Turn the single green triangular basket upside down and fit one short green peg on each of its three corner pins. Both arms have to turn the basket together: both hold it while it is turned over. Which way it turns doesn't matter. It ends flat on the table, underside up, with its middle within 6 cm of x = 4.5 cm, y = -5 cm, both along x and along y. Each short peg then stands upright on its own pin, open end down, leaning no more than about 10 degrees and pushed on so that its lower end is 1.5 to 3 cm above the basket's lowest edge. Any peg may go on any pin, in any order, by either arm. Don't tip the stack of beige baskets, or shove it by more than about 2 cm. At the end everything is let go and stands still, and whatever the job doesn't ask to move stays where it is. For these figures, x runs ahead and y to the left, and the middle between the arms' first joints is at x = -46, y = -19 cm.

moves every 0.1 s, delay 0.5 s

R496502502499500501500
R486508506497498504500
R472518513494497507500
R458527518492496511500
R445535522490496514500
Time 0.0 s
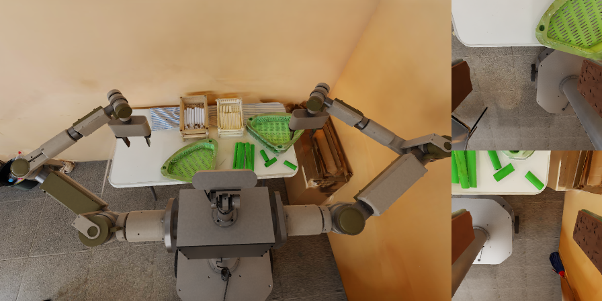C560 R592737407502600500600498507084 L404738396498600498600502505084

R436543523489497516500
R427549523489497517500
R423555521489499518500
R421559518490501518500
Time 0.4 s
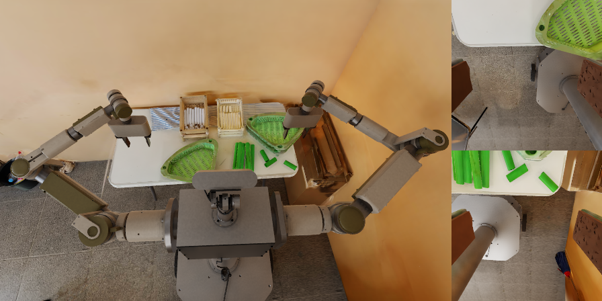C560 R582743412493600494599507510084 L404738396498600498600502505084

R423560515492503517500
R425560510493504516500
R433557505493505514500
R442552501494505511500
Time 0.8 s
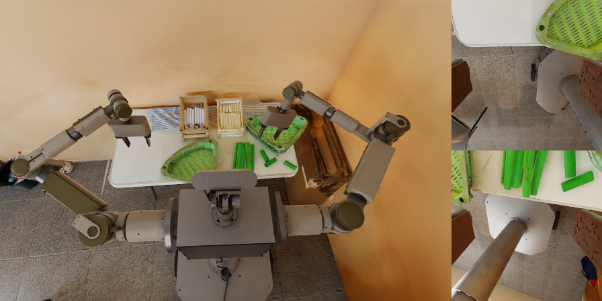C560 R552762422469592478593534510084 L404738396498600498600502505084

R453544499496505508500
R466532498498504506500
R481518497498502503500
R494506497
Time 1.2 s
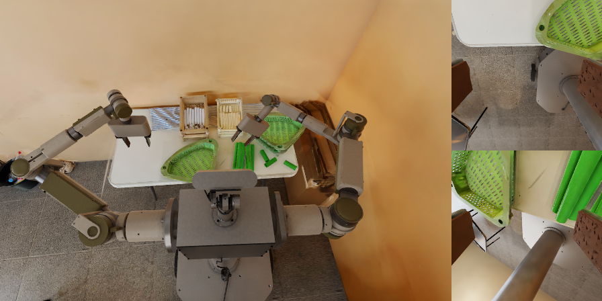C560 R519787429445578471582558500084 L404738396498600498600502505084

hold
hold
hold
hold
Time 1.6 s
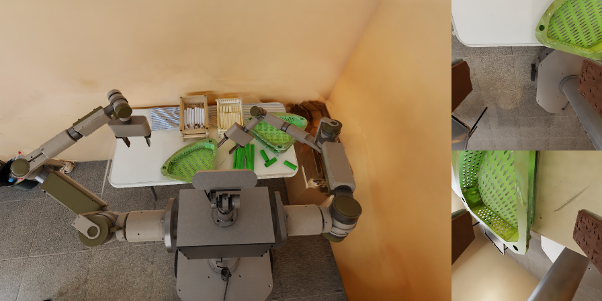C560 R501804429434569471574567491084 L404738396498600498600502505084

L502504499499501498500
L509514496497502494500
L517526491494504488500
L523535486491505483500
L528541483490504478500
L533543481490503474500
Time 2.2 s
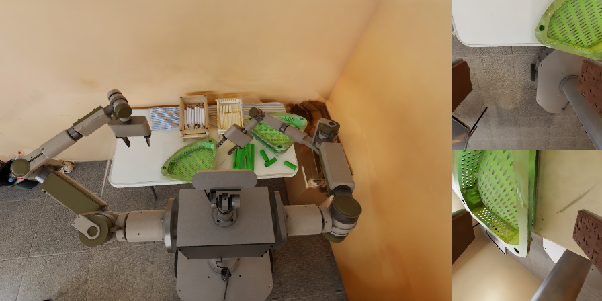C560 R500805428434569471574567490084 L405739396499600498600501505084

L533542482491500472500
L530540485493495471500
L523538490496490472500
L514537496498486475500
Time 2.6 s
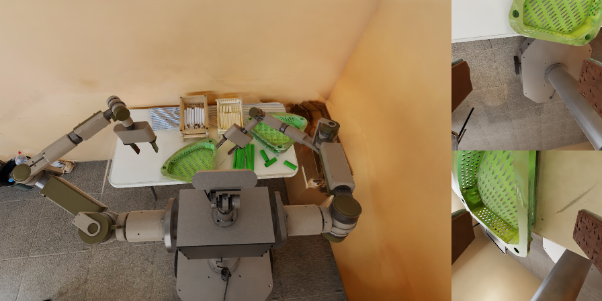C560 R500805428434569471574567490084 L414751392520597488598479499084

L502538502499483479500
L490540506501480484500
L478543507501477490500
L468545505501478496500
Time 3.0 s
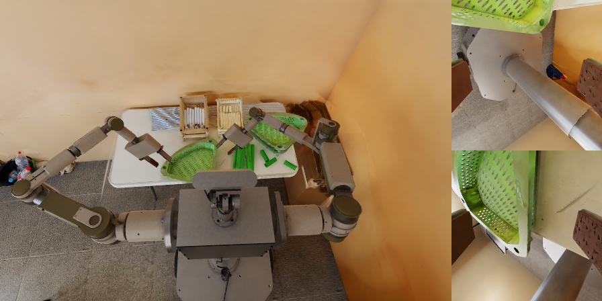C560 R500805428434569471574567490084 L429768387561577482579439504084

L461545502501480500500
L459542499501482503500
L462536496501485505500
L470527495500489504500
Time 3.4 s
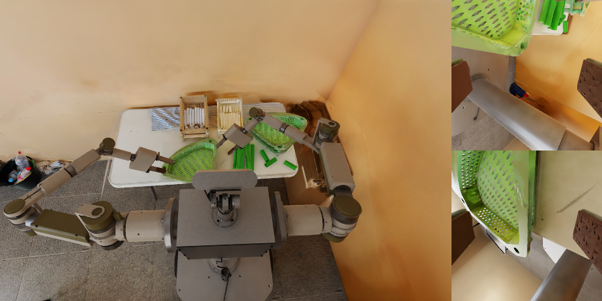C560 R500805428434569471574567490084 L430784390583555505554418520084

L482516495499494502500
L494506498
hold
hold
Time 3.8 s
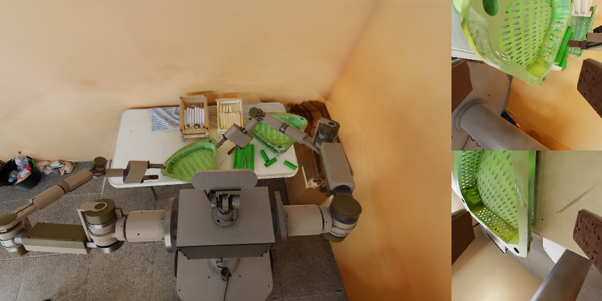C560 R500805428434569471574567490084 L413802391577556531547417532084

hold
hold
R496504498500500501460 L503503502501500500460
R492508496501500501460 L506506504501500499460
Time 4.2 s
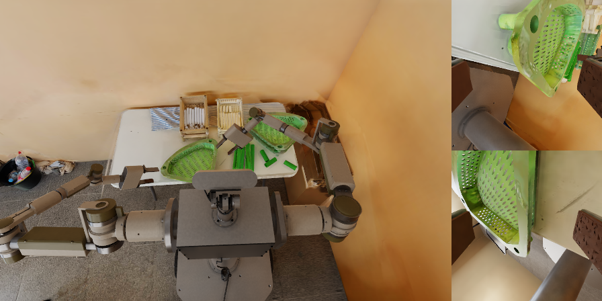C560 R500805428434569471574567490084 L407807390573558537546419536084

R491509495500500501482 L507506504501500498482
R491509495 L507507504501500498495
R493506496 L505505503
R493506496500500501500 L505504503500500498500
R491508495 L506506504
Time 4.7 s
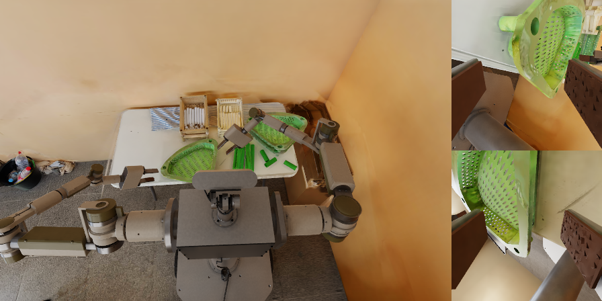C560 R499806428433569471573567490055 L408808390573557538546418535056

R491509494500500501500 L506507505501500498500
R491509494 L507507505
R494506496 L505505503500500499500
R493506497 L507504503
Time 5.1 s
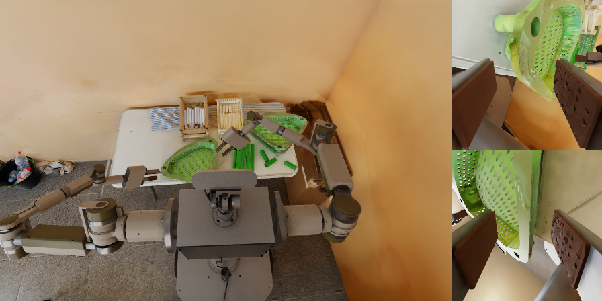C560 R496809426432568471573568490045 L410811392574555538544417534045

R491508497 L509507505
R490509495 L512507504
R490510495 L512507504
R494506497 L507504503
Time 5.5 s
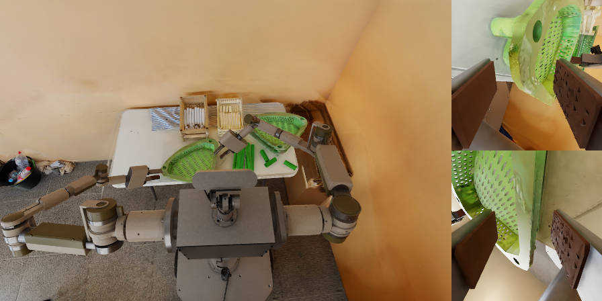C560 R492812423432567471572569490045 L412813394576553539542415533044

R497503498 L503502501
R497503499 L502502501
R498501499501500501460 L502502501500500500460
R499500500501500501460 L501501500500500499460
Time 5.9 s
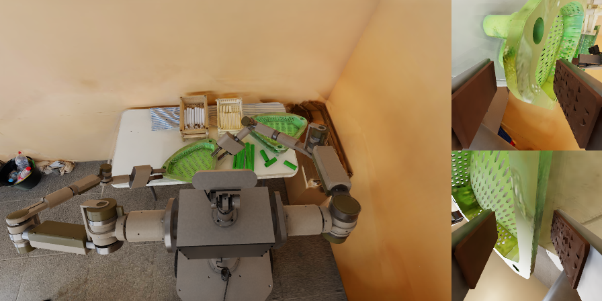C560 R488816422432567471572569490045 L416816396576552539542415533044

R500500500500500500478 L500500500500500500478
R500500500500500500482 L500500500499500500484
R500500500500500500482 L500500500499500499484
R500500500500500500482 L500500500500499500484
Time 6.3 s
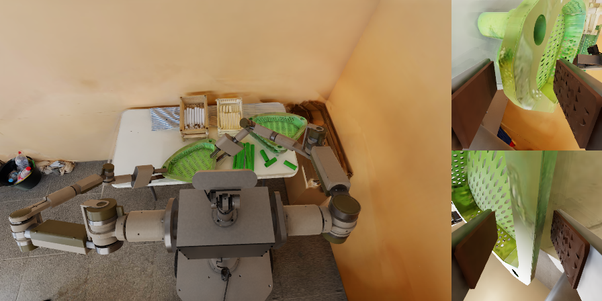C560 R487817421431567471572569490033 L418817397576552539542415533033

R501483495493503504490 L498478502494502498490
R502465490486506507490 L498456504487506495490
R503471493486506507490 L496462508488505494490
R502480496487504506490 L496473508489502494490
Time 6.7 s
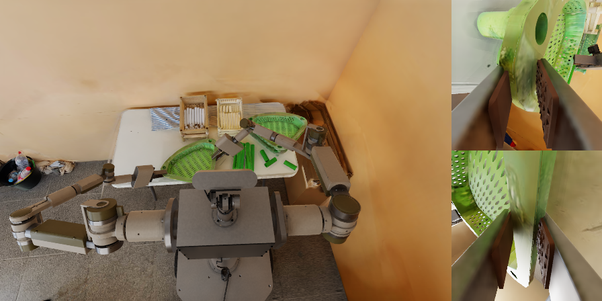C560 R487817421431567472571570490018 L418817397576552539542415532017

R501483496486504506490 L497478507488501493486
R500483496486505507490 L497479508487501493487
R501484497486506507490 L498480508486500493487
R501485497486505507490 L498480508486499493490
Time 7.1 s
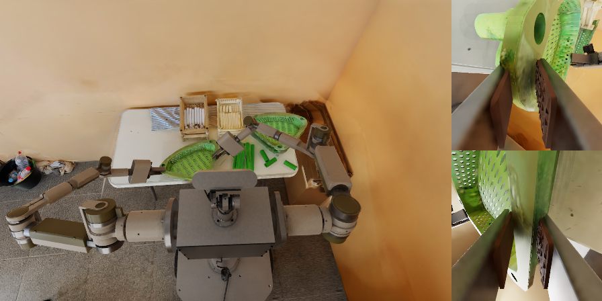C560 R487810419426560468567571478017 L418809397580552530539417541016

R501486498486506506490 L498482507486499493490
R500487498486506505490 L498483507487498494490
R500488497486506505490 L498485507486497495490
R500489498486507506490 L499486507486497494490
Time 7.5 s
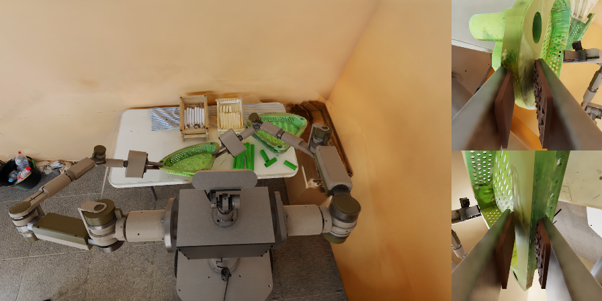C560 R487800417418542462557568454015 L417797399587546515530424558013

R501491499485507505490 L499488507487495495491
R501492499485507504490 L498489507486494497491
R500492500486507503490 L498491506486494497492
R500493500486507503491 L499493506487494498492
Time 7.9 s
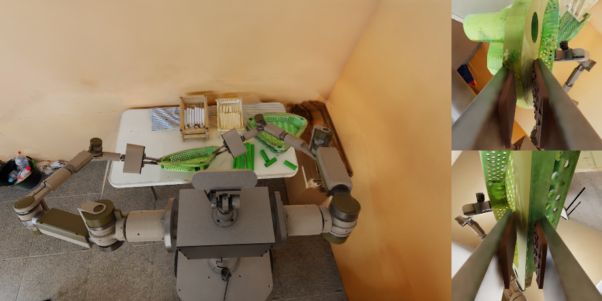C560 R487794416411527462546559434012 L416789401592539508521436574010

R500495500486508503491 L498495505486494498493
R501496501486508502492 L498495504486493498494
R501497501488506501492 L499498504489494499494
R500499501491505500493 L499499503491496499495
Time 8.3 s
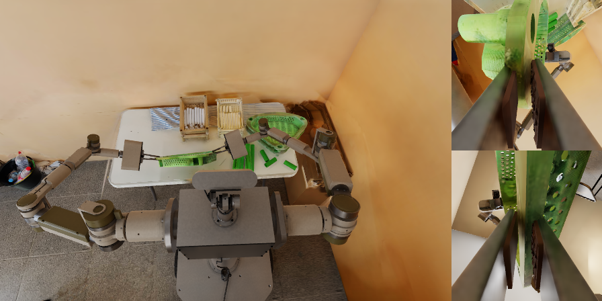C560 R487789415406513468534544417009 L416783404594533507510454588008

R500499501492504500494 L499500502491496499495
R501499501494503500494 L499500501495497500496
hold
hold
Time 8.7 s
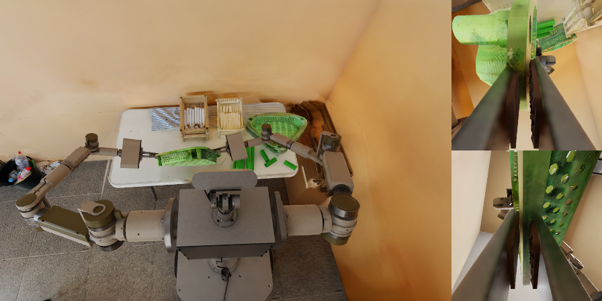C560 R487787416403504477523525406007 L415781406594532509499474597006

hold
hold
R499500501494503500495 L499501502494497500496
R499501503488506499495 L499503503487493500496
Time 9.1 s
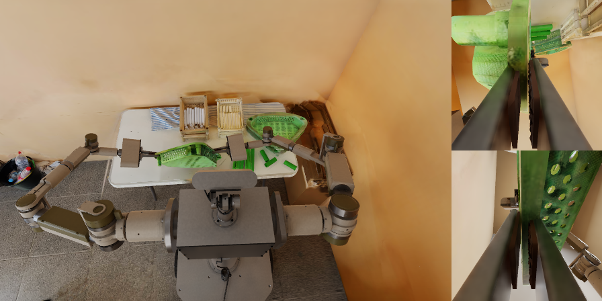C560 R486787416402503482518515403005 L415781407594532511493485599005

R500502503486507498496 L499505502485491500496
R500503503485508498496 L499506502485491500497
R499504503484508497496 L499507502484491501497
R499505503484507496496 L499508501485491501496
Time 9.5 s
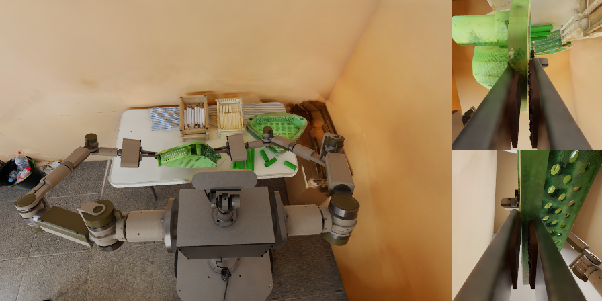C560 R486787416401502483517513402005 L414781407594532511492487599005

R500506504485507496495 L499509501485490500495
R500508505485507495494 L499510501484490500495
R499509505485507494494 L500512500484490500494
R499509505486506494493 L500513500484490501493
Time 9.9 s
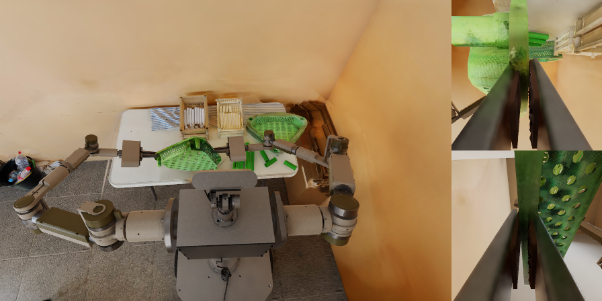C560 R486788418400504494506492401005 L414783408592535515481508598005

R499510504486506493492 L499513500484491501493
R499511504486506492491 L499513500485491501492
R499505502492503496491 L500508500490494500492
R500506503494502496490 L501508500490495500491
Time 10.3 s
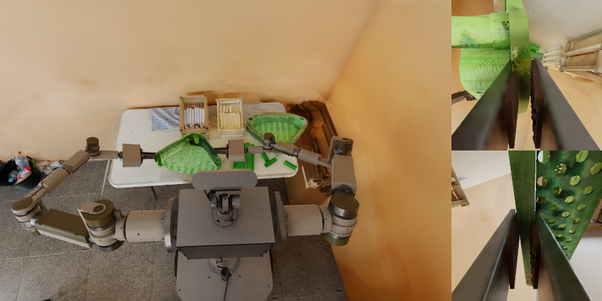C560 R485791419401512503493468405008 L413788409590539520467529590008

R500511505489504493490 L500512501486493501491
R499507504493503494490 L500509500490495501491
R499507503493502494490 L500509501491495501491
R499510504490503492490 L499513501487494502490
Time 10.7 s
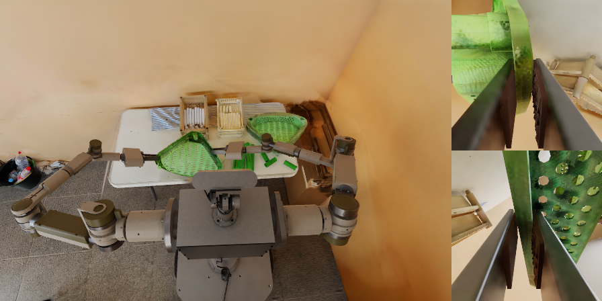C560 R485795421403524508481451415010 L412793409586545523456546577010

R499507503493502494490 L500510501489495501490
R499508503493502494490 L500510502490496501490
R499511505490503492490 L500513502487495503490
R498508503493502494490 L501510502489495502490
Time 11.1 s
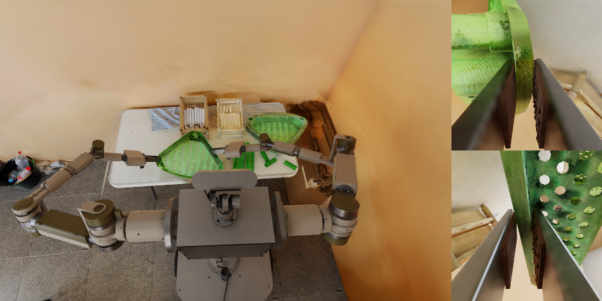C560 R486799423406534509472443423012 L413797409585549522450557566011

R499509504493501494490 L500510501489496502490
R499512505490502492490 L499513502487496503490
R498508504493502493490 L501510503490496502490
R498508504494501494490 L501510502491497502490
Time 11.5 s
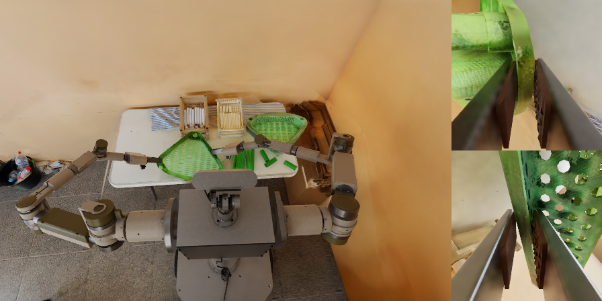C560 R485804425411546507462436433013 L413802409582554518445566551012

R498511504493501493490 L500513502490497502490
R497512504493500493490 L501514503490497502490
R498508504495500496490 L501510502492497501490
R498508503496500497490 L501510502494498501490
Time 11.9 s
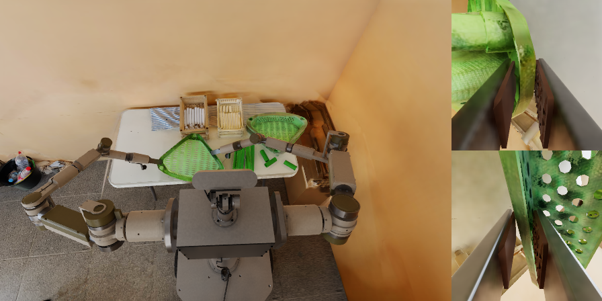C560 R485808426417555503453433442013 L412807409579560513440571538014

R499512504496500496490 L501512502494498501490
R498512504497500496490 L502513503494498501490
R498512504496500497490 L501514502494498501490
R499512504496500497490 L501514502494498501490
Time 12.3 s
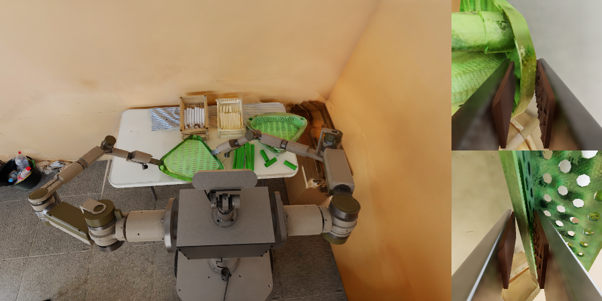C560 R485814429424565498445433450013 L412812411577563508437573526014

R498512503496500496490 L501514502494498501490
R498511503496500496490 L501512503494498501490
R500505502498500499515 L499506501496498501519
R502499501500500500515 L497501501499499500519
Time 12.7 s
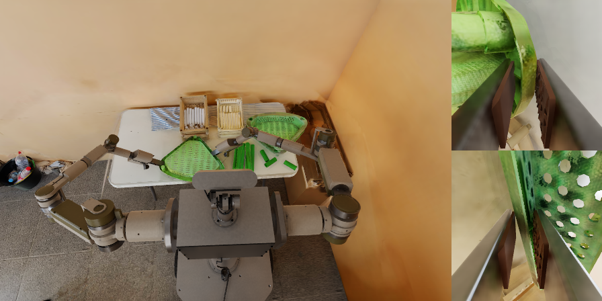C560 R486819430428569494441434454014 L412817412576565504436574519015

R507498501500500500505 L493498500500500500507
R510498501 L490498501
R519483503500500500507 L481483501
R526468503500500500507 L474467501
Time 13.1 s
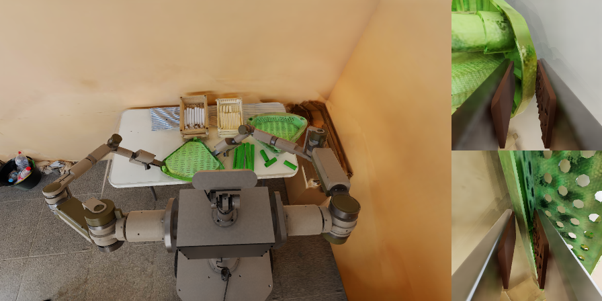C560 R486824432432572490437435457018 L412823413575566500434574512020

R526462505500501502508 L474462502500499498508
R524461505500501503506 L477461502500499497508
R524461505500501503500 L477461502501499497500
R523461504500500503500 L477461503501500496500
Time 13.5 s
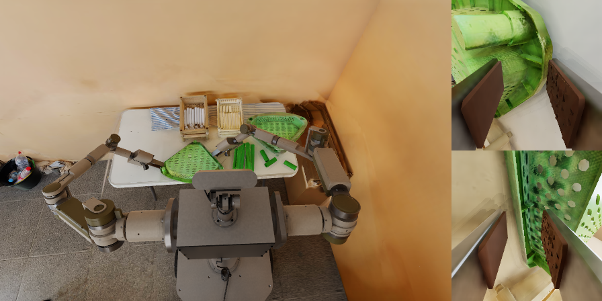C560 R488822432431572490438435457030 L408822412575567500434574511033

R514478503 L487478502
R504494503 L497495502
hold
hold
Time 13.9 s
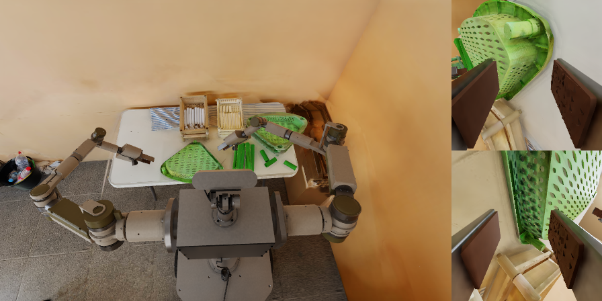C560 R499806433429570490440433457040 L398806412577564500436576511041

R500497495496506505514
R500493490492511510514
R502496490491512510500
R501499491491512510500
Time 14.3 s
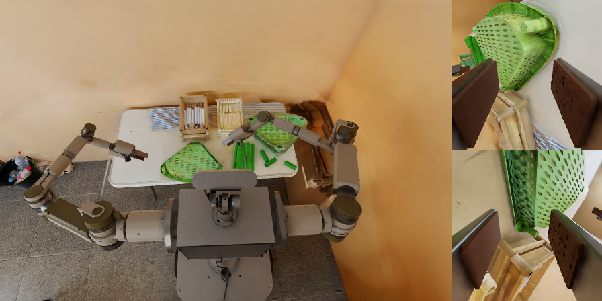C560 R504798435428568490441431457040 L393798412578562501438578511041

R501499492491512510500
R502498494491513509500
R502497496491513509500
R502497496491512508500
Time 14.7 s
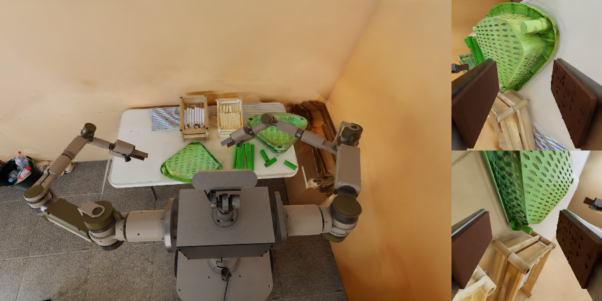C560 R503796432421561493444423469054 L393798412578562501438578511041

R502496498491513508500
R503495499491513508500
R504495500491513508500
R504495501492513507500
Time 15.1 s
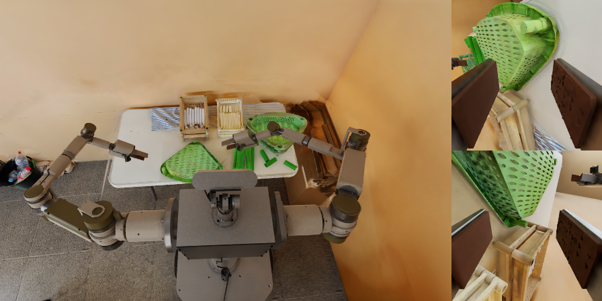C560 R503794430412548502452413490054 L393798412578562501438578511041

R504496501491513507500
R504495501491513507500
R505495502490513506500
R506495502490513507500
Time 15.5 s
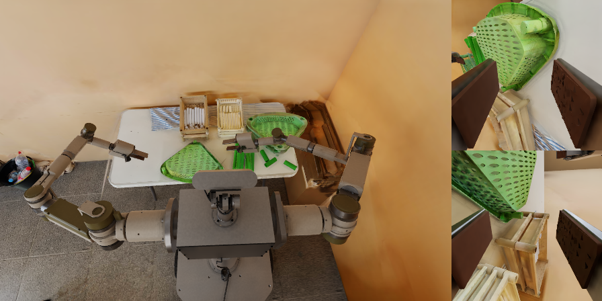C560 R504792429408538514464408511054 L393798412578562501438578511041

R506495502491513507500
R506495503490514506500
R506495502489514506500
R506495501489513506500
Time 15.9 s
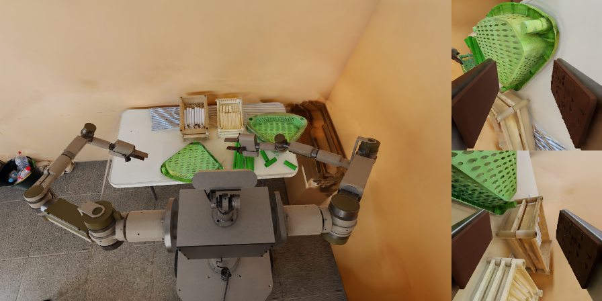C560 R505789431409531528478407530054 L393798412578562501438578511041

R506495501490513505500
R505495500490513505500
R504495498489513505500
R503495497490512505500
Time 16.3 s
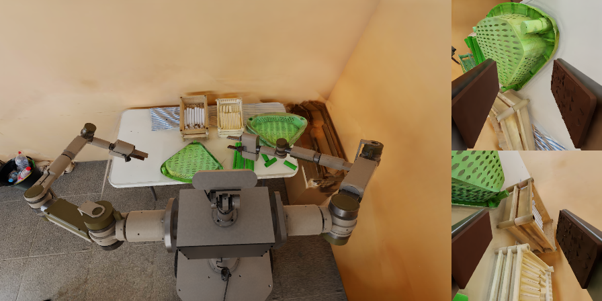C560 R508787432414528543495412547054 L393798412578562501438578511041

R502493495489513505500
R501492493488514504500
R499490491489512504500
R497488488489511504500
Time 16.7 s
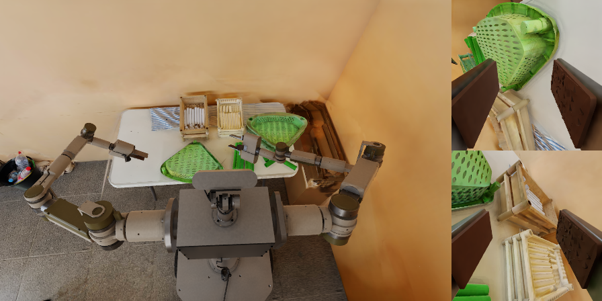C560 R511785433422530555512421561054 L393798412578562501438578511041

R496487487490511503500
R493485486492509502500
R494491491496504501500
R497497497
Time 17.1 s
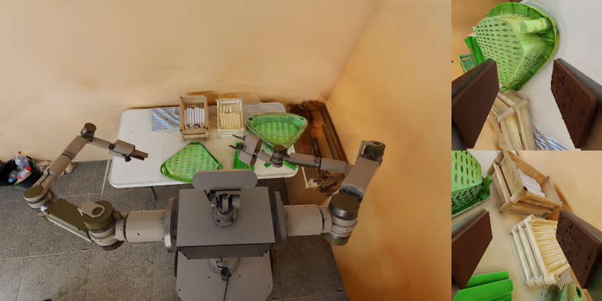C560 R513782431433537565531434569054 L393798412578562501438578511041

hold
hold
R503503502498502501500
R511510507493507502500
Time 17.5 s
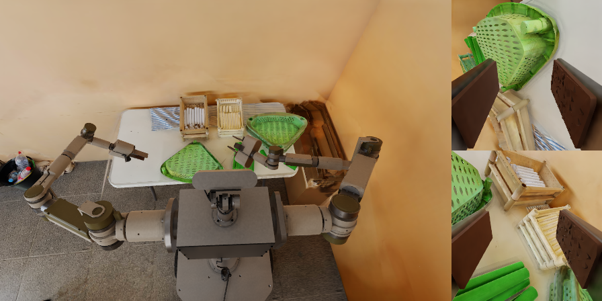C560 R512777426442544569543445572054 L393798412578562501438578511041

R521520512486514504500
R531528515481520506500
R540534514478526508500
R546538511476531509500
R549540505474534509500
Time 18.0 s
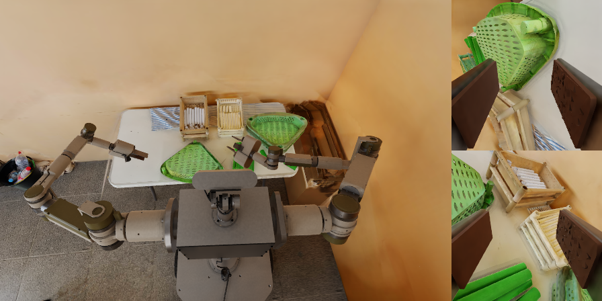C560 R512778426443545569546448572054 L393798412578562501438578511041

R551538498474537509500
R550534491475539508500
R546529484476539506500
R541522479479538505500
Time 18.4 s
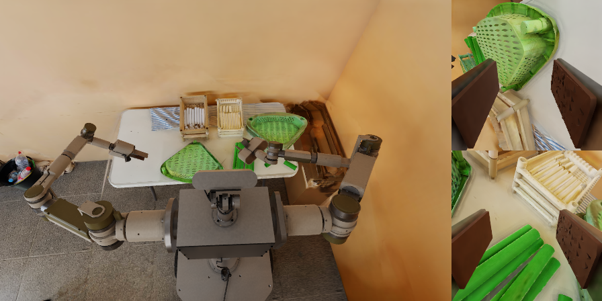C560 R525790432460560569570472566054 L393798412578562501438578511041

R534515477482535504500
R527510477484530502500
R520506480487525501500
R513503484491519501500
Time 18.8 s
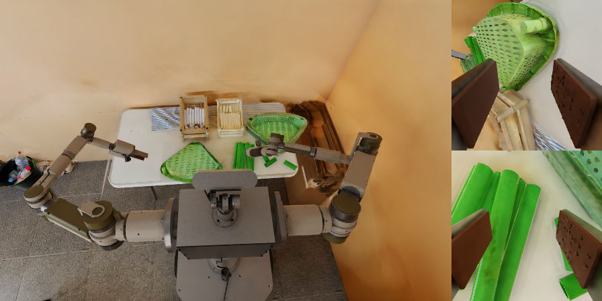C560 R550808430491585551599503513054 L393798412578562501438578511041

R507501491495510500500
R502500497498503500500
hold
hold
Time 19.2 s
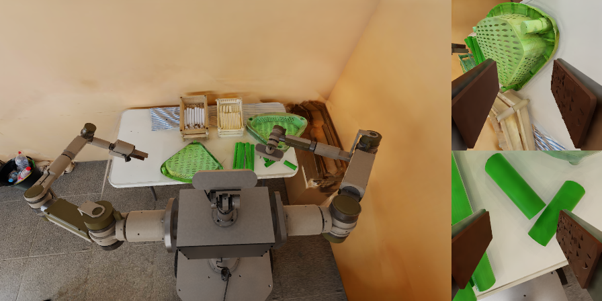C560 R565815420508596526592503461054 L393798412578562501438578511041

hold
hold
R500504501
R501508501
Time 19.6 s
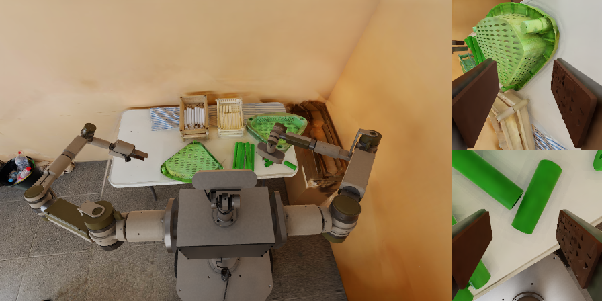C560 R568815417511598518586500449054 L393798412578562501438578511041

R501509501
R501509501
R500509500
R500508500
R500507500500501500500
R501506501
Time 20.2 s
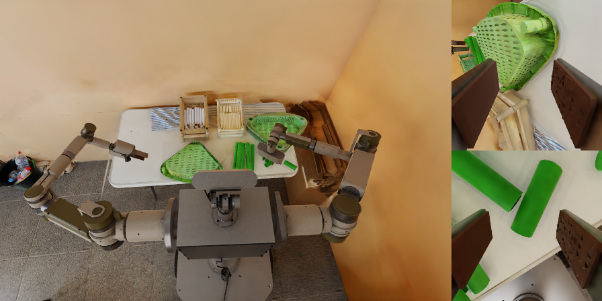C560 R568817418511598518586500449054 L393798412578562501438578511041

R500505500
R500505499
R500505500
R500505500
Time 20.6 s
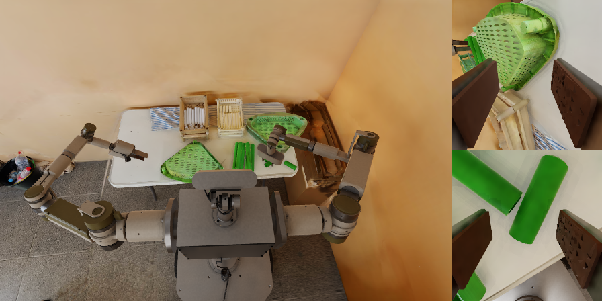C560 R568820418511598518586500448054 L393798412578562501438578511041

R499504500
R499503500
R500503500
R500503500
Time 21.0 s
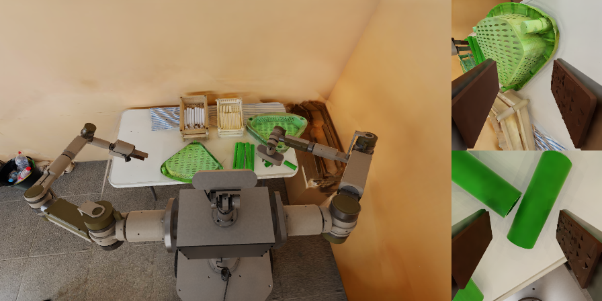C560 R569823418511598518585500448054 L393798412578562501438578511041

R500503499
R500503499
R500502500
R500502500
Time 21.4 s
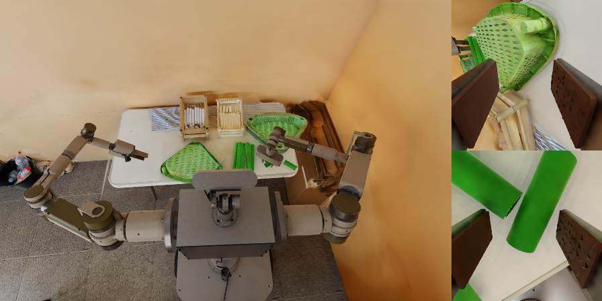C560 R568825418511598518585500448054 L393798412578562501438578511041

R500503500
R500503500
R500502500
hold
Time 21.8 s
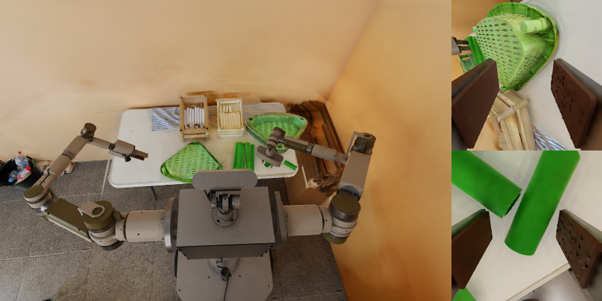C560 R569826418511598518585500448054 L393798412578562501438578511041

R500502500
R499503499
R500503500
hold
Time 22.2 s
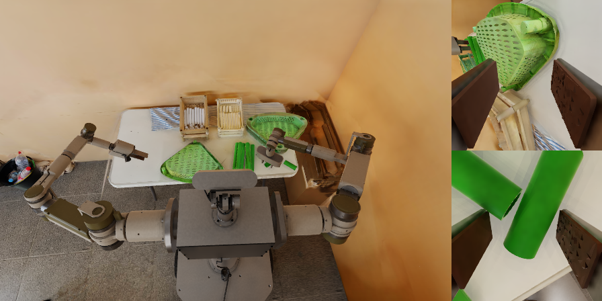C560 R569827418511598518585500448054 L393798412578562501438578511041

R500500500500500500495
R500500499500500500495
R500500500500500500490
R500500500500500500490
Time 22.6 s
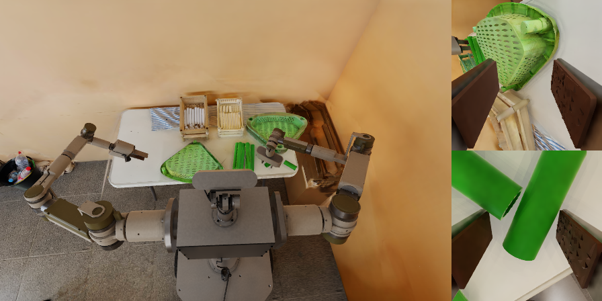C560 R568828418511598518585500448054 L393798412578562501438578511041

R500500500500500500490
R500500500500500500490
R500500500500500500490
R500500500500500500490
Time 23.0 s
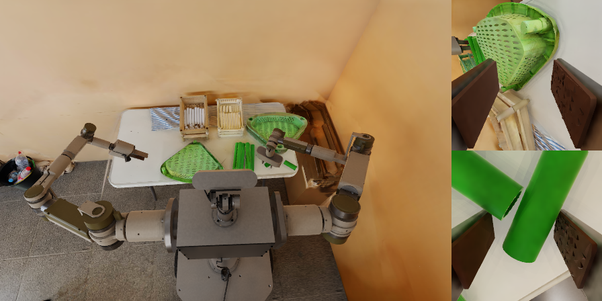C560 R569828418511598518585500448050 L393798412578562501438578511041

R500500500500500500490
R500500500500500500490
R500500500500500500495
R500500500500500500495
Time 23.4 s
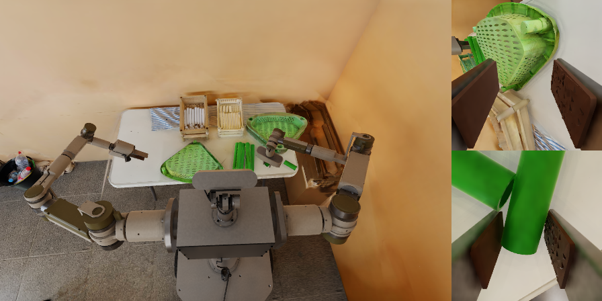C560 R569828418511598518585500448031 L393798412578562501438578511041

R500500500500500500495
R500500500500500500505
hold
hold
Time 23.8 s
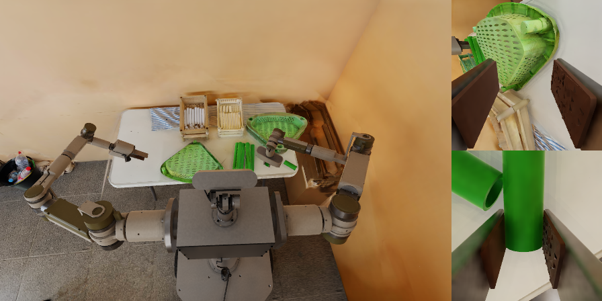C560 R569828418511598518585500448026 L393798412578562501438578511041

R497499495500507500500
R494498490500514500500
R494499493500509500500
R494500493500509500500
R493500490500515500500
R495500494500509500500
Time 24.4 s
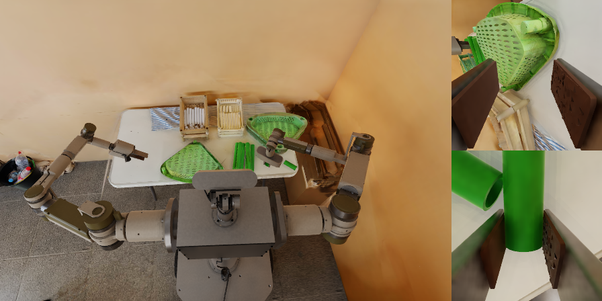C560 R569828418512598518584500445026 L393798412578562501438578511041

R494500494500508500500
R493500490500514500500
R494500493500509500500
R494501493500509500500
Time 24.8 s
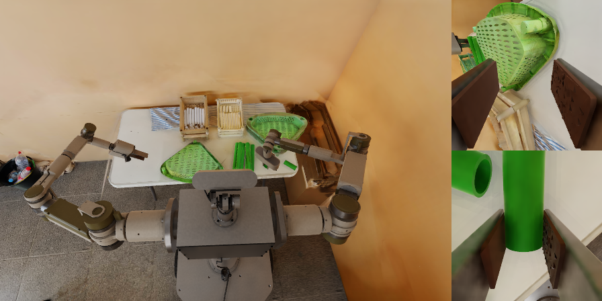C560 R566827414515598515572500430026 L393798412578562501438578511041

R493502490500514500500
R494501493499508500500
R498500498500502500515
R500500500500501500515
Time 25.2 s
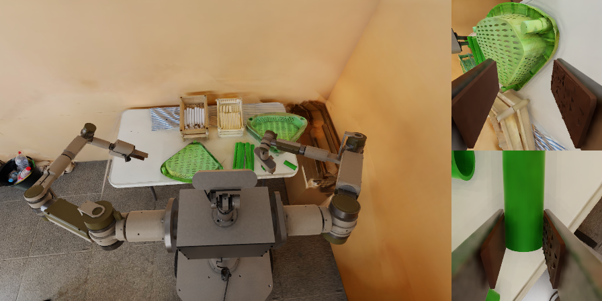C560 R564827411517598513560500420026 L393798412578562501438578511041

R500500500500500500505
hold
hold
hold
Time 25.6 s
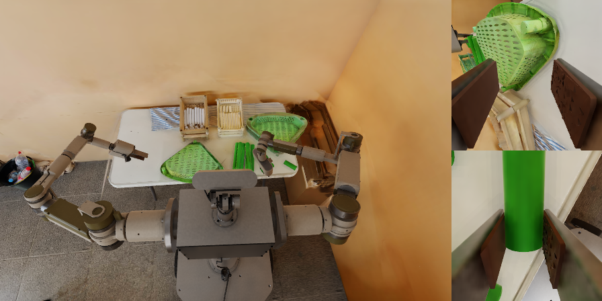C560 R562828408519598510548500412031 L393798412578562501438578511041

R505501502497500507500
R510501504493500513500
R512499504496501507500
R511499504496501508500
R511500504494500513500
R512500504497501507500
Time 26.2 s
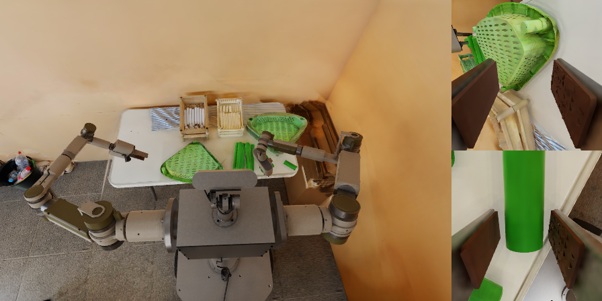C560 R561828407516598509548500412040 L393798412578562501438578511041

R510500503496501508500
R510500504493500513500
R511501504496501507500
R505500501499501501495
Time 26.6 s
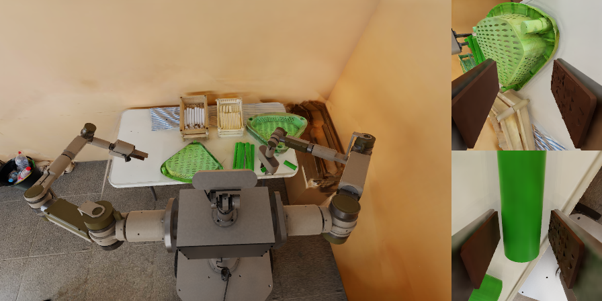C560 R564828408500600500549500413040 L393798412578562501438578511041

R500500500500500500495
R500500500500500500490
R500500500500500500490
R500500500500500500490
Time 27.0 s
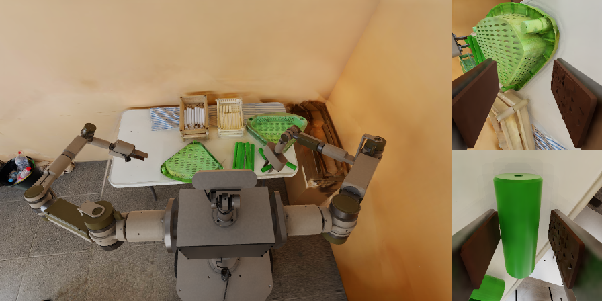C560 R569828411486599492549500413040 L393798412578562501438578511041

R500500500500500500490
R500500500500500500490
R500500500500500500495
R500500500500500500495
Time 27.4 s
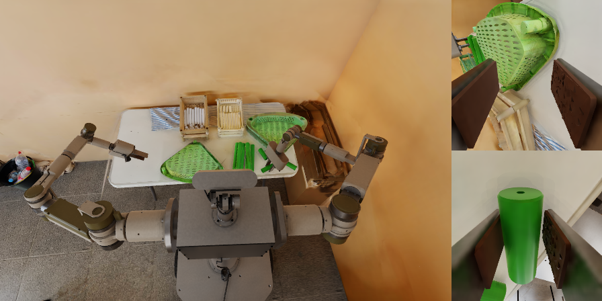C560 R570828411485599492548500412029 L393798412578562501438578511041

R496485496508499498495
R491470492516498495505
R488471495518496496500
R485477499518496499500
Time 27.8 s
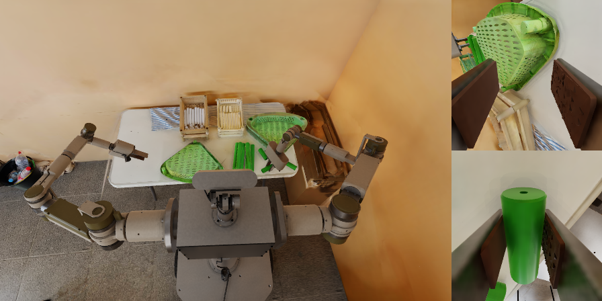C560 R570828411485599492548500412026 L393798412578562501438578511041

R483478501518496500500
R482477503517496501500
R479475506517496503500
R478474509518496503500
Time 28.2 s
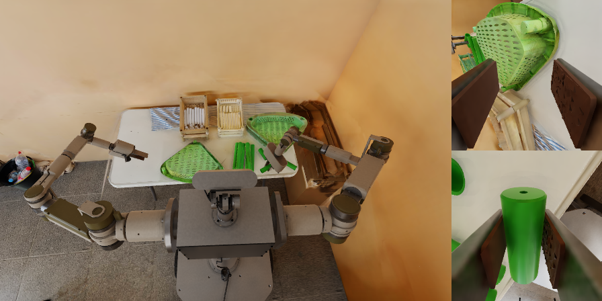C560 R567821409489599507550511414026 L393798412578562501438578511041

R484480507513497502500
R489487505508498502500
R495494503504499501500
hold
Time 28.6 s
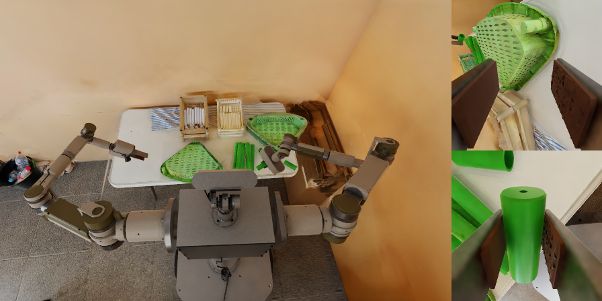C560 R559811410486593533554535424026 L393798412578562501438578511041

hold
hold
R497500503501499500500
R489500511503497500500
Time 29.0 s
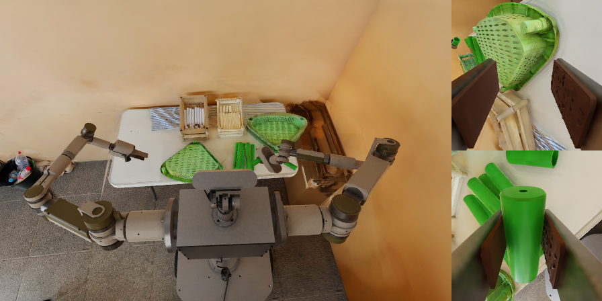C560 R553803413481586548555550433026 L393798412578562501438578511041

R479501521507493500500
R468501530511489499500
R458501535513487499500
R447499537516484499500
R437498537519482498500
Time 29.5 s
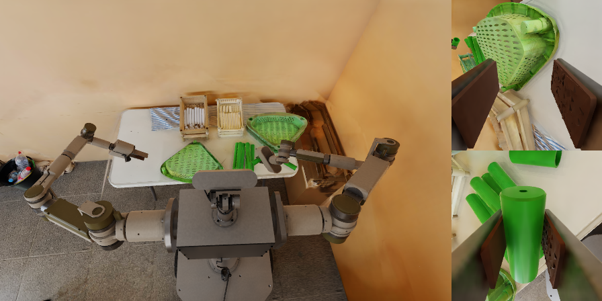C560 R551802414480585549556551435026 L393798412578562501438578511041

R428497533520480497500
R421495526522477496500
R413493518523476496500
R409491508524476495500
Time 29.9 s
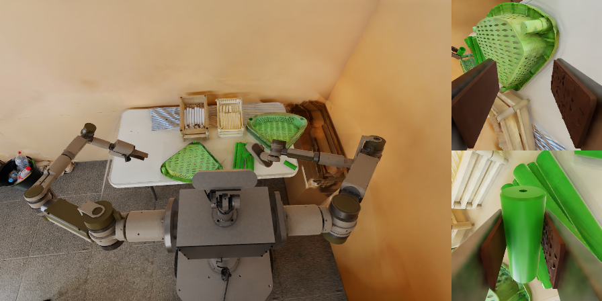C560 R539802426473577558564559452026 L393798412578562501438578511041

R407491497524476494500
R407491486524476494500
R409491477524476494500
R414493469523478493500
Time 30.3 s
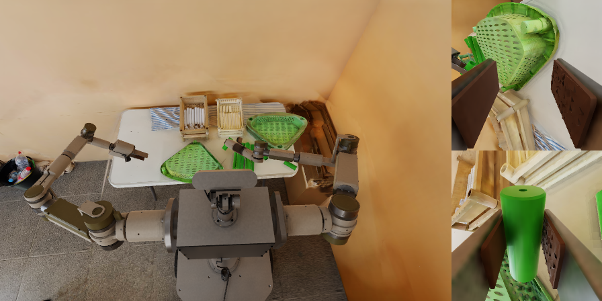C560 R503800441452554569576565502026 L393798412578562501438578511041

R420493464522479493500
R428494461521481494500
R438496462519483495500
R448497463515485495500
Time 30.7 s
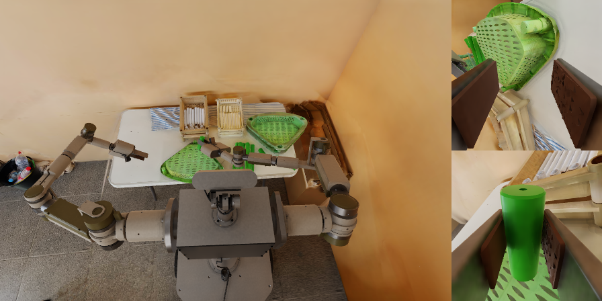C560 R468796439432535565572551547026 L393798412578562501438578511041

R459497469512489496500
R471498477509492497500
R484499486505495498500
R494499496
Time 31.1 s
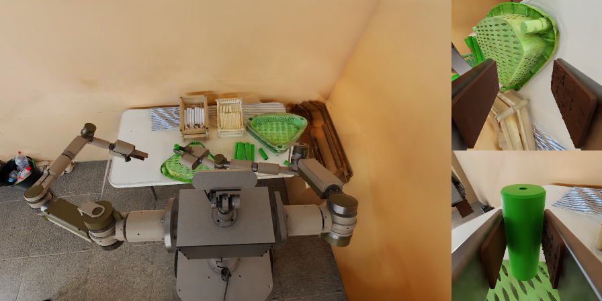C560 R434793424416522550554522581026 L393798412578562501438578511041

hold
hold
hold
hold
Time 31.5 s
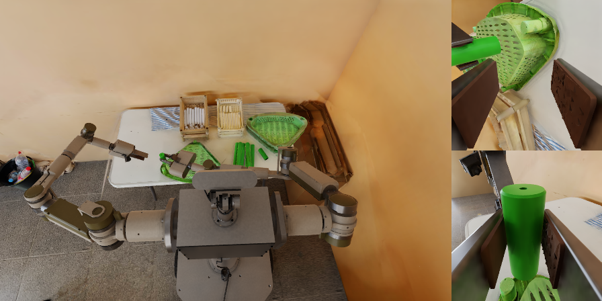C560 R416792409409518537538501592026 L393798412578562501438578511041

R499504498
R496510496
R495512495
R497506496
R499501498
hold
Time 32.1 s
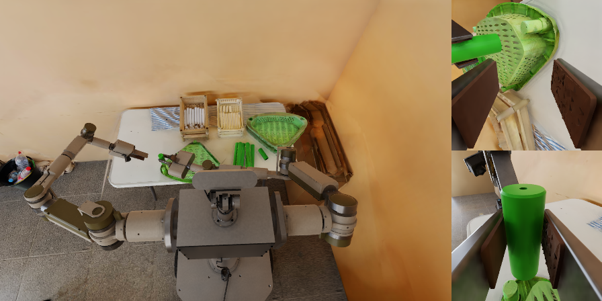C560 R415792409409518537537500593026 L393798412578562501438578511041

hold
hold
R499504499
R498507497
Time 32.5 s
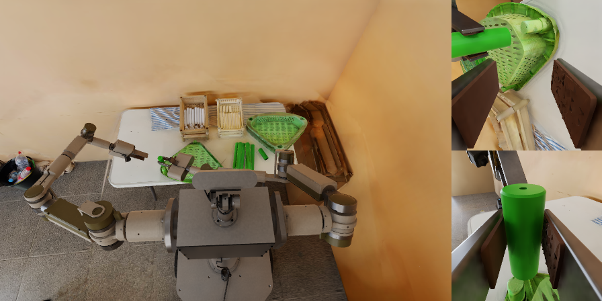C560 R414796407409518537537500593026 L393798412578562501438578511041

R499508496499499500500
R499509496
R499509497
R498509496
R499505497
R500506499
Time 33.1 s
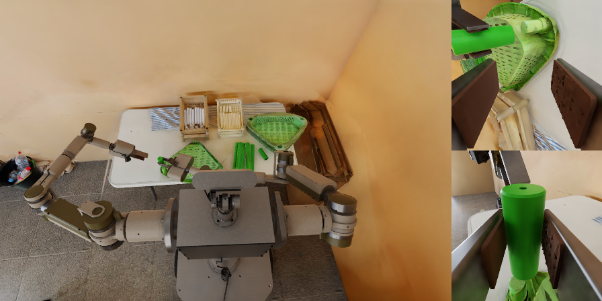C560 R414798406409518536537500593026 L393798412578562501438578511041

R500508500
R500510500
R499509500
R500508499
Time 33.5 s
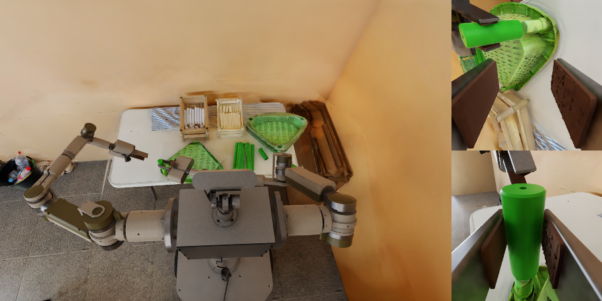C560 R413801405408518536536501593026 L393798412578562501438578511041

R500509499
R500510500
R500509500
R500508499
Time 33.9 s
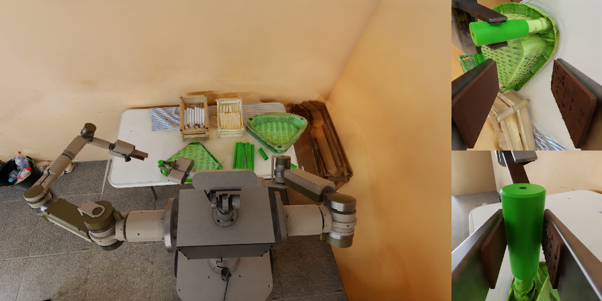C560 R413804405408518536537501593026 L393798412578562501438578511041

R500508499
R500507500
R499506500
R499503499500500500515
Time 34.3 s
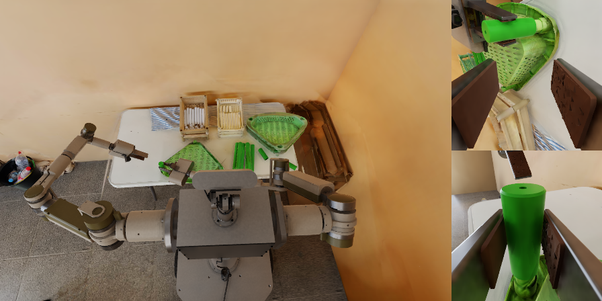C560 R413808405408518535536501593026 L393798412578562501438578511041

R500501499500500500515
hold
hold
hold
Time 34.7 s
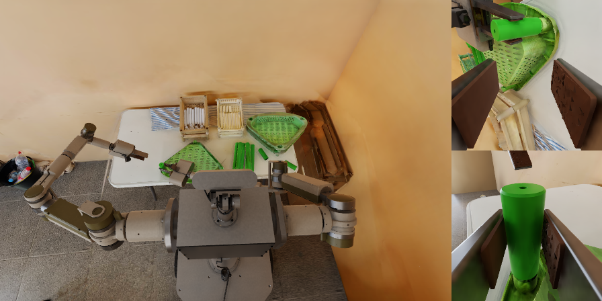C560 R413811405408518535536501593026 L393798412578562501438578511041

hold
R502497500
R504493498
R506492498
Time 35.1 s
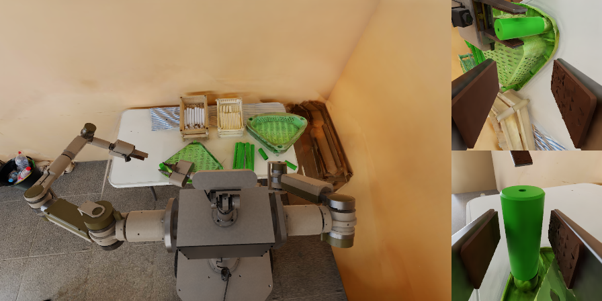C560 R413812405408518535536501593040 L393798412578562501438578511041

R506493499
R506493499
R505494500
R502497500
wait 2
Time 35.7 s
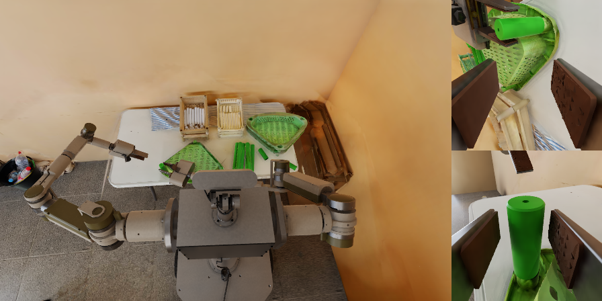C560 R414809404408518536536501593040 L393798412578562501438578511041

hold
R515484501498501502532
R516483501497501502532
R524477504495503502511
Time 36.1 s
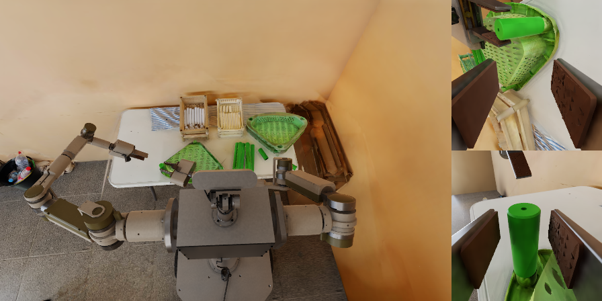C560 R416807403408518536537501593040 L393798412578562501438578511041

R534465507492505504500
R540462511489506505500
R541463512490507504500
R542464514489507504500
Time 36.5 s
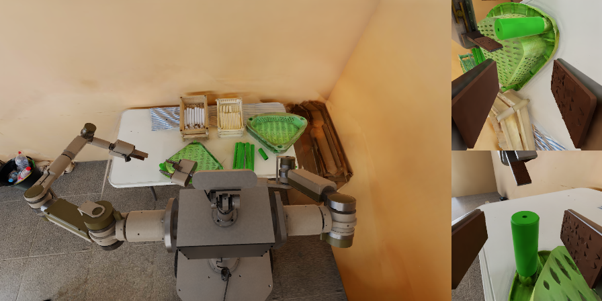C560 R419804403408518536537503593067 L393798412578562501438578511041

R540463513489507503500
R539464513490508502500
R539463511490509502500
R540462510490510501500
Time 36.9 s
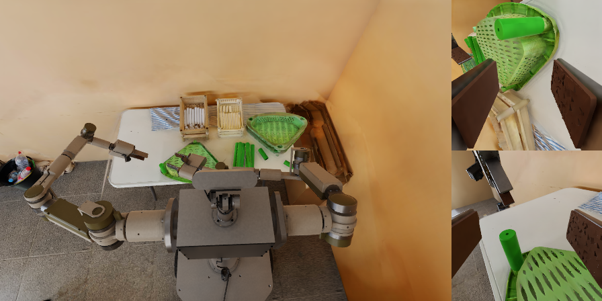C560 R431792406410518540543516589072 L393798412578562501438578511041

R540462509491510500500
R540462507492511500500
R534467506495510499500
R527473504496507499500
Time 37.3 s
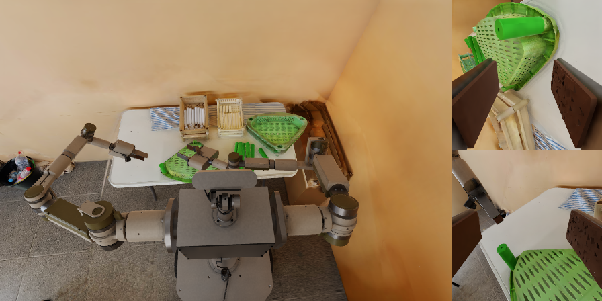C560 R450774412415522548553534578072 L393798412578562501438578511041

R514485502498504499500
R503495501
hold
hold
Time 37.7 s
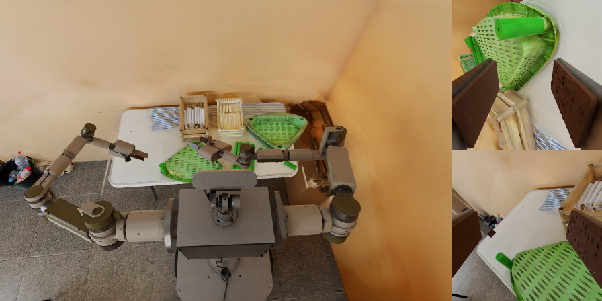C560 R465760416423529557563544564072 L393798412578562501438578511041

R509508507498503499500
R533530525493510494500
R566557541487519487500
R596577545482526482500
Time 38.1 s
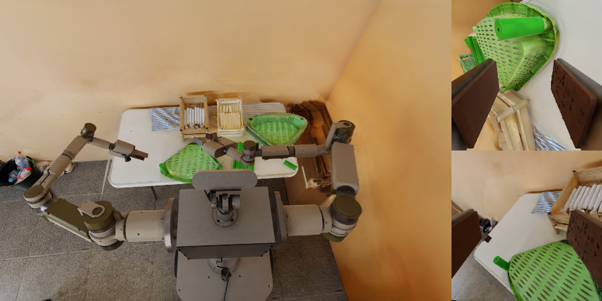C560 R472753417428532561569545558072 L393797412578562501438578511041

R617587533477528480500
R627586513474528479500
R626576493473526480500
R608560478475522483500
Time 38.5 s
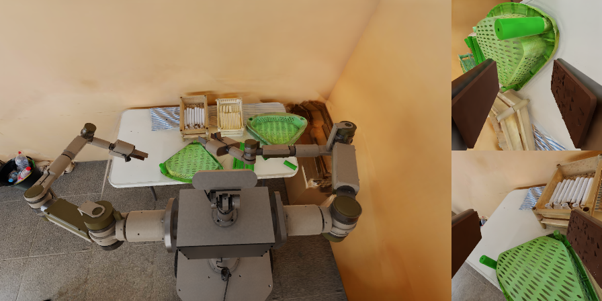C560 R482763424437542565577543546072 L393797412578562501438578511041

R582541474480517487500
R547522481487509493500
R517508493495503498500
R503501499
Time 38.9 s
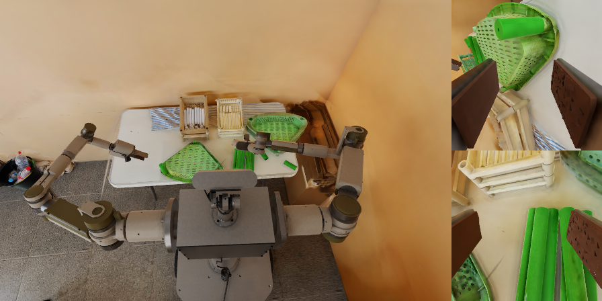C560 R533799436485578560598521497072 L393797412578562501438578511041

hold
hold
hold
R500501501500502500500
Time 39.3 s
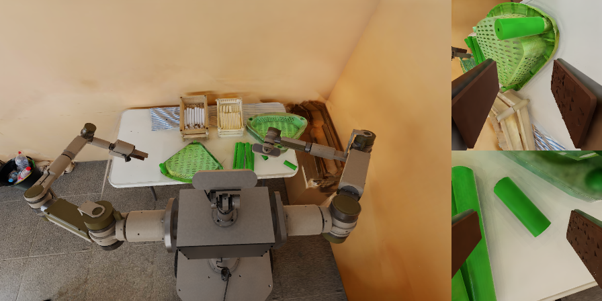C560 R562814429510591540597500474072 L393797412578562501438578511041

R500503504500507499500
R500505507501513498500
R497506509502519497500
R495505509502523496500
R492503507503524496500
R490500504505525495500
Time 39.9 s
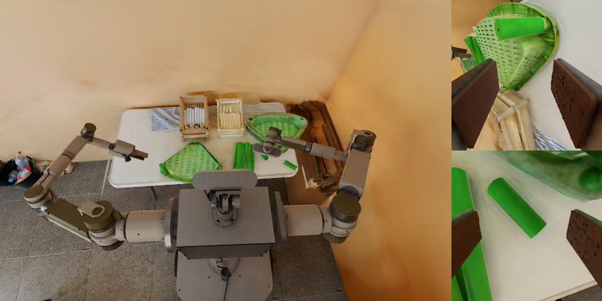C560 R564815429512591539596499471073 L393797412578562501438578511041

R489498501506525495500
R488496499506522495500
R489495497506518495500
R490495496505514497500
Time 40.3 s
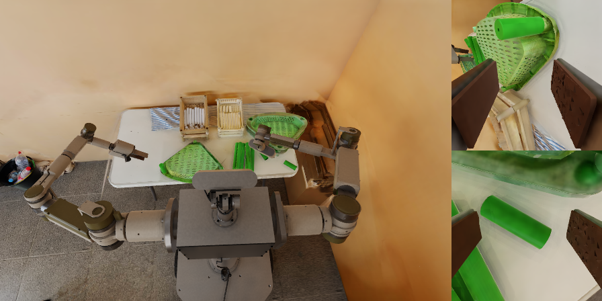C560 R564817433529589535582496443073 L393797412578562501438578511041

R493497497503508499500
R496499500501503499500
hold
hold
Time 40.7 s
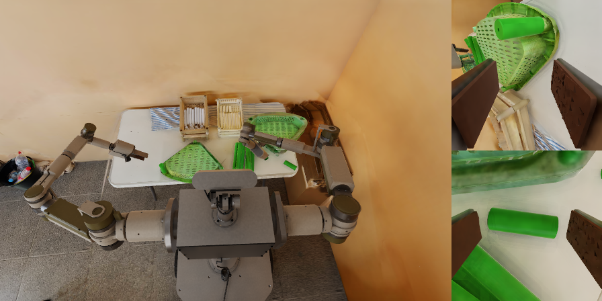C560 R561815433548583529555498417073 L393797412578562501438578511041

hold
hold
R502505501500500500511
R504511501500500500511
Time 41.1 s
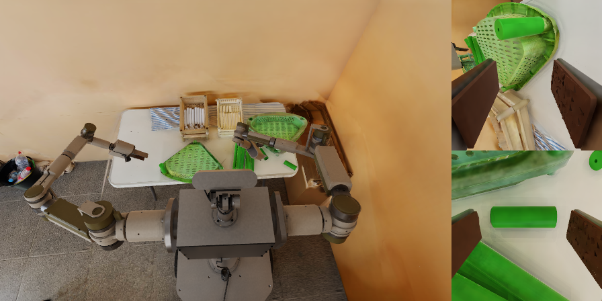C560 R559815432552581527546500411073 L393797412578562501438578511041

R505513501
R504514502
R504513502
R504511501
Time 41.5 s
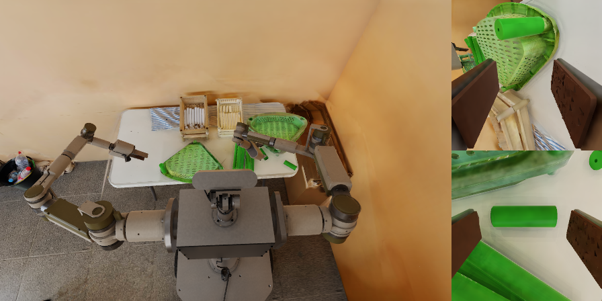C560 R559815432552581527546500411077 L393797412578562501438578511041

R505511502
R507511503
R508511503
R506507501
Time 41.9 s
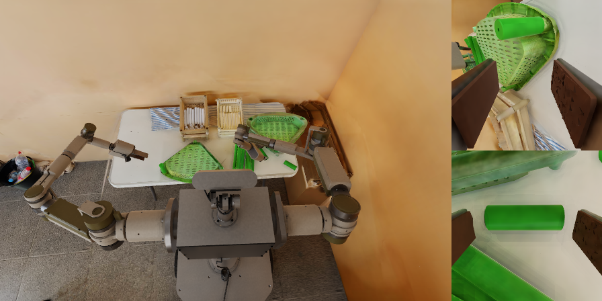C560 R560820433553581527546500411083 L393797412578562501438578511041

R503503500
R501503501
R501502501500500500495
R501501500500500500495
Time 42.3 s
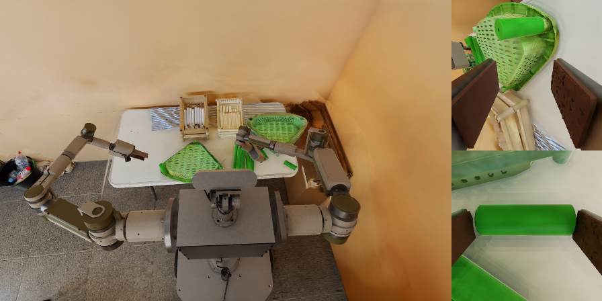C560 R562825434552581527546500411083 L393797412578562501438578511041

R500500500500500500490
R500500500500500500490
R500500500500500500490
R500500500500500500495
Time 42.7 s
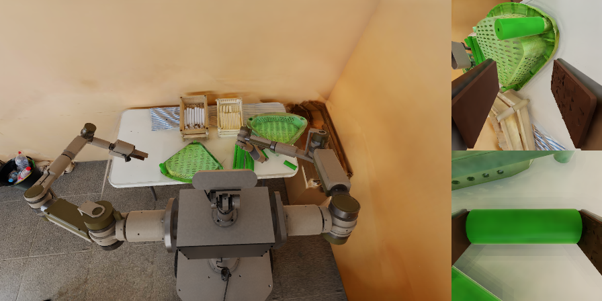C560 R563826435552581527546500411083 L393797412578562501438578511041

R500500500500500500495
R500500494499496502495
R500499488498493505505
R502499486497493505500
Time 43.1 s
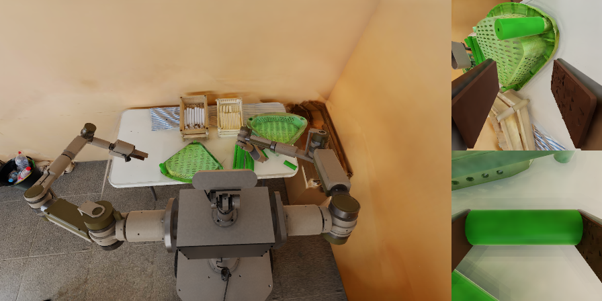C560 R564827435553581527546500411077 L393797412578562501438578511041

R502499491498495503500
R502500493497492506500
R501500491494487509500
R503499491493487509500
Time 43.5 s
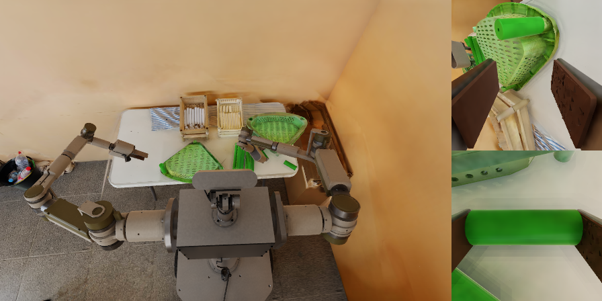C560 R563826434551581528549500413077 L393797412578562501438578511041

R503499491493487508500
R503500491492486508500
R503500491492486508500
R503499492492487507500
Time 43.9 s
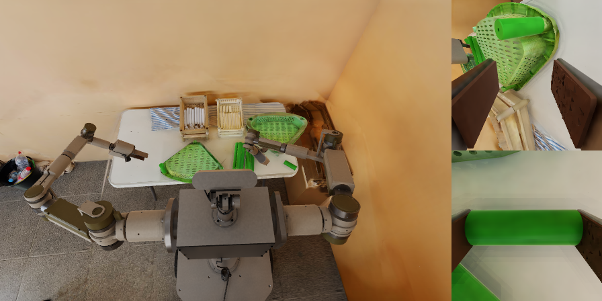C560 R563827429538588529561500421077 L393797412578562501438578511041

R503500491491487506500
R503500491490487506500
R502500491490487506500
R502500491490487505500
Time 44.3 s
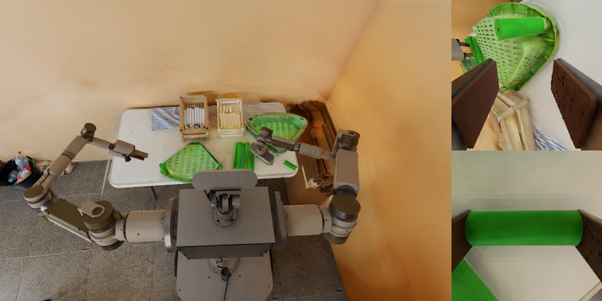C560 R563827425520595524577500437077 L393797413578562501438578511041

R501500491490487504500
R501500495494492503500
R501501498497497501500
R500501499499499500514
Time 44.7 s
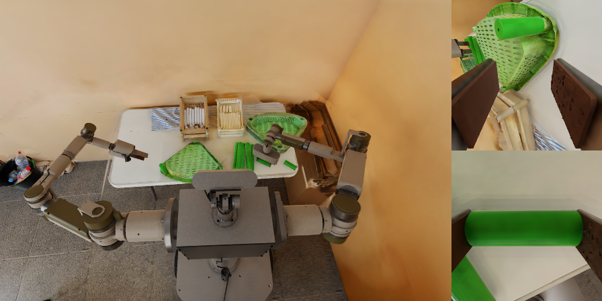C560 R563827420506599512590500456077 L393797413578562501438578511041

R499501500500500500507
hold
hold
hold
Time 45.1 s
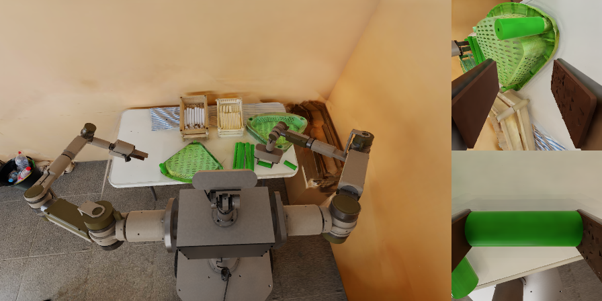C560 R564827417500600500595500470077 L393797413578562501438578511041

hold
R500483500
R501466500
R495464504501500500495
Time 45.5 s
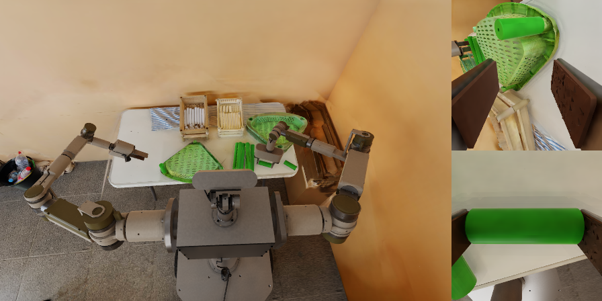C560 R564827417500600500596500470083 L393797413578562501438578511041

R490468506501500500495
R493482504500500500490
R498495502500500500490
R500500500500500500490
R500500500500500500490
R500500500500500500494
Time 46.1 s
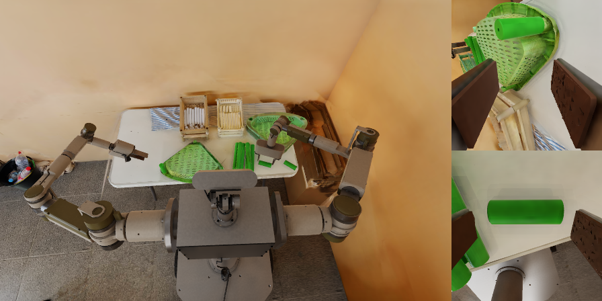C560 R564817417501600500595499470080 L393797413578562501438578511041

hold
hold
hold
hold
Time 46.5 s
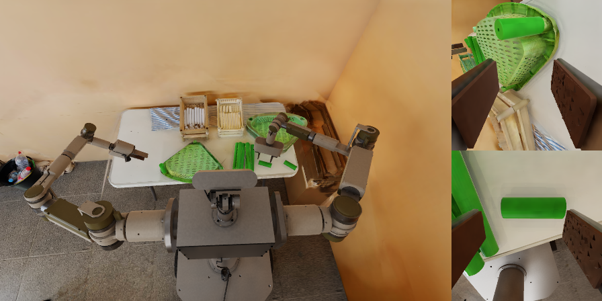C560 R562812418501600500596499470064 L393797413578562501438578511041

R500501500500496500500
R500501500500492499500
R500502500499490498500
R500503501498487497500
R500503501498484497500
R500502501498482497500
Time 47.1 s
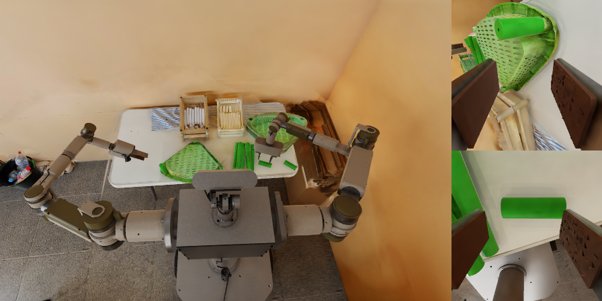C560 R562812418501600500596499472060 L393797413578562501438578511041

R500503501497480496500
R499503501497478496500
R499503500496477496500
R499503500495476496500
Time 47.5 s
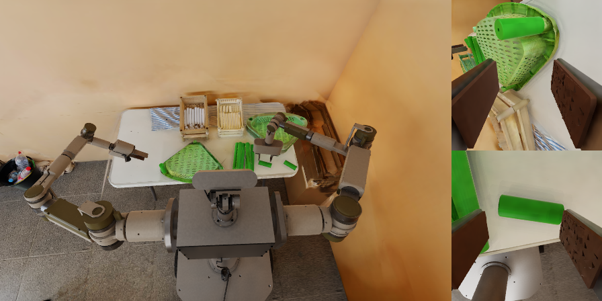C560 R562813418504600499599496486060 L393797413578562501438578511041

R498502500495476496500
R499501500494476496500
R498502500494476497500
R498501500494477497500
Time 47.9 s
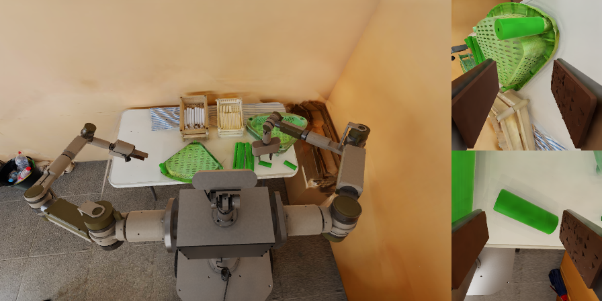C560 R562814419511599496597490523060 L393797413578562501438578511041

R499500499493478497500
R498500499493479497500
R498501499494481498500
R497500499494482498500
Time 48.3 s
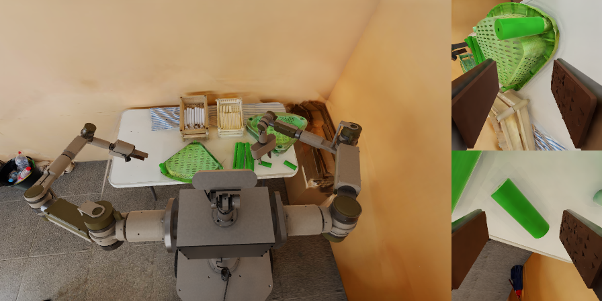C560 R562815419519598494580488558060 L393797413578562501438578511041

R498500499494484498500
R498500499495487499500
R499499499496490499500
R499499500497493499500
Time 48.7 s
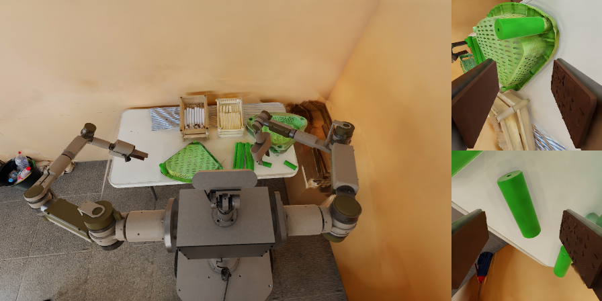C560 R562815419527596492555492583060 L393797413578562501438578511041

R499500500498496499500
hold
hold
hold
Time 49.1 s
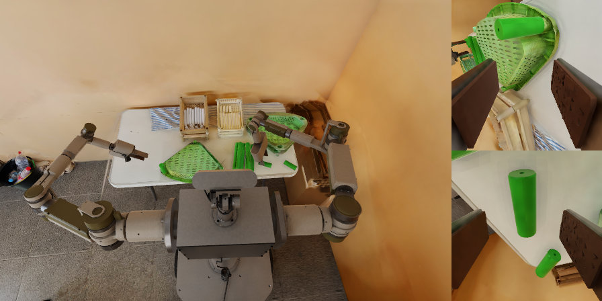C560 R562815418531594490535498594060 L393797413578562501438578511041

hold
hold
R500506500500500500495
R500512501500500500495
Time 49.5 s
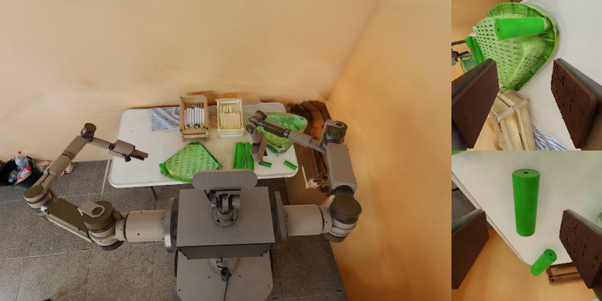C560 R561815418533594490530500596060 L393797413578562501438578511041

R500514501500499500490
R500514500500499500490
R500510499500500500491
R500510499500500500493
R500512500
R500514500
R500511500
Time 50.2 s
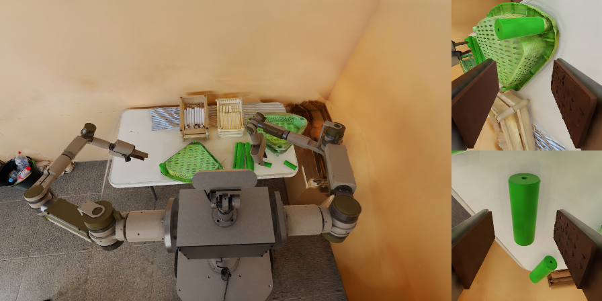C560 R562819418533594490529500596048 L393797413578562501438578511041

R500506499
R500504499
R500502500500500500495
R500500500500500500495
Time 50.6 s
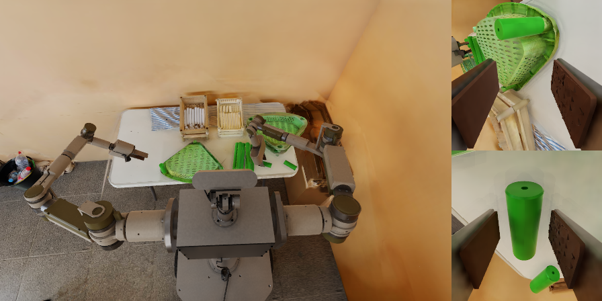C560 R562824418533594490529500596041 L393797413578562501438578511041

R499500500500500500490
R500500500500500500490
R500500500500500500490
R500500500500500500490
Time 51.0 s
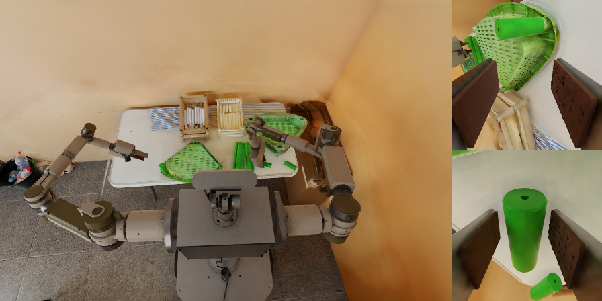C560 R562827418533594490529500596039 L393797413578562501438578511041

R500500500500500500490
R500500500500500500495
R500500500500500500495
R500488497508502500495
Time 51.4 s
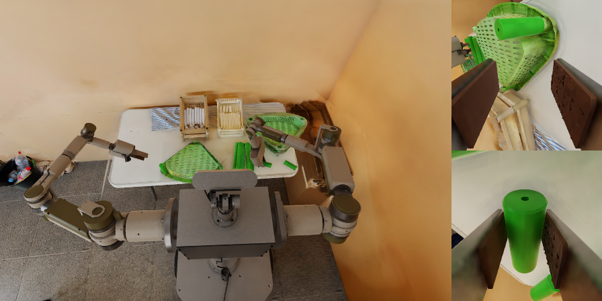C560 R562827418533594490529500596027 L393797413578562501438578511041

R499477493516504500505
R495478493517504502500
R492482495517504503500
R487481496517504504500
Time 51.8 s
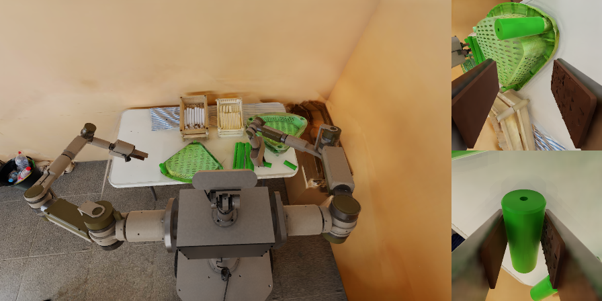C560 R562827418533594490529500596026 L393797413578562501438578511041

R484479497517504505500
R480476498517503506500
R477475499516503507500
R476472499515504508500
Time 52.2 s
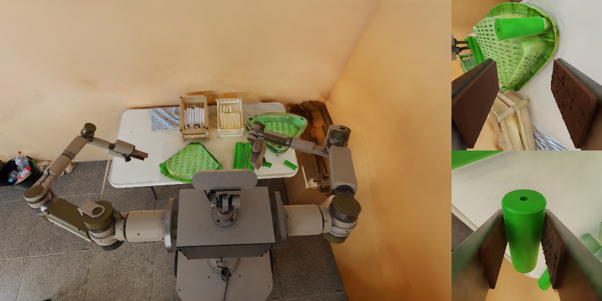C560 R560819416531595509535480591026 L393797413578562501438578511041

R474470500515504509500
R480477500512502507500
R486484500508501504500
R493492500503501502500
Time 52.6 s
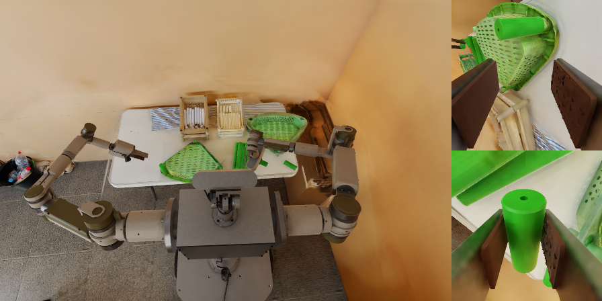C560 R552810415523592532544461581026 L393797413578562501438578511041

R497498500
hold
hold
hold
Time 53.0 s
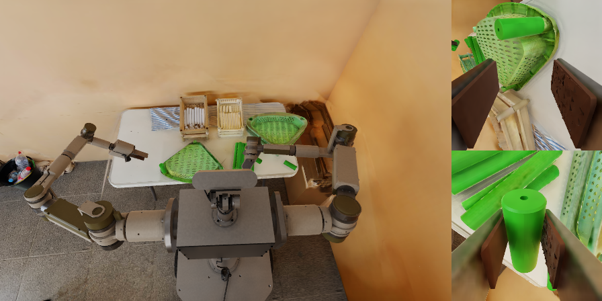C560 R543799415515586548553452570026 L393797413578562501438578511041

R496500504502501501500
R485502515505503505500
R470503528509505510500
R457503538513507514500
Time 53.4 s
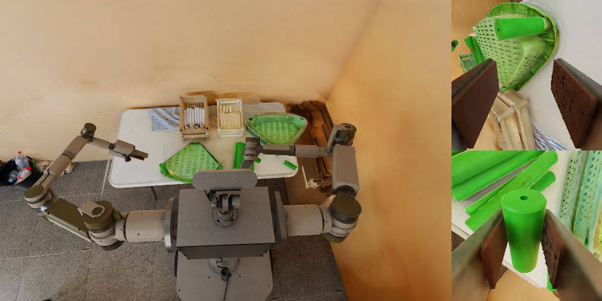C560 R542798414514586550554451569026 L393797413578562501438578511041

R447502544515508518500
R438500546516508521500
R433496545516507523500
R429493540515504524500
R429491534514502523500
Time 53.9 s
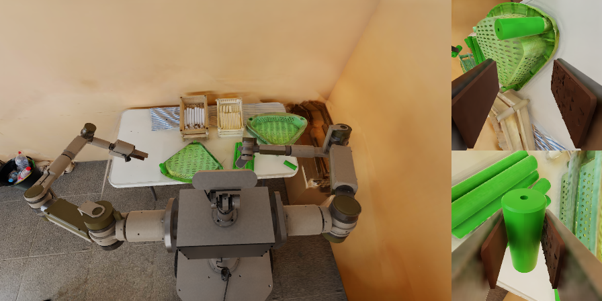C560 R532798424508581558564451560026 L393797413578562501438578511041

R431490526513500522500
R435489517511498520500
R443490510508497517500
R451492505506497514500
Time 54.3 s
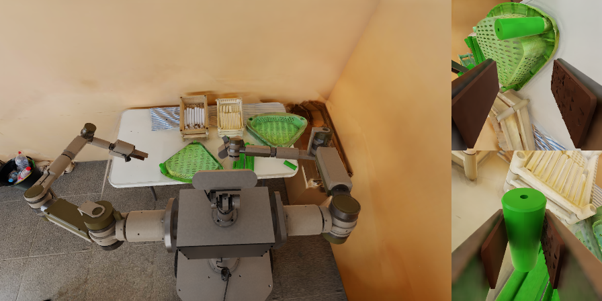C560 R504797443489564576585466541026 L393797413578562501438578511041

R464494501504497510500
R479497499502498505500
R493499499
hold
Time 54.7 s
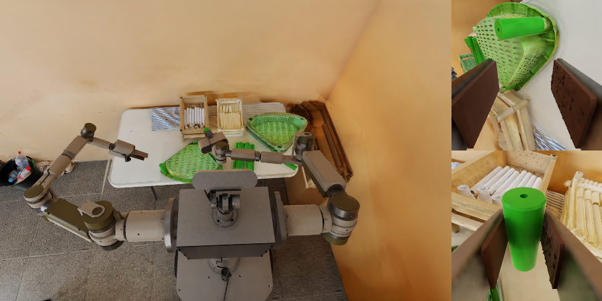C560 R475792453470543585592490537026 L393797413578562501438578511041

hold
hold
hold
R498505500
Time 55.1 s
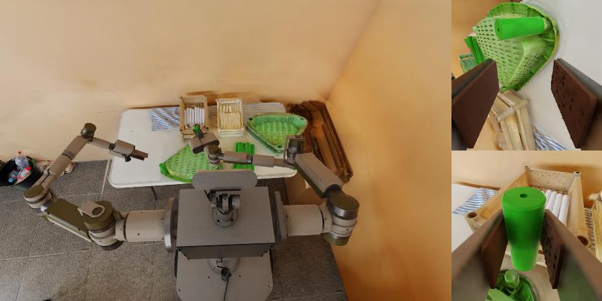C560 R462790454462535586592499540026 L393797413578562501438578511041

R494515500
R494517499
R497508498
hold
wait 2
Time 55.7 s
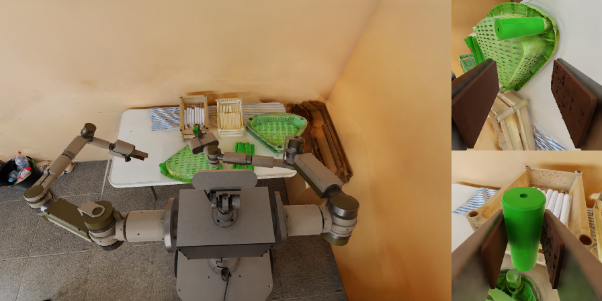C560 R461791454462534586592499540026 L393797413578562501438578511041

hold
R498504499
R496507499
R496509499
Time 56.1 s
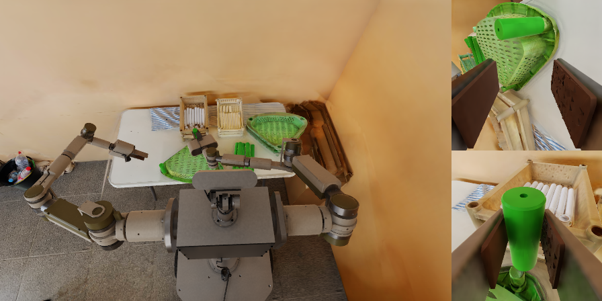C560 R460795453462535586592500540026 L393797413578562501438578511041

R496509498
R496508498499499500500
R496508498
R498505500
R499506500
R500508500
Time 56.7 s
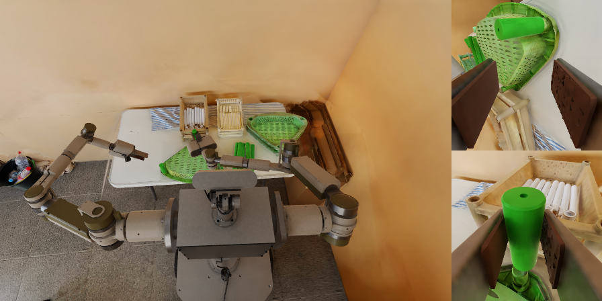C560 R458797453462535586592500540026 L393797413578562501438578511041

R500509499
R500508500
R500509500
R500510500
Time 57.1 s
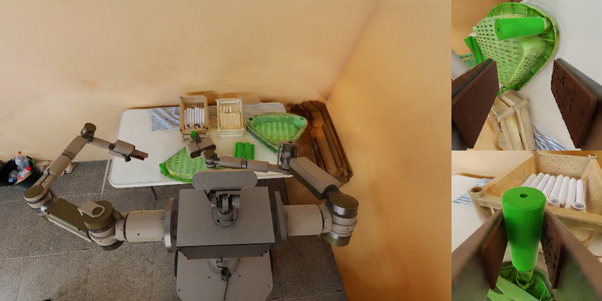C560 R457800453462535585591500541026 L393797413578562501438578511041

R500510499
R500509499
R500509500
R500508500
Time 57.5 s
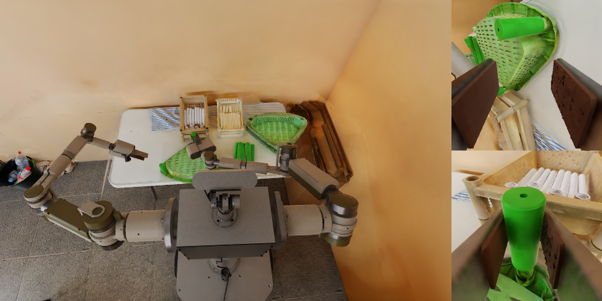C560 R457804453462535585591500541026 L393797413578562501438578511041

R500505503
R500503506
R500502507
R500502506
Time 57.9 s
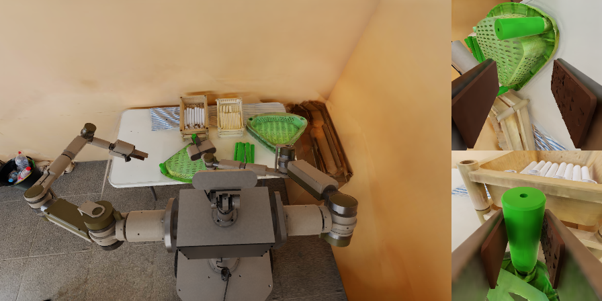C560 R457807452462535585591500541026 L393797413578562501438578511041

R500501505
R501500502500500500515
R501500500500500500515
R500500500500500500505
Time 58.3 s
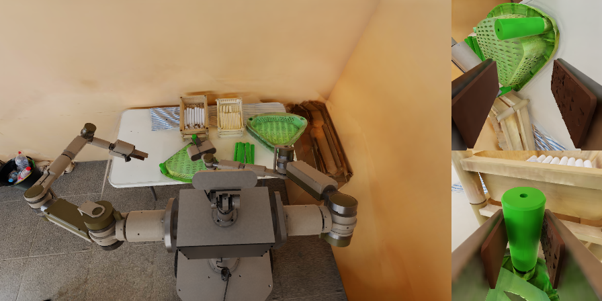C560 R457810454462536585591500541026 L393797413578562501438578511041

hold
hold
hold
R501497498
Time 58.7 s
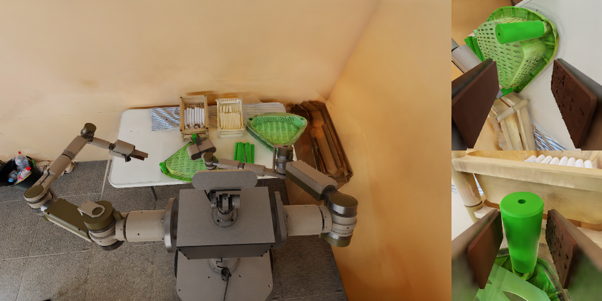C560 R457811455462535585591500541038 L393797413578562501438578511041

R502494496
R502493496
R502493496
R502492495
R502494496
R501497499
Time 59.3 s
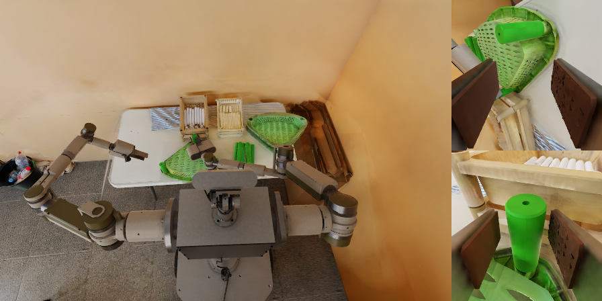C560 R457810455461535585591500541040 L393797413578562501438578511041

hold
hold
hold
R503500496495495498500
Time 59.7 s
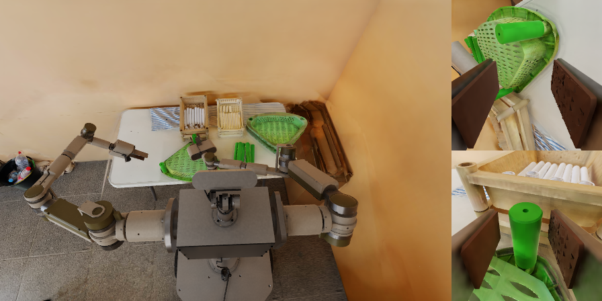C560 R458807453461535585591500541040 L393797413578562501438578511041

R506500493489490497500
R511500495487489498500
R513501495486489499500
R513497495488491501500
R512493494491493502500
R510493493491493502500
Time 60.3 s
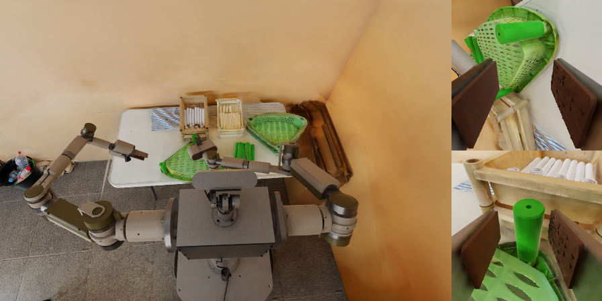C560 R458807451457542580589501546040 L393797413578562501438578511041

R507496497495496501500
R511489493493496503500
R514481484487492506500
R521474487486492508500
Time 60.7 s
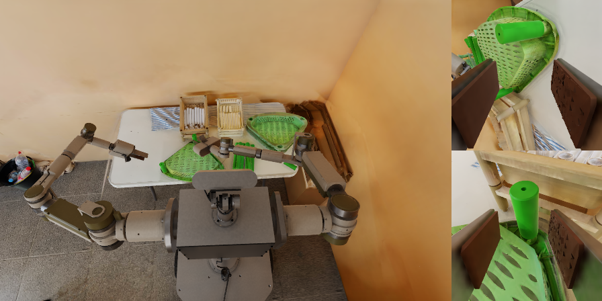C560 R462807448447555565581509558040 L393797413578562501438578511041

R524471486487493509500
R526469485487494511500
R528469483486495511500
R528470482486495511500
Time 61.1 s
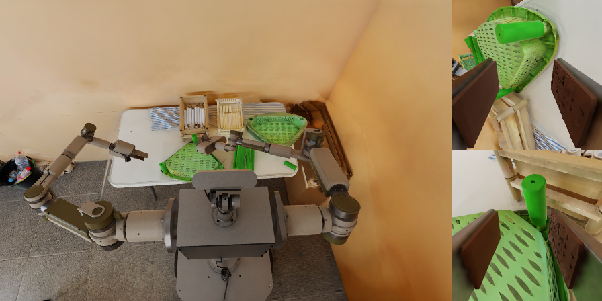C560 R465802442438561549572522566040 L393797413578562501438578511041

R527470480488495512500
R522477483490496511500
R517482488493497509500
R509491494496499504500
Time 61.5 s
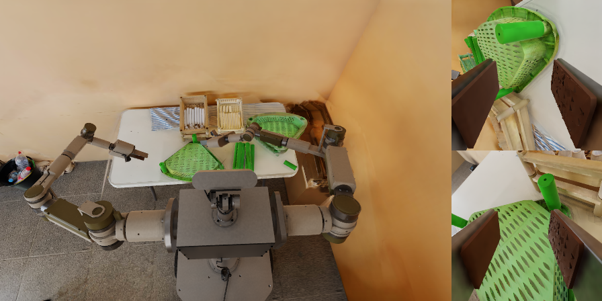C560 R475789434424560527559545567040 L393797413578562501438578511041

R503499500
hold
hold
R503503498501499499500
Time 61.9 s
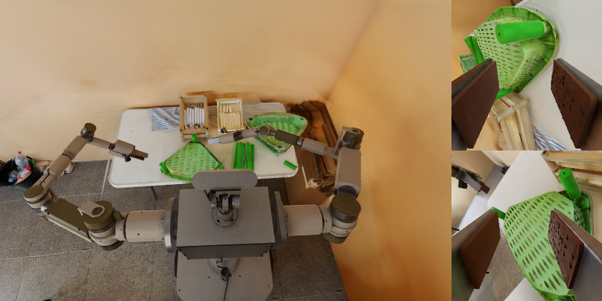C560 R484778428415551513547563562040 L393797413578562501438578511041

R512510493502497495500
R524520487503494491500
R538529484504492487500
R552537482505492482500
R565543483506492478500
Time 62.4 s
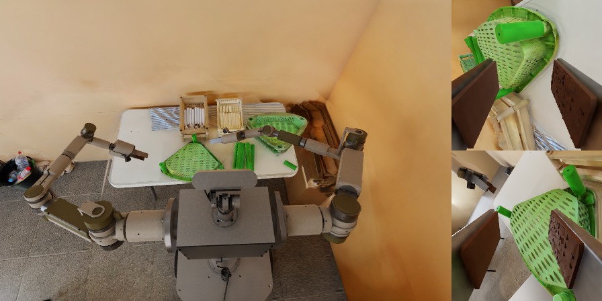C560 R487776426413548510544567561040 L393797413578562501438578511041

R578545485506491475500
R590544488505493473500
R598539492505495472500
R603532495505496471500
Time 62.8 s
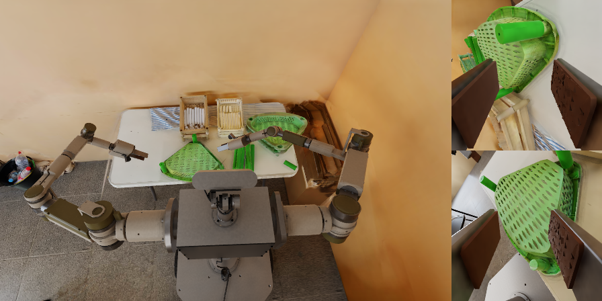C560 R500787419422562504547555569040 L393797413578562501438578511041

R603523499505498471500
R599514501504500473500
R588506501504501477500
R574501501504502481500
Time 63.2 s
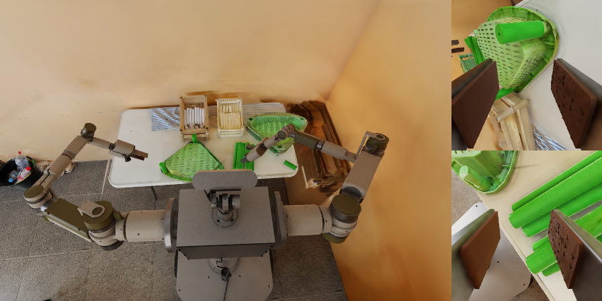C560 R536807414451587503554528580040 L393797413578562501438578511041

R554498500503502486500
R530497500502501492500
R511499500501501497500
hold
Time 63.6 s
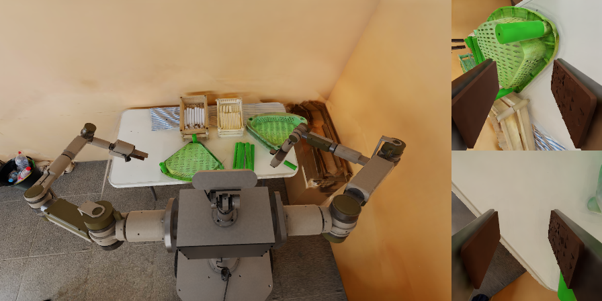C560 R580816414492599510557497582040 L393797413578562501438578511041

hold
hold
hold
R500506501
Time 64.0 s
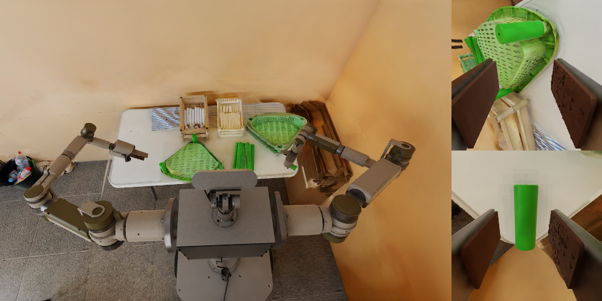C560 R599815415510599514557483581040 L393797413578562501438578511041

R501512502
R503513501
R502513501
R501510501
R501510501
R501513501
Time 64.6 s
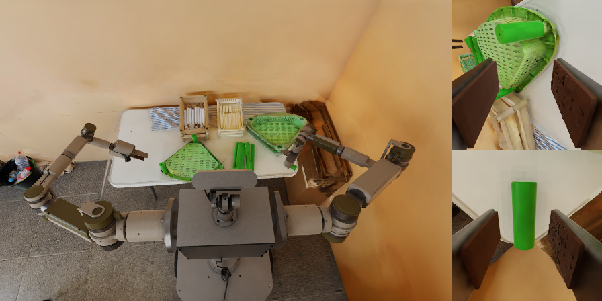C560 R600816415510598514557482580040 L393797413578562501438578511041

R501514501
R501511501
R501507500
R500504500
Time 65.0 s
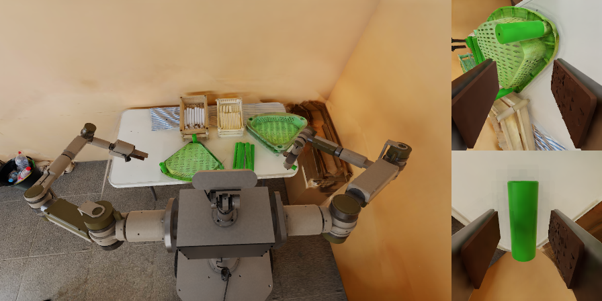C560 R601821416510598514557483580040 L393797413578562501438578511041

R500502500500500500495
R500500500500500500495
R500500500500500500490
R500500500500500500490
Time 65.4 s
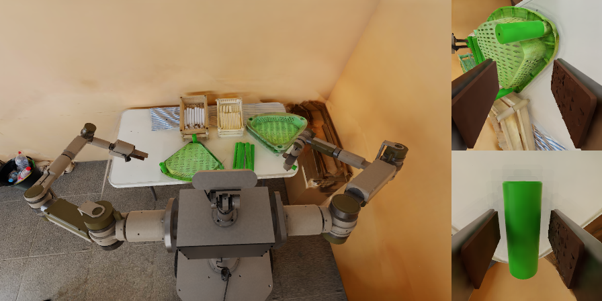C560 R601826417510598514557483580040 L393797413578562501438578511041

R500500500499500500490
R500500500500500500490
R500500501500500500490
R501500500500500500495
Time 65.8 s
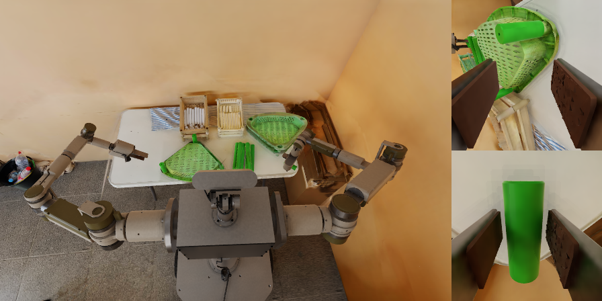C560 R601827417510598514557483580033 L393797413578562501438578511041

R499500500500500500495
R500478500500500500495
R499456500501499501505
R497447503505500502500
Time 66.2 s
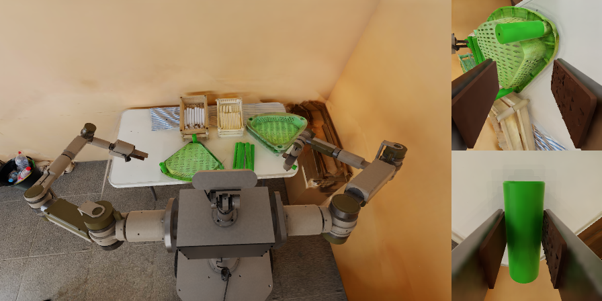C560 R602827417510598514557483580027 L393797413578562501438578511041

R495446504507500504500
R493452510511501506500
R491458517515502508500
R491468519516502509500
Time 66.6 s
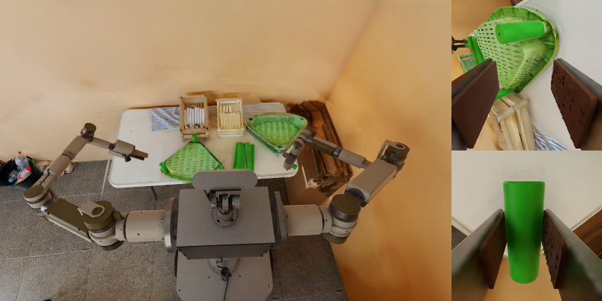C560 R601821416510599514557483580027 L393797413578562501438578511041

R493477522516503508500
R494482522515503508500
R494483523516503508500
R496485523516503508500
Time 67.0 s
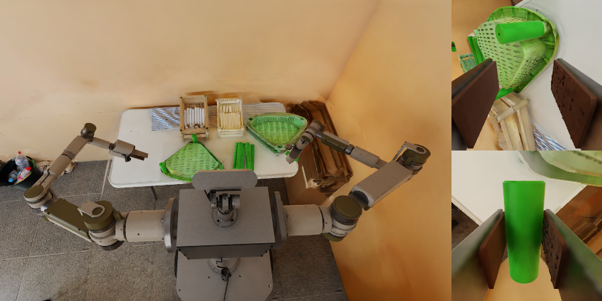C560 R598800419502596527559477577027 L393797413578562501438578511041

R495486522515502508500
R495485520514501508500
R495485519515500508500
R495485517515500508500
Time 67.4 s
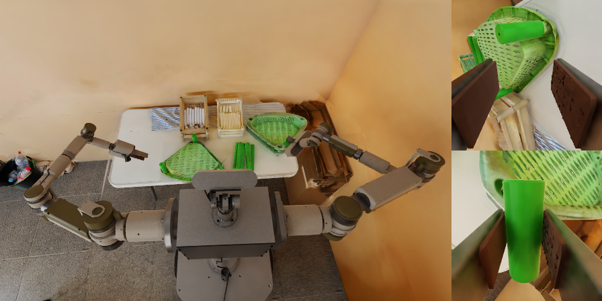C560 R593789430490586550566468568027 L393797413578562501438578511041

R493485515515499509500
R491485512515496509500
R490488508514494508500
R489489507513493508500
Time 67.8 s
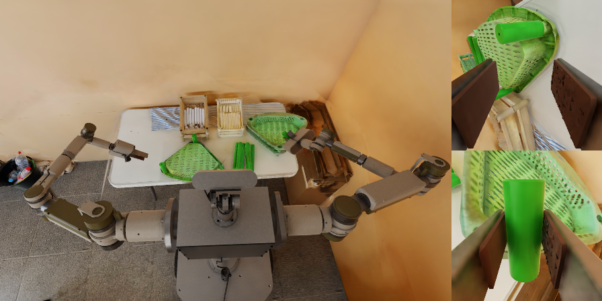C560 R590782440480570569573463558027 L393797413578562501438578511041

R487489505512491508500
R489487507511492506500
R491486508510493504500
R495492505506496502500
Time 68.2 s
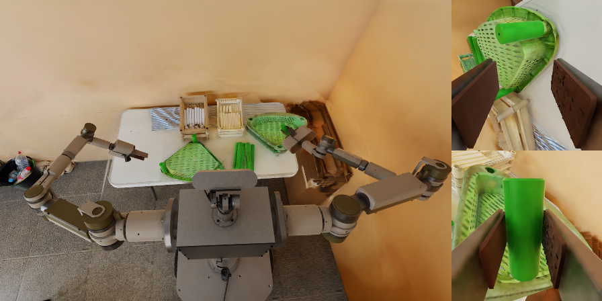C560 R586774446468548582577462552027 L393797413578562501438578511041

hold
hold
hold
hold
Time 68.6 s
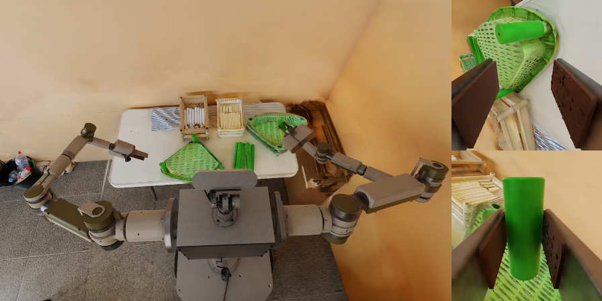C560 R580768449453527584575462554027 L393797413578562501438578511041

R495505499500499500500
R478519495499497501500
R455535488498495503500
R434546478497493506500
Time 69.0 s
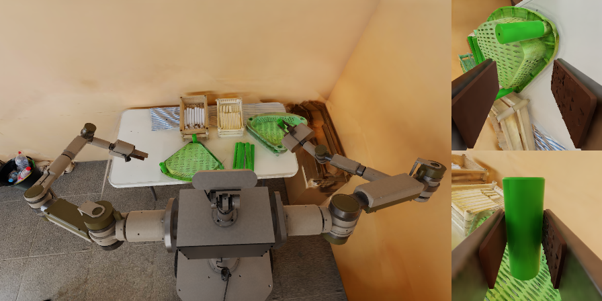C560 R579767450451524584574461555027 L393797413578562501438578511041

R417550467496492509500
R404547456497492512500
R399537446497492515500
R400525439497493517500
R410511439497494518500
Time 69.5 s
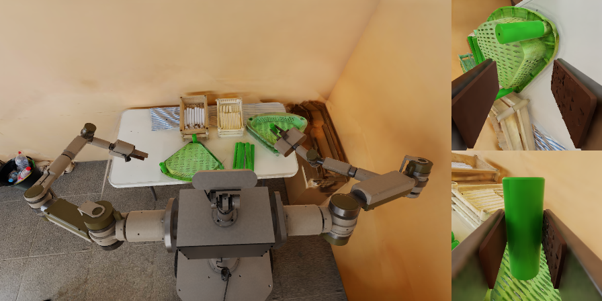C560 R570774447447524581573463558027 L393797413578562501438578511041

R424501445497495517500
R444495458498498514500
R467495473498499509500
R488498490499499503500
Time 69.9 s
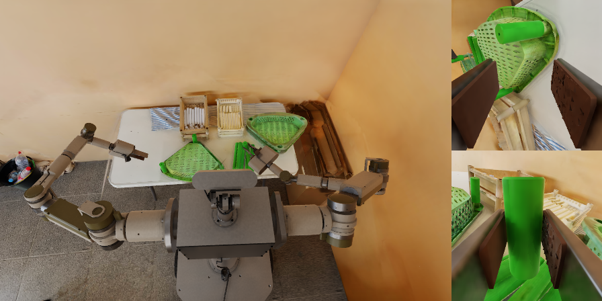C560 R528793426434515573571481568027 L393797413578562501438578511041

R498499499
R500500500
hold
hold
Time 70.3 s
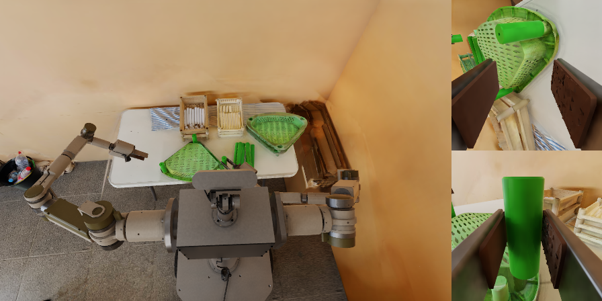C560 R500794404428503569569500572027 L393797413578562501438578511041

R498505501
R495514503501498502500
R494516502501497503500
R497509500
R499502500
hold
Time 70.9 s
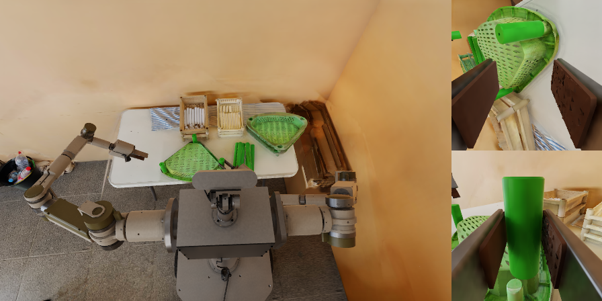C560 R499794403428502569569501572027 L393797413578562501438578511041

hold
hold
R497502498
R494505497500499499500
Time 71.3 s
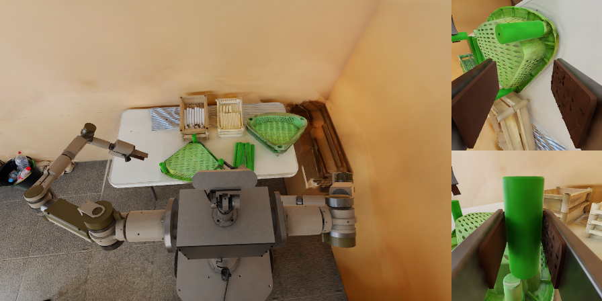C560 R497799404426500568568502574027 L393797413578562501438578511041

R493506497
R494506498
R493506497
R496504498
R499505499
R500508500
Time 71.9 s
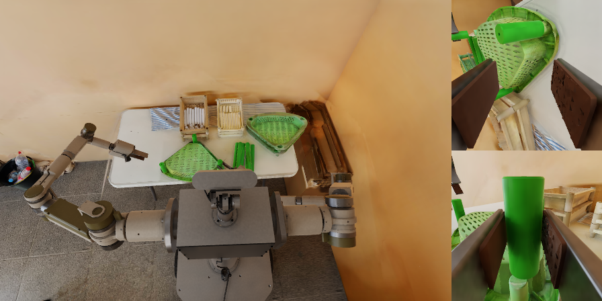C560 R496800403426500567567502574027 L393797413578562501438578511041

R500509500
R500508500
R500509500
R500509500
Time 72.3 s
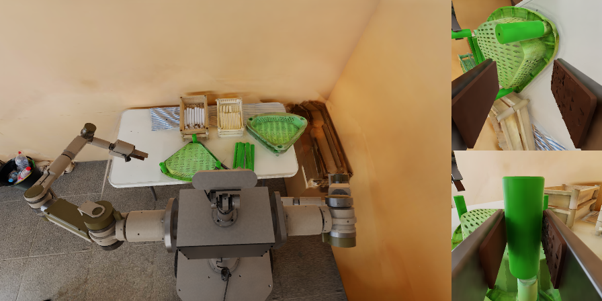C560 R493802402425500566566501575027 L393797413578562501438578511041

R500509500
R499509500
R499508500
R500507500
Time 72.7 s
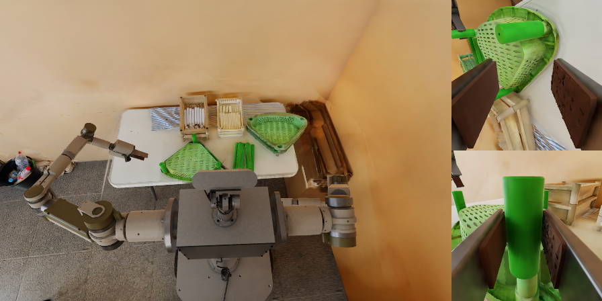C560 R494806402425500566566501575027 L393797413578562501438578511041

R500507500
R500506499
R500503499500499500514
R500501500500499500514
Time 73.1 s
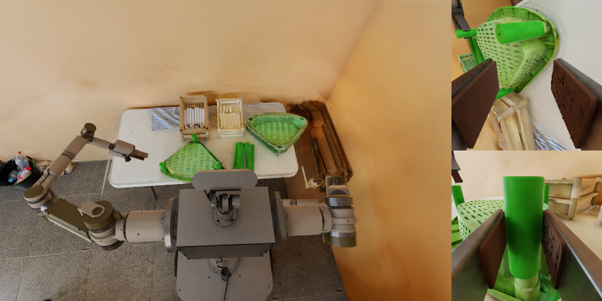C560 R493809402425500566566501575027 L393797413578562501438578511041

hold
hold
hold
hold
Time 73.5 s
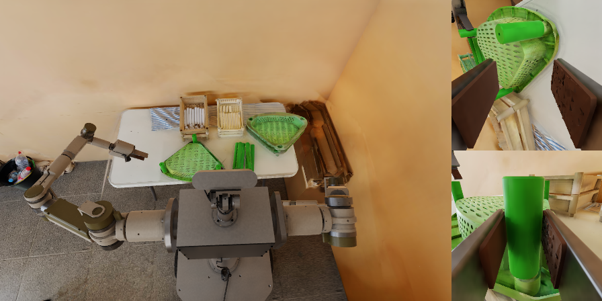C560 R493812402425500566566501575032 L393797413578562501438578511041

R502497499
R503493497
R504492496
R505493497
R505493497
R503494497
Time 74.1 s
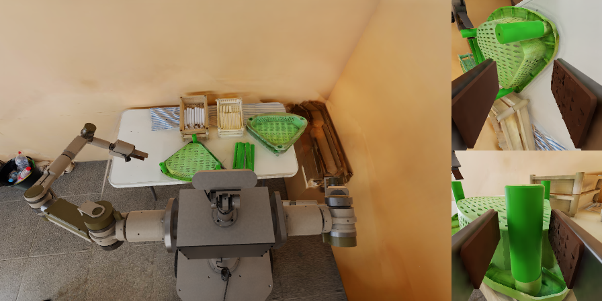C560 R493812402425500566566502575040 L393797413578562501438578511041

R501497498
R501500500
hold
hold
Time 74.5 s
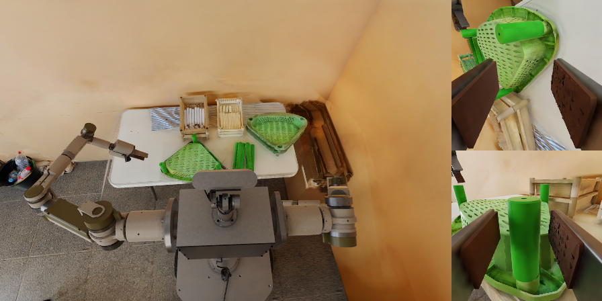C560 R495809401425500566566502575040 L393797413578562501438578511041

hold
R504480496
R508460491
R515453487
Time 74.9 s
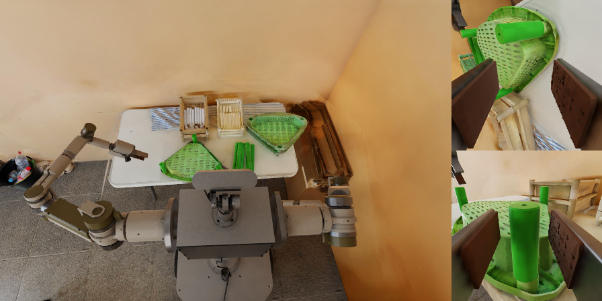C560 R496808400425500566566502575040 L393797413578562501438578511041

R520454484
R513475490
R504495498
hold
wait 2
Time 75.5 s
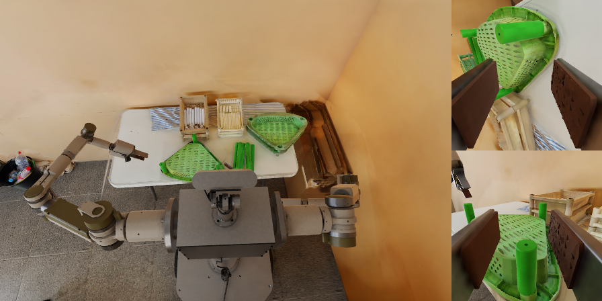C560 R500792395425500566566502575040 L393797413578562501438578511041

hold
hold
hold
hold
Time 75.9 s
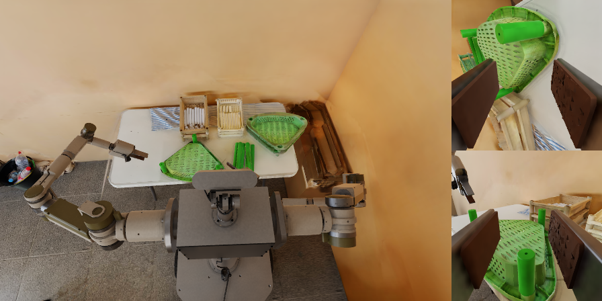C560 R502787394425500566566502575040 L393797413578562501438578511041

hold
hold
hold
hold
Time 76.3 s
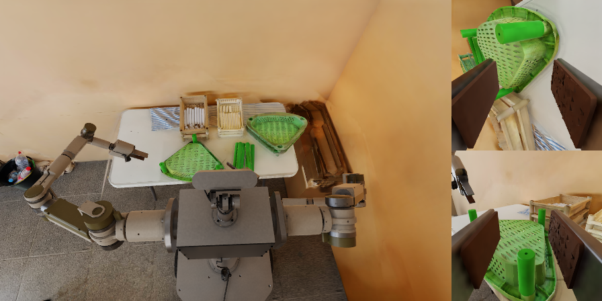C560 R502787394425500566566502575040 L393797413578562501438578511041

hold
hold
hold
hold
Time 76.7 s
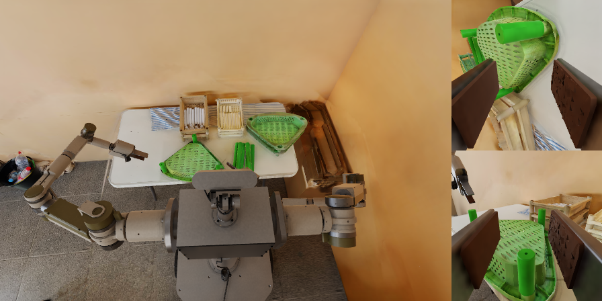C560 R502787394425500566566502575040 L393797413578562501438578511041

done
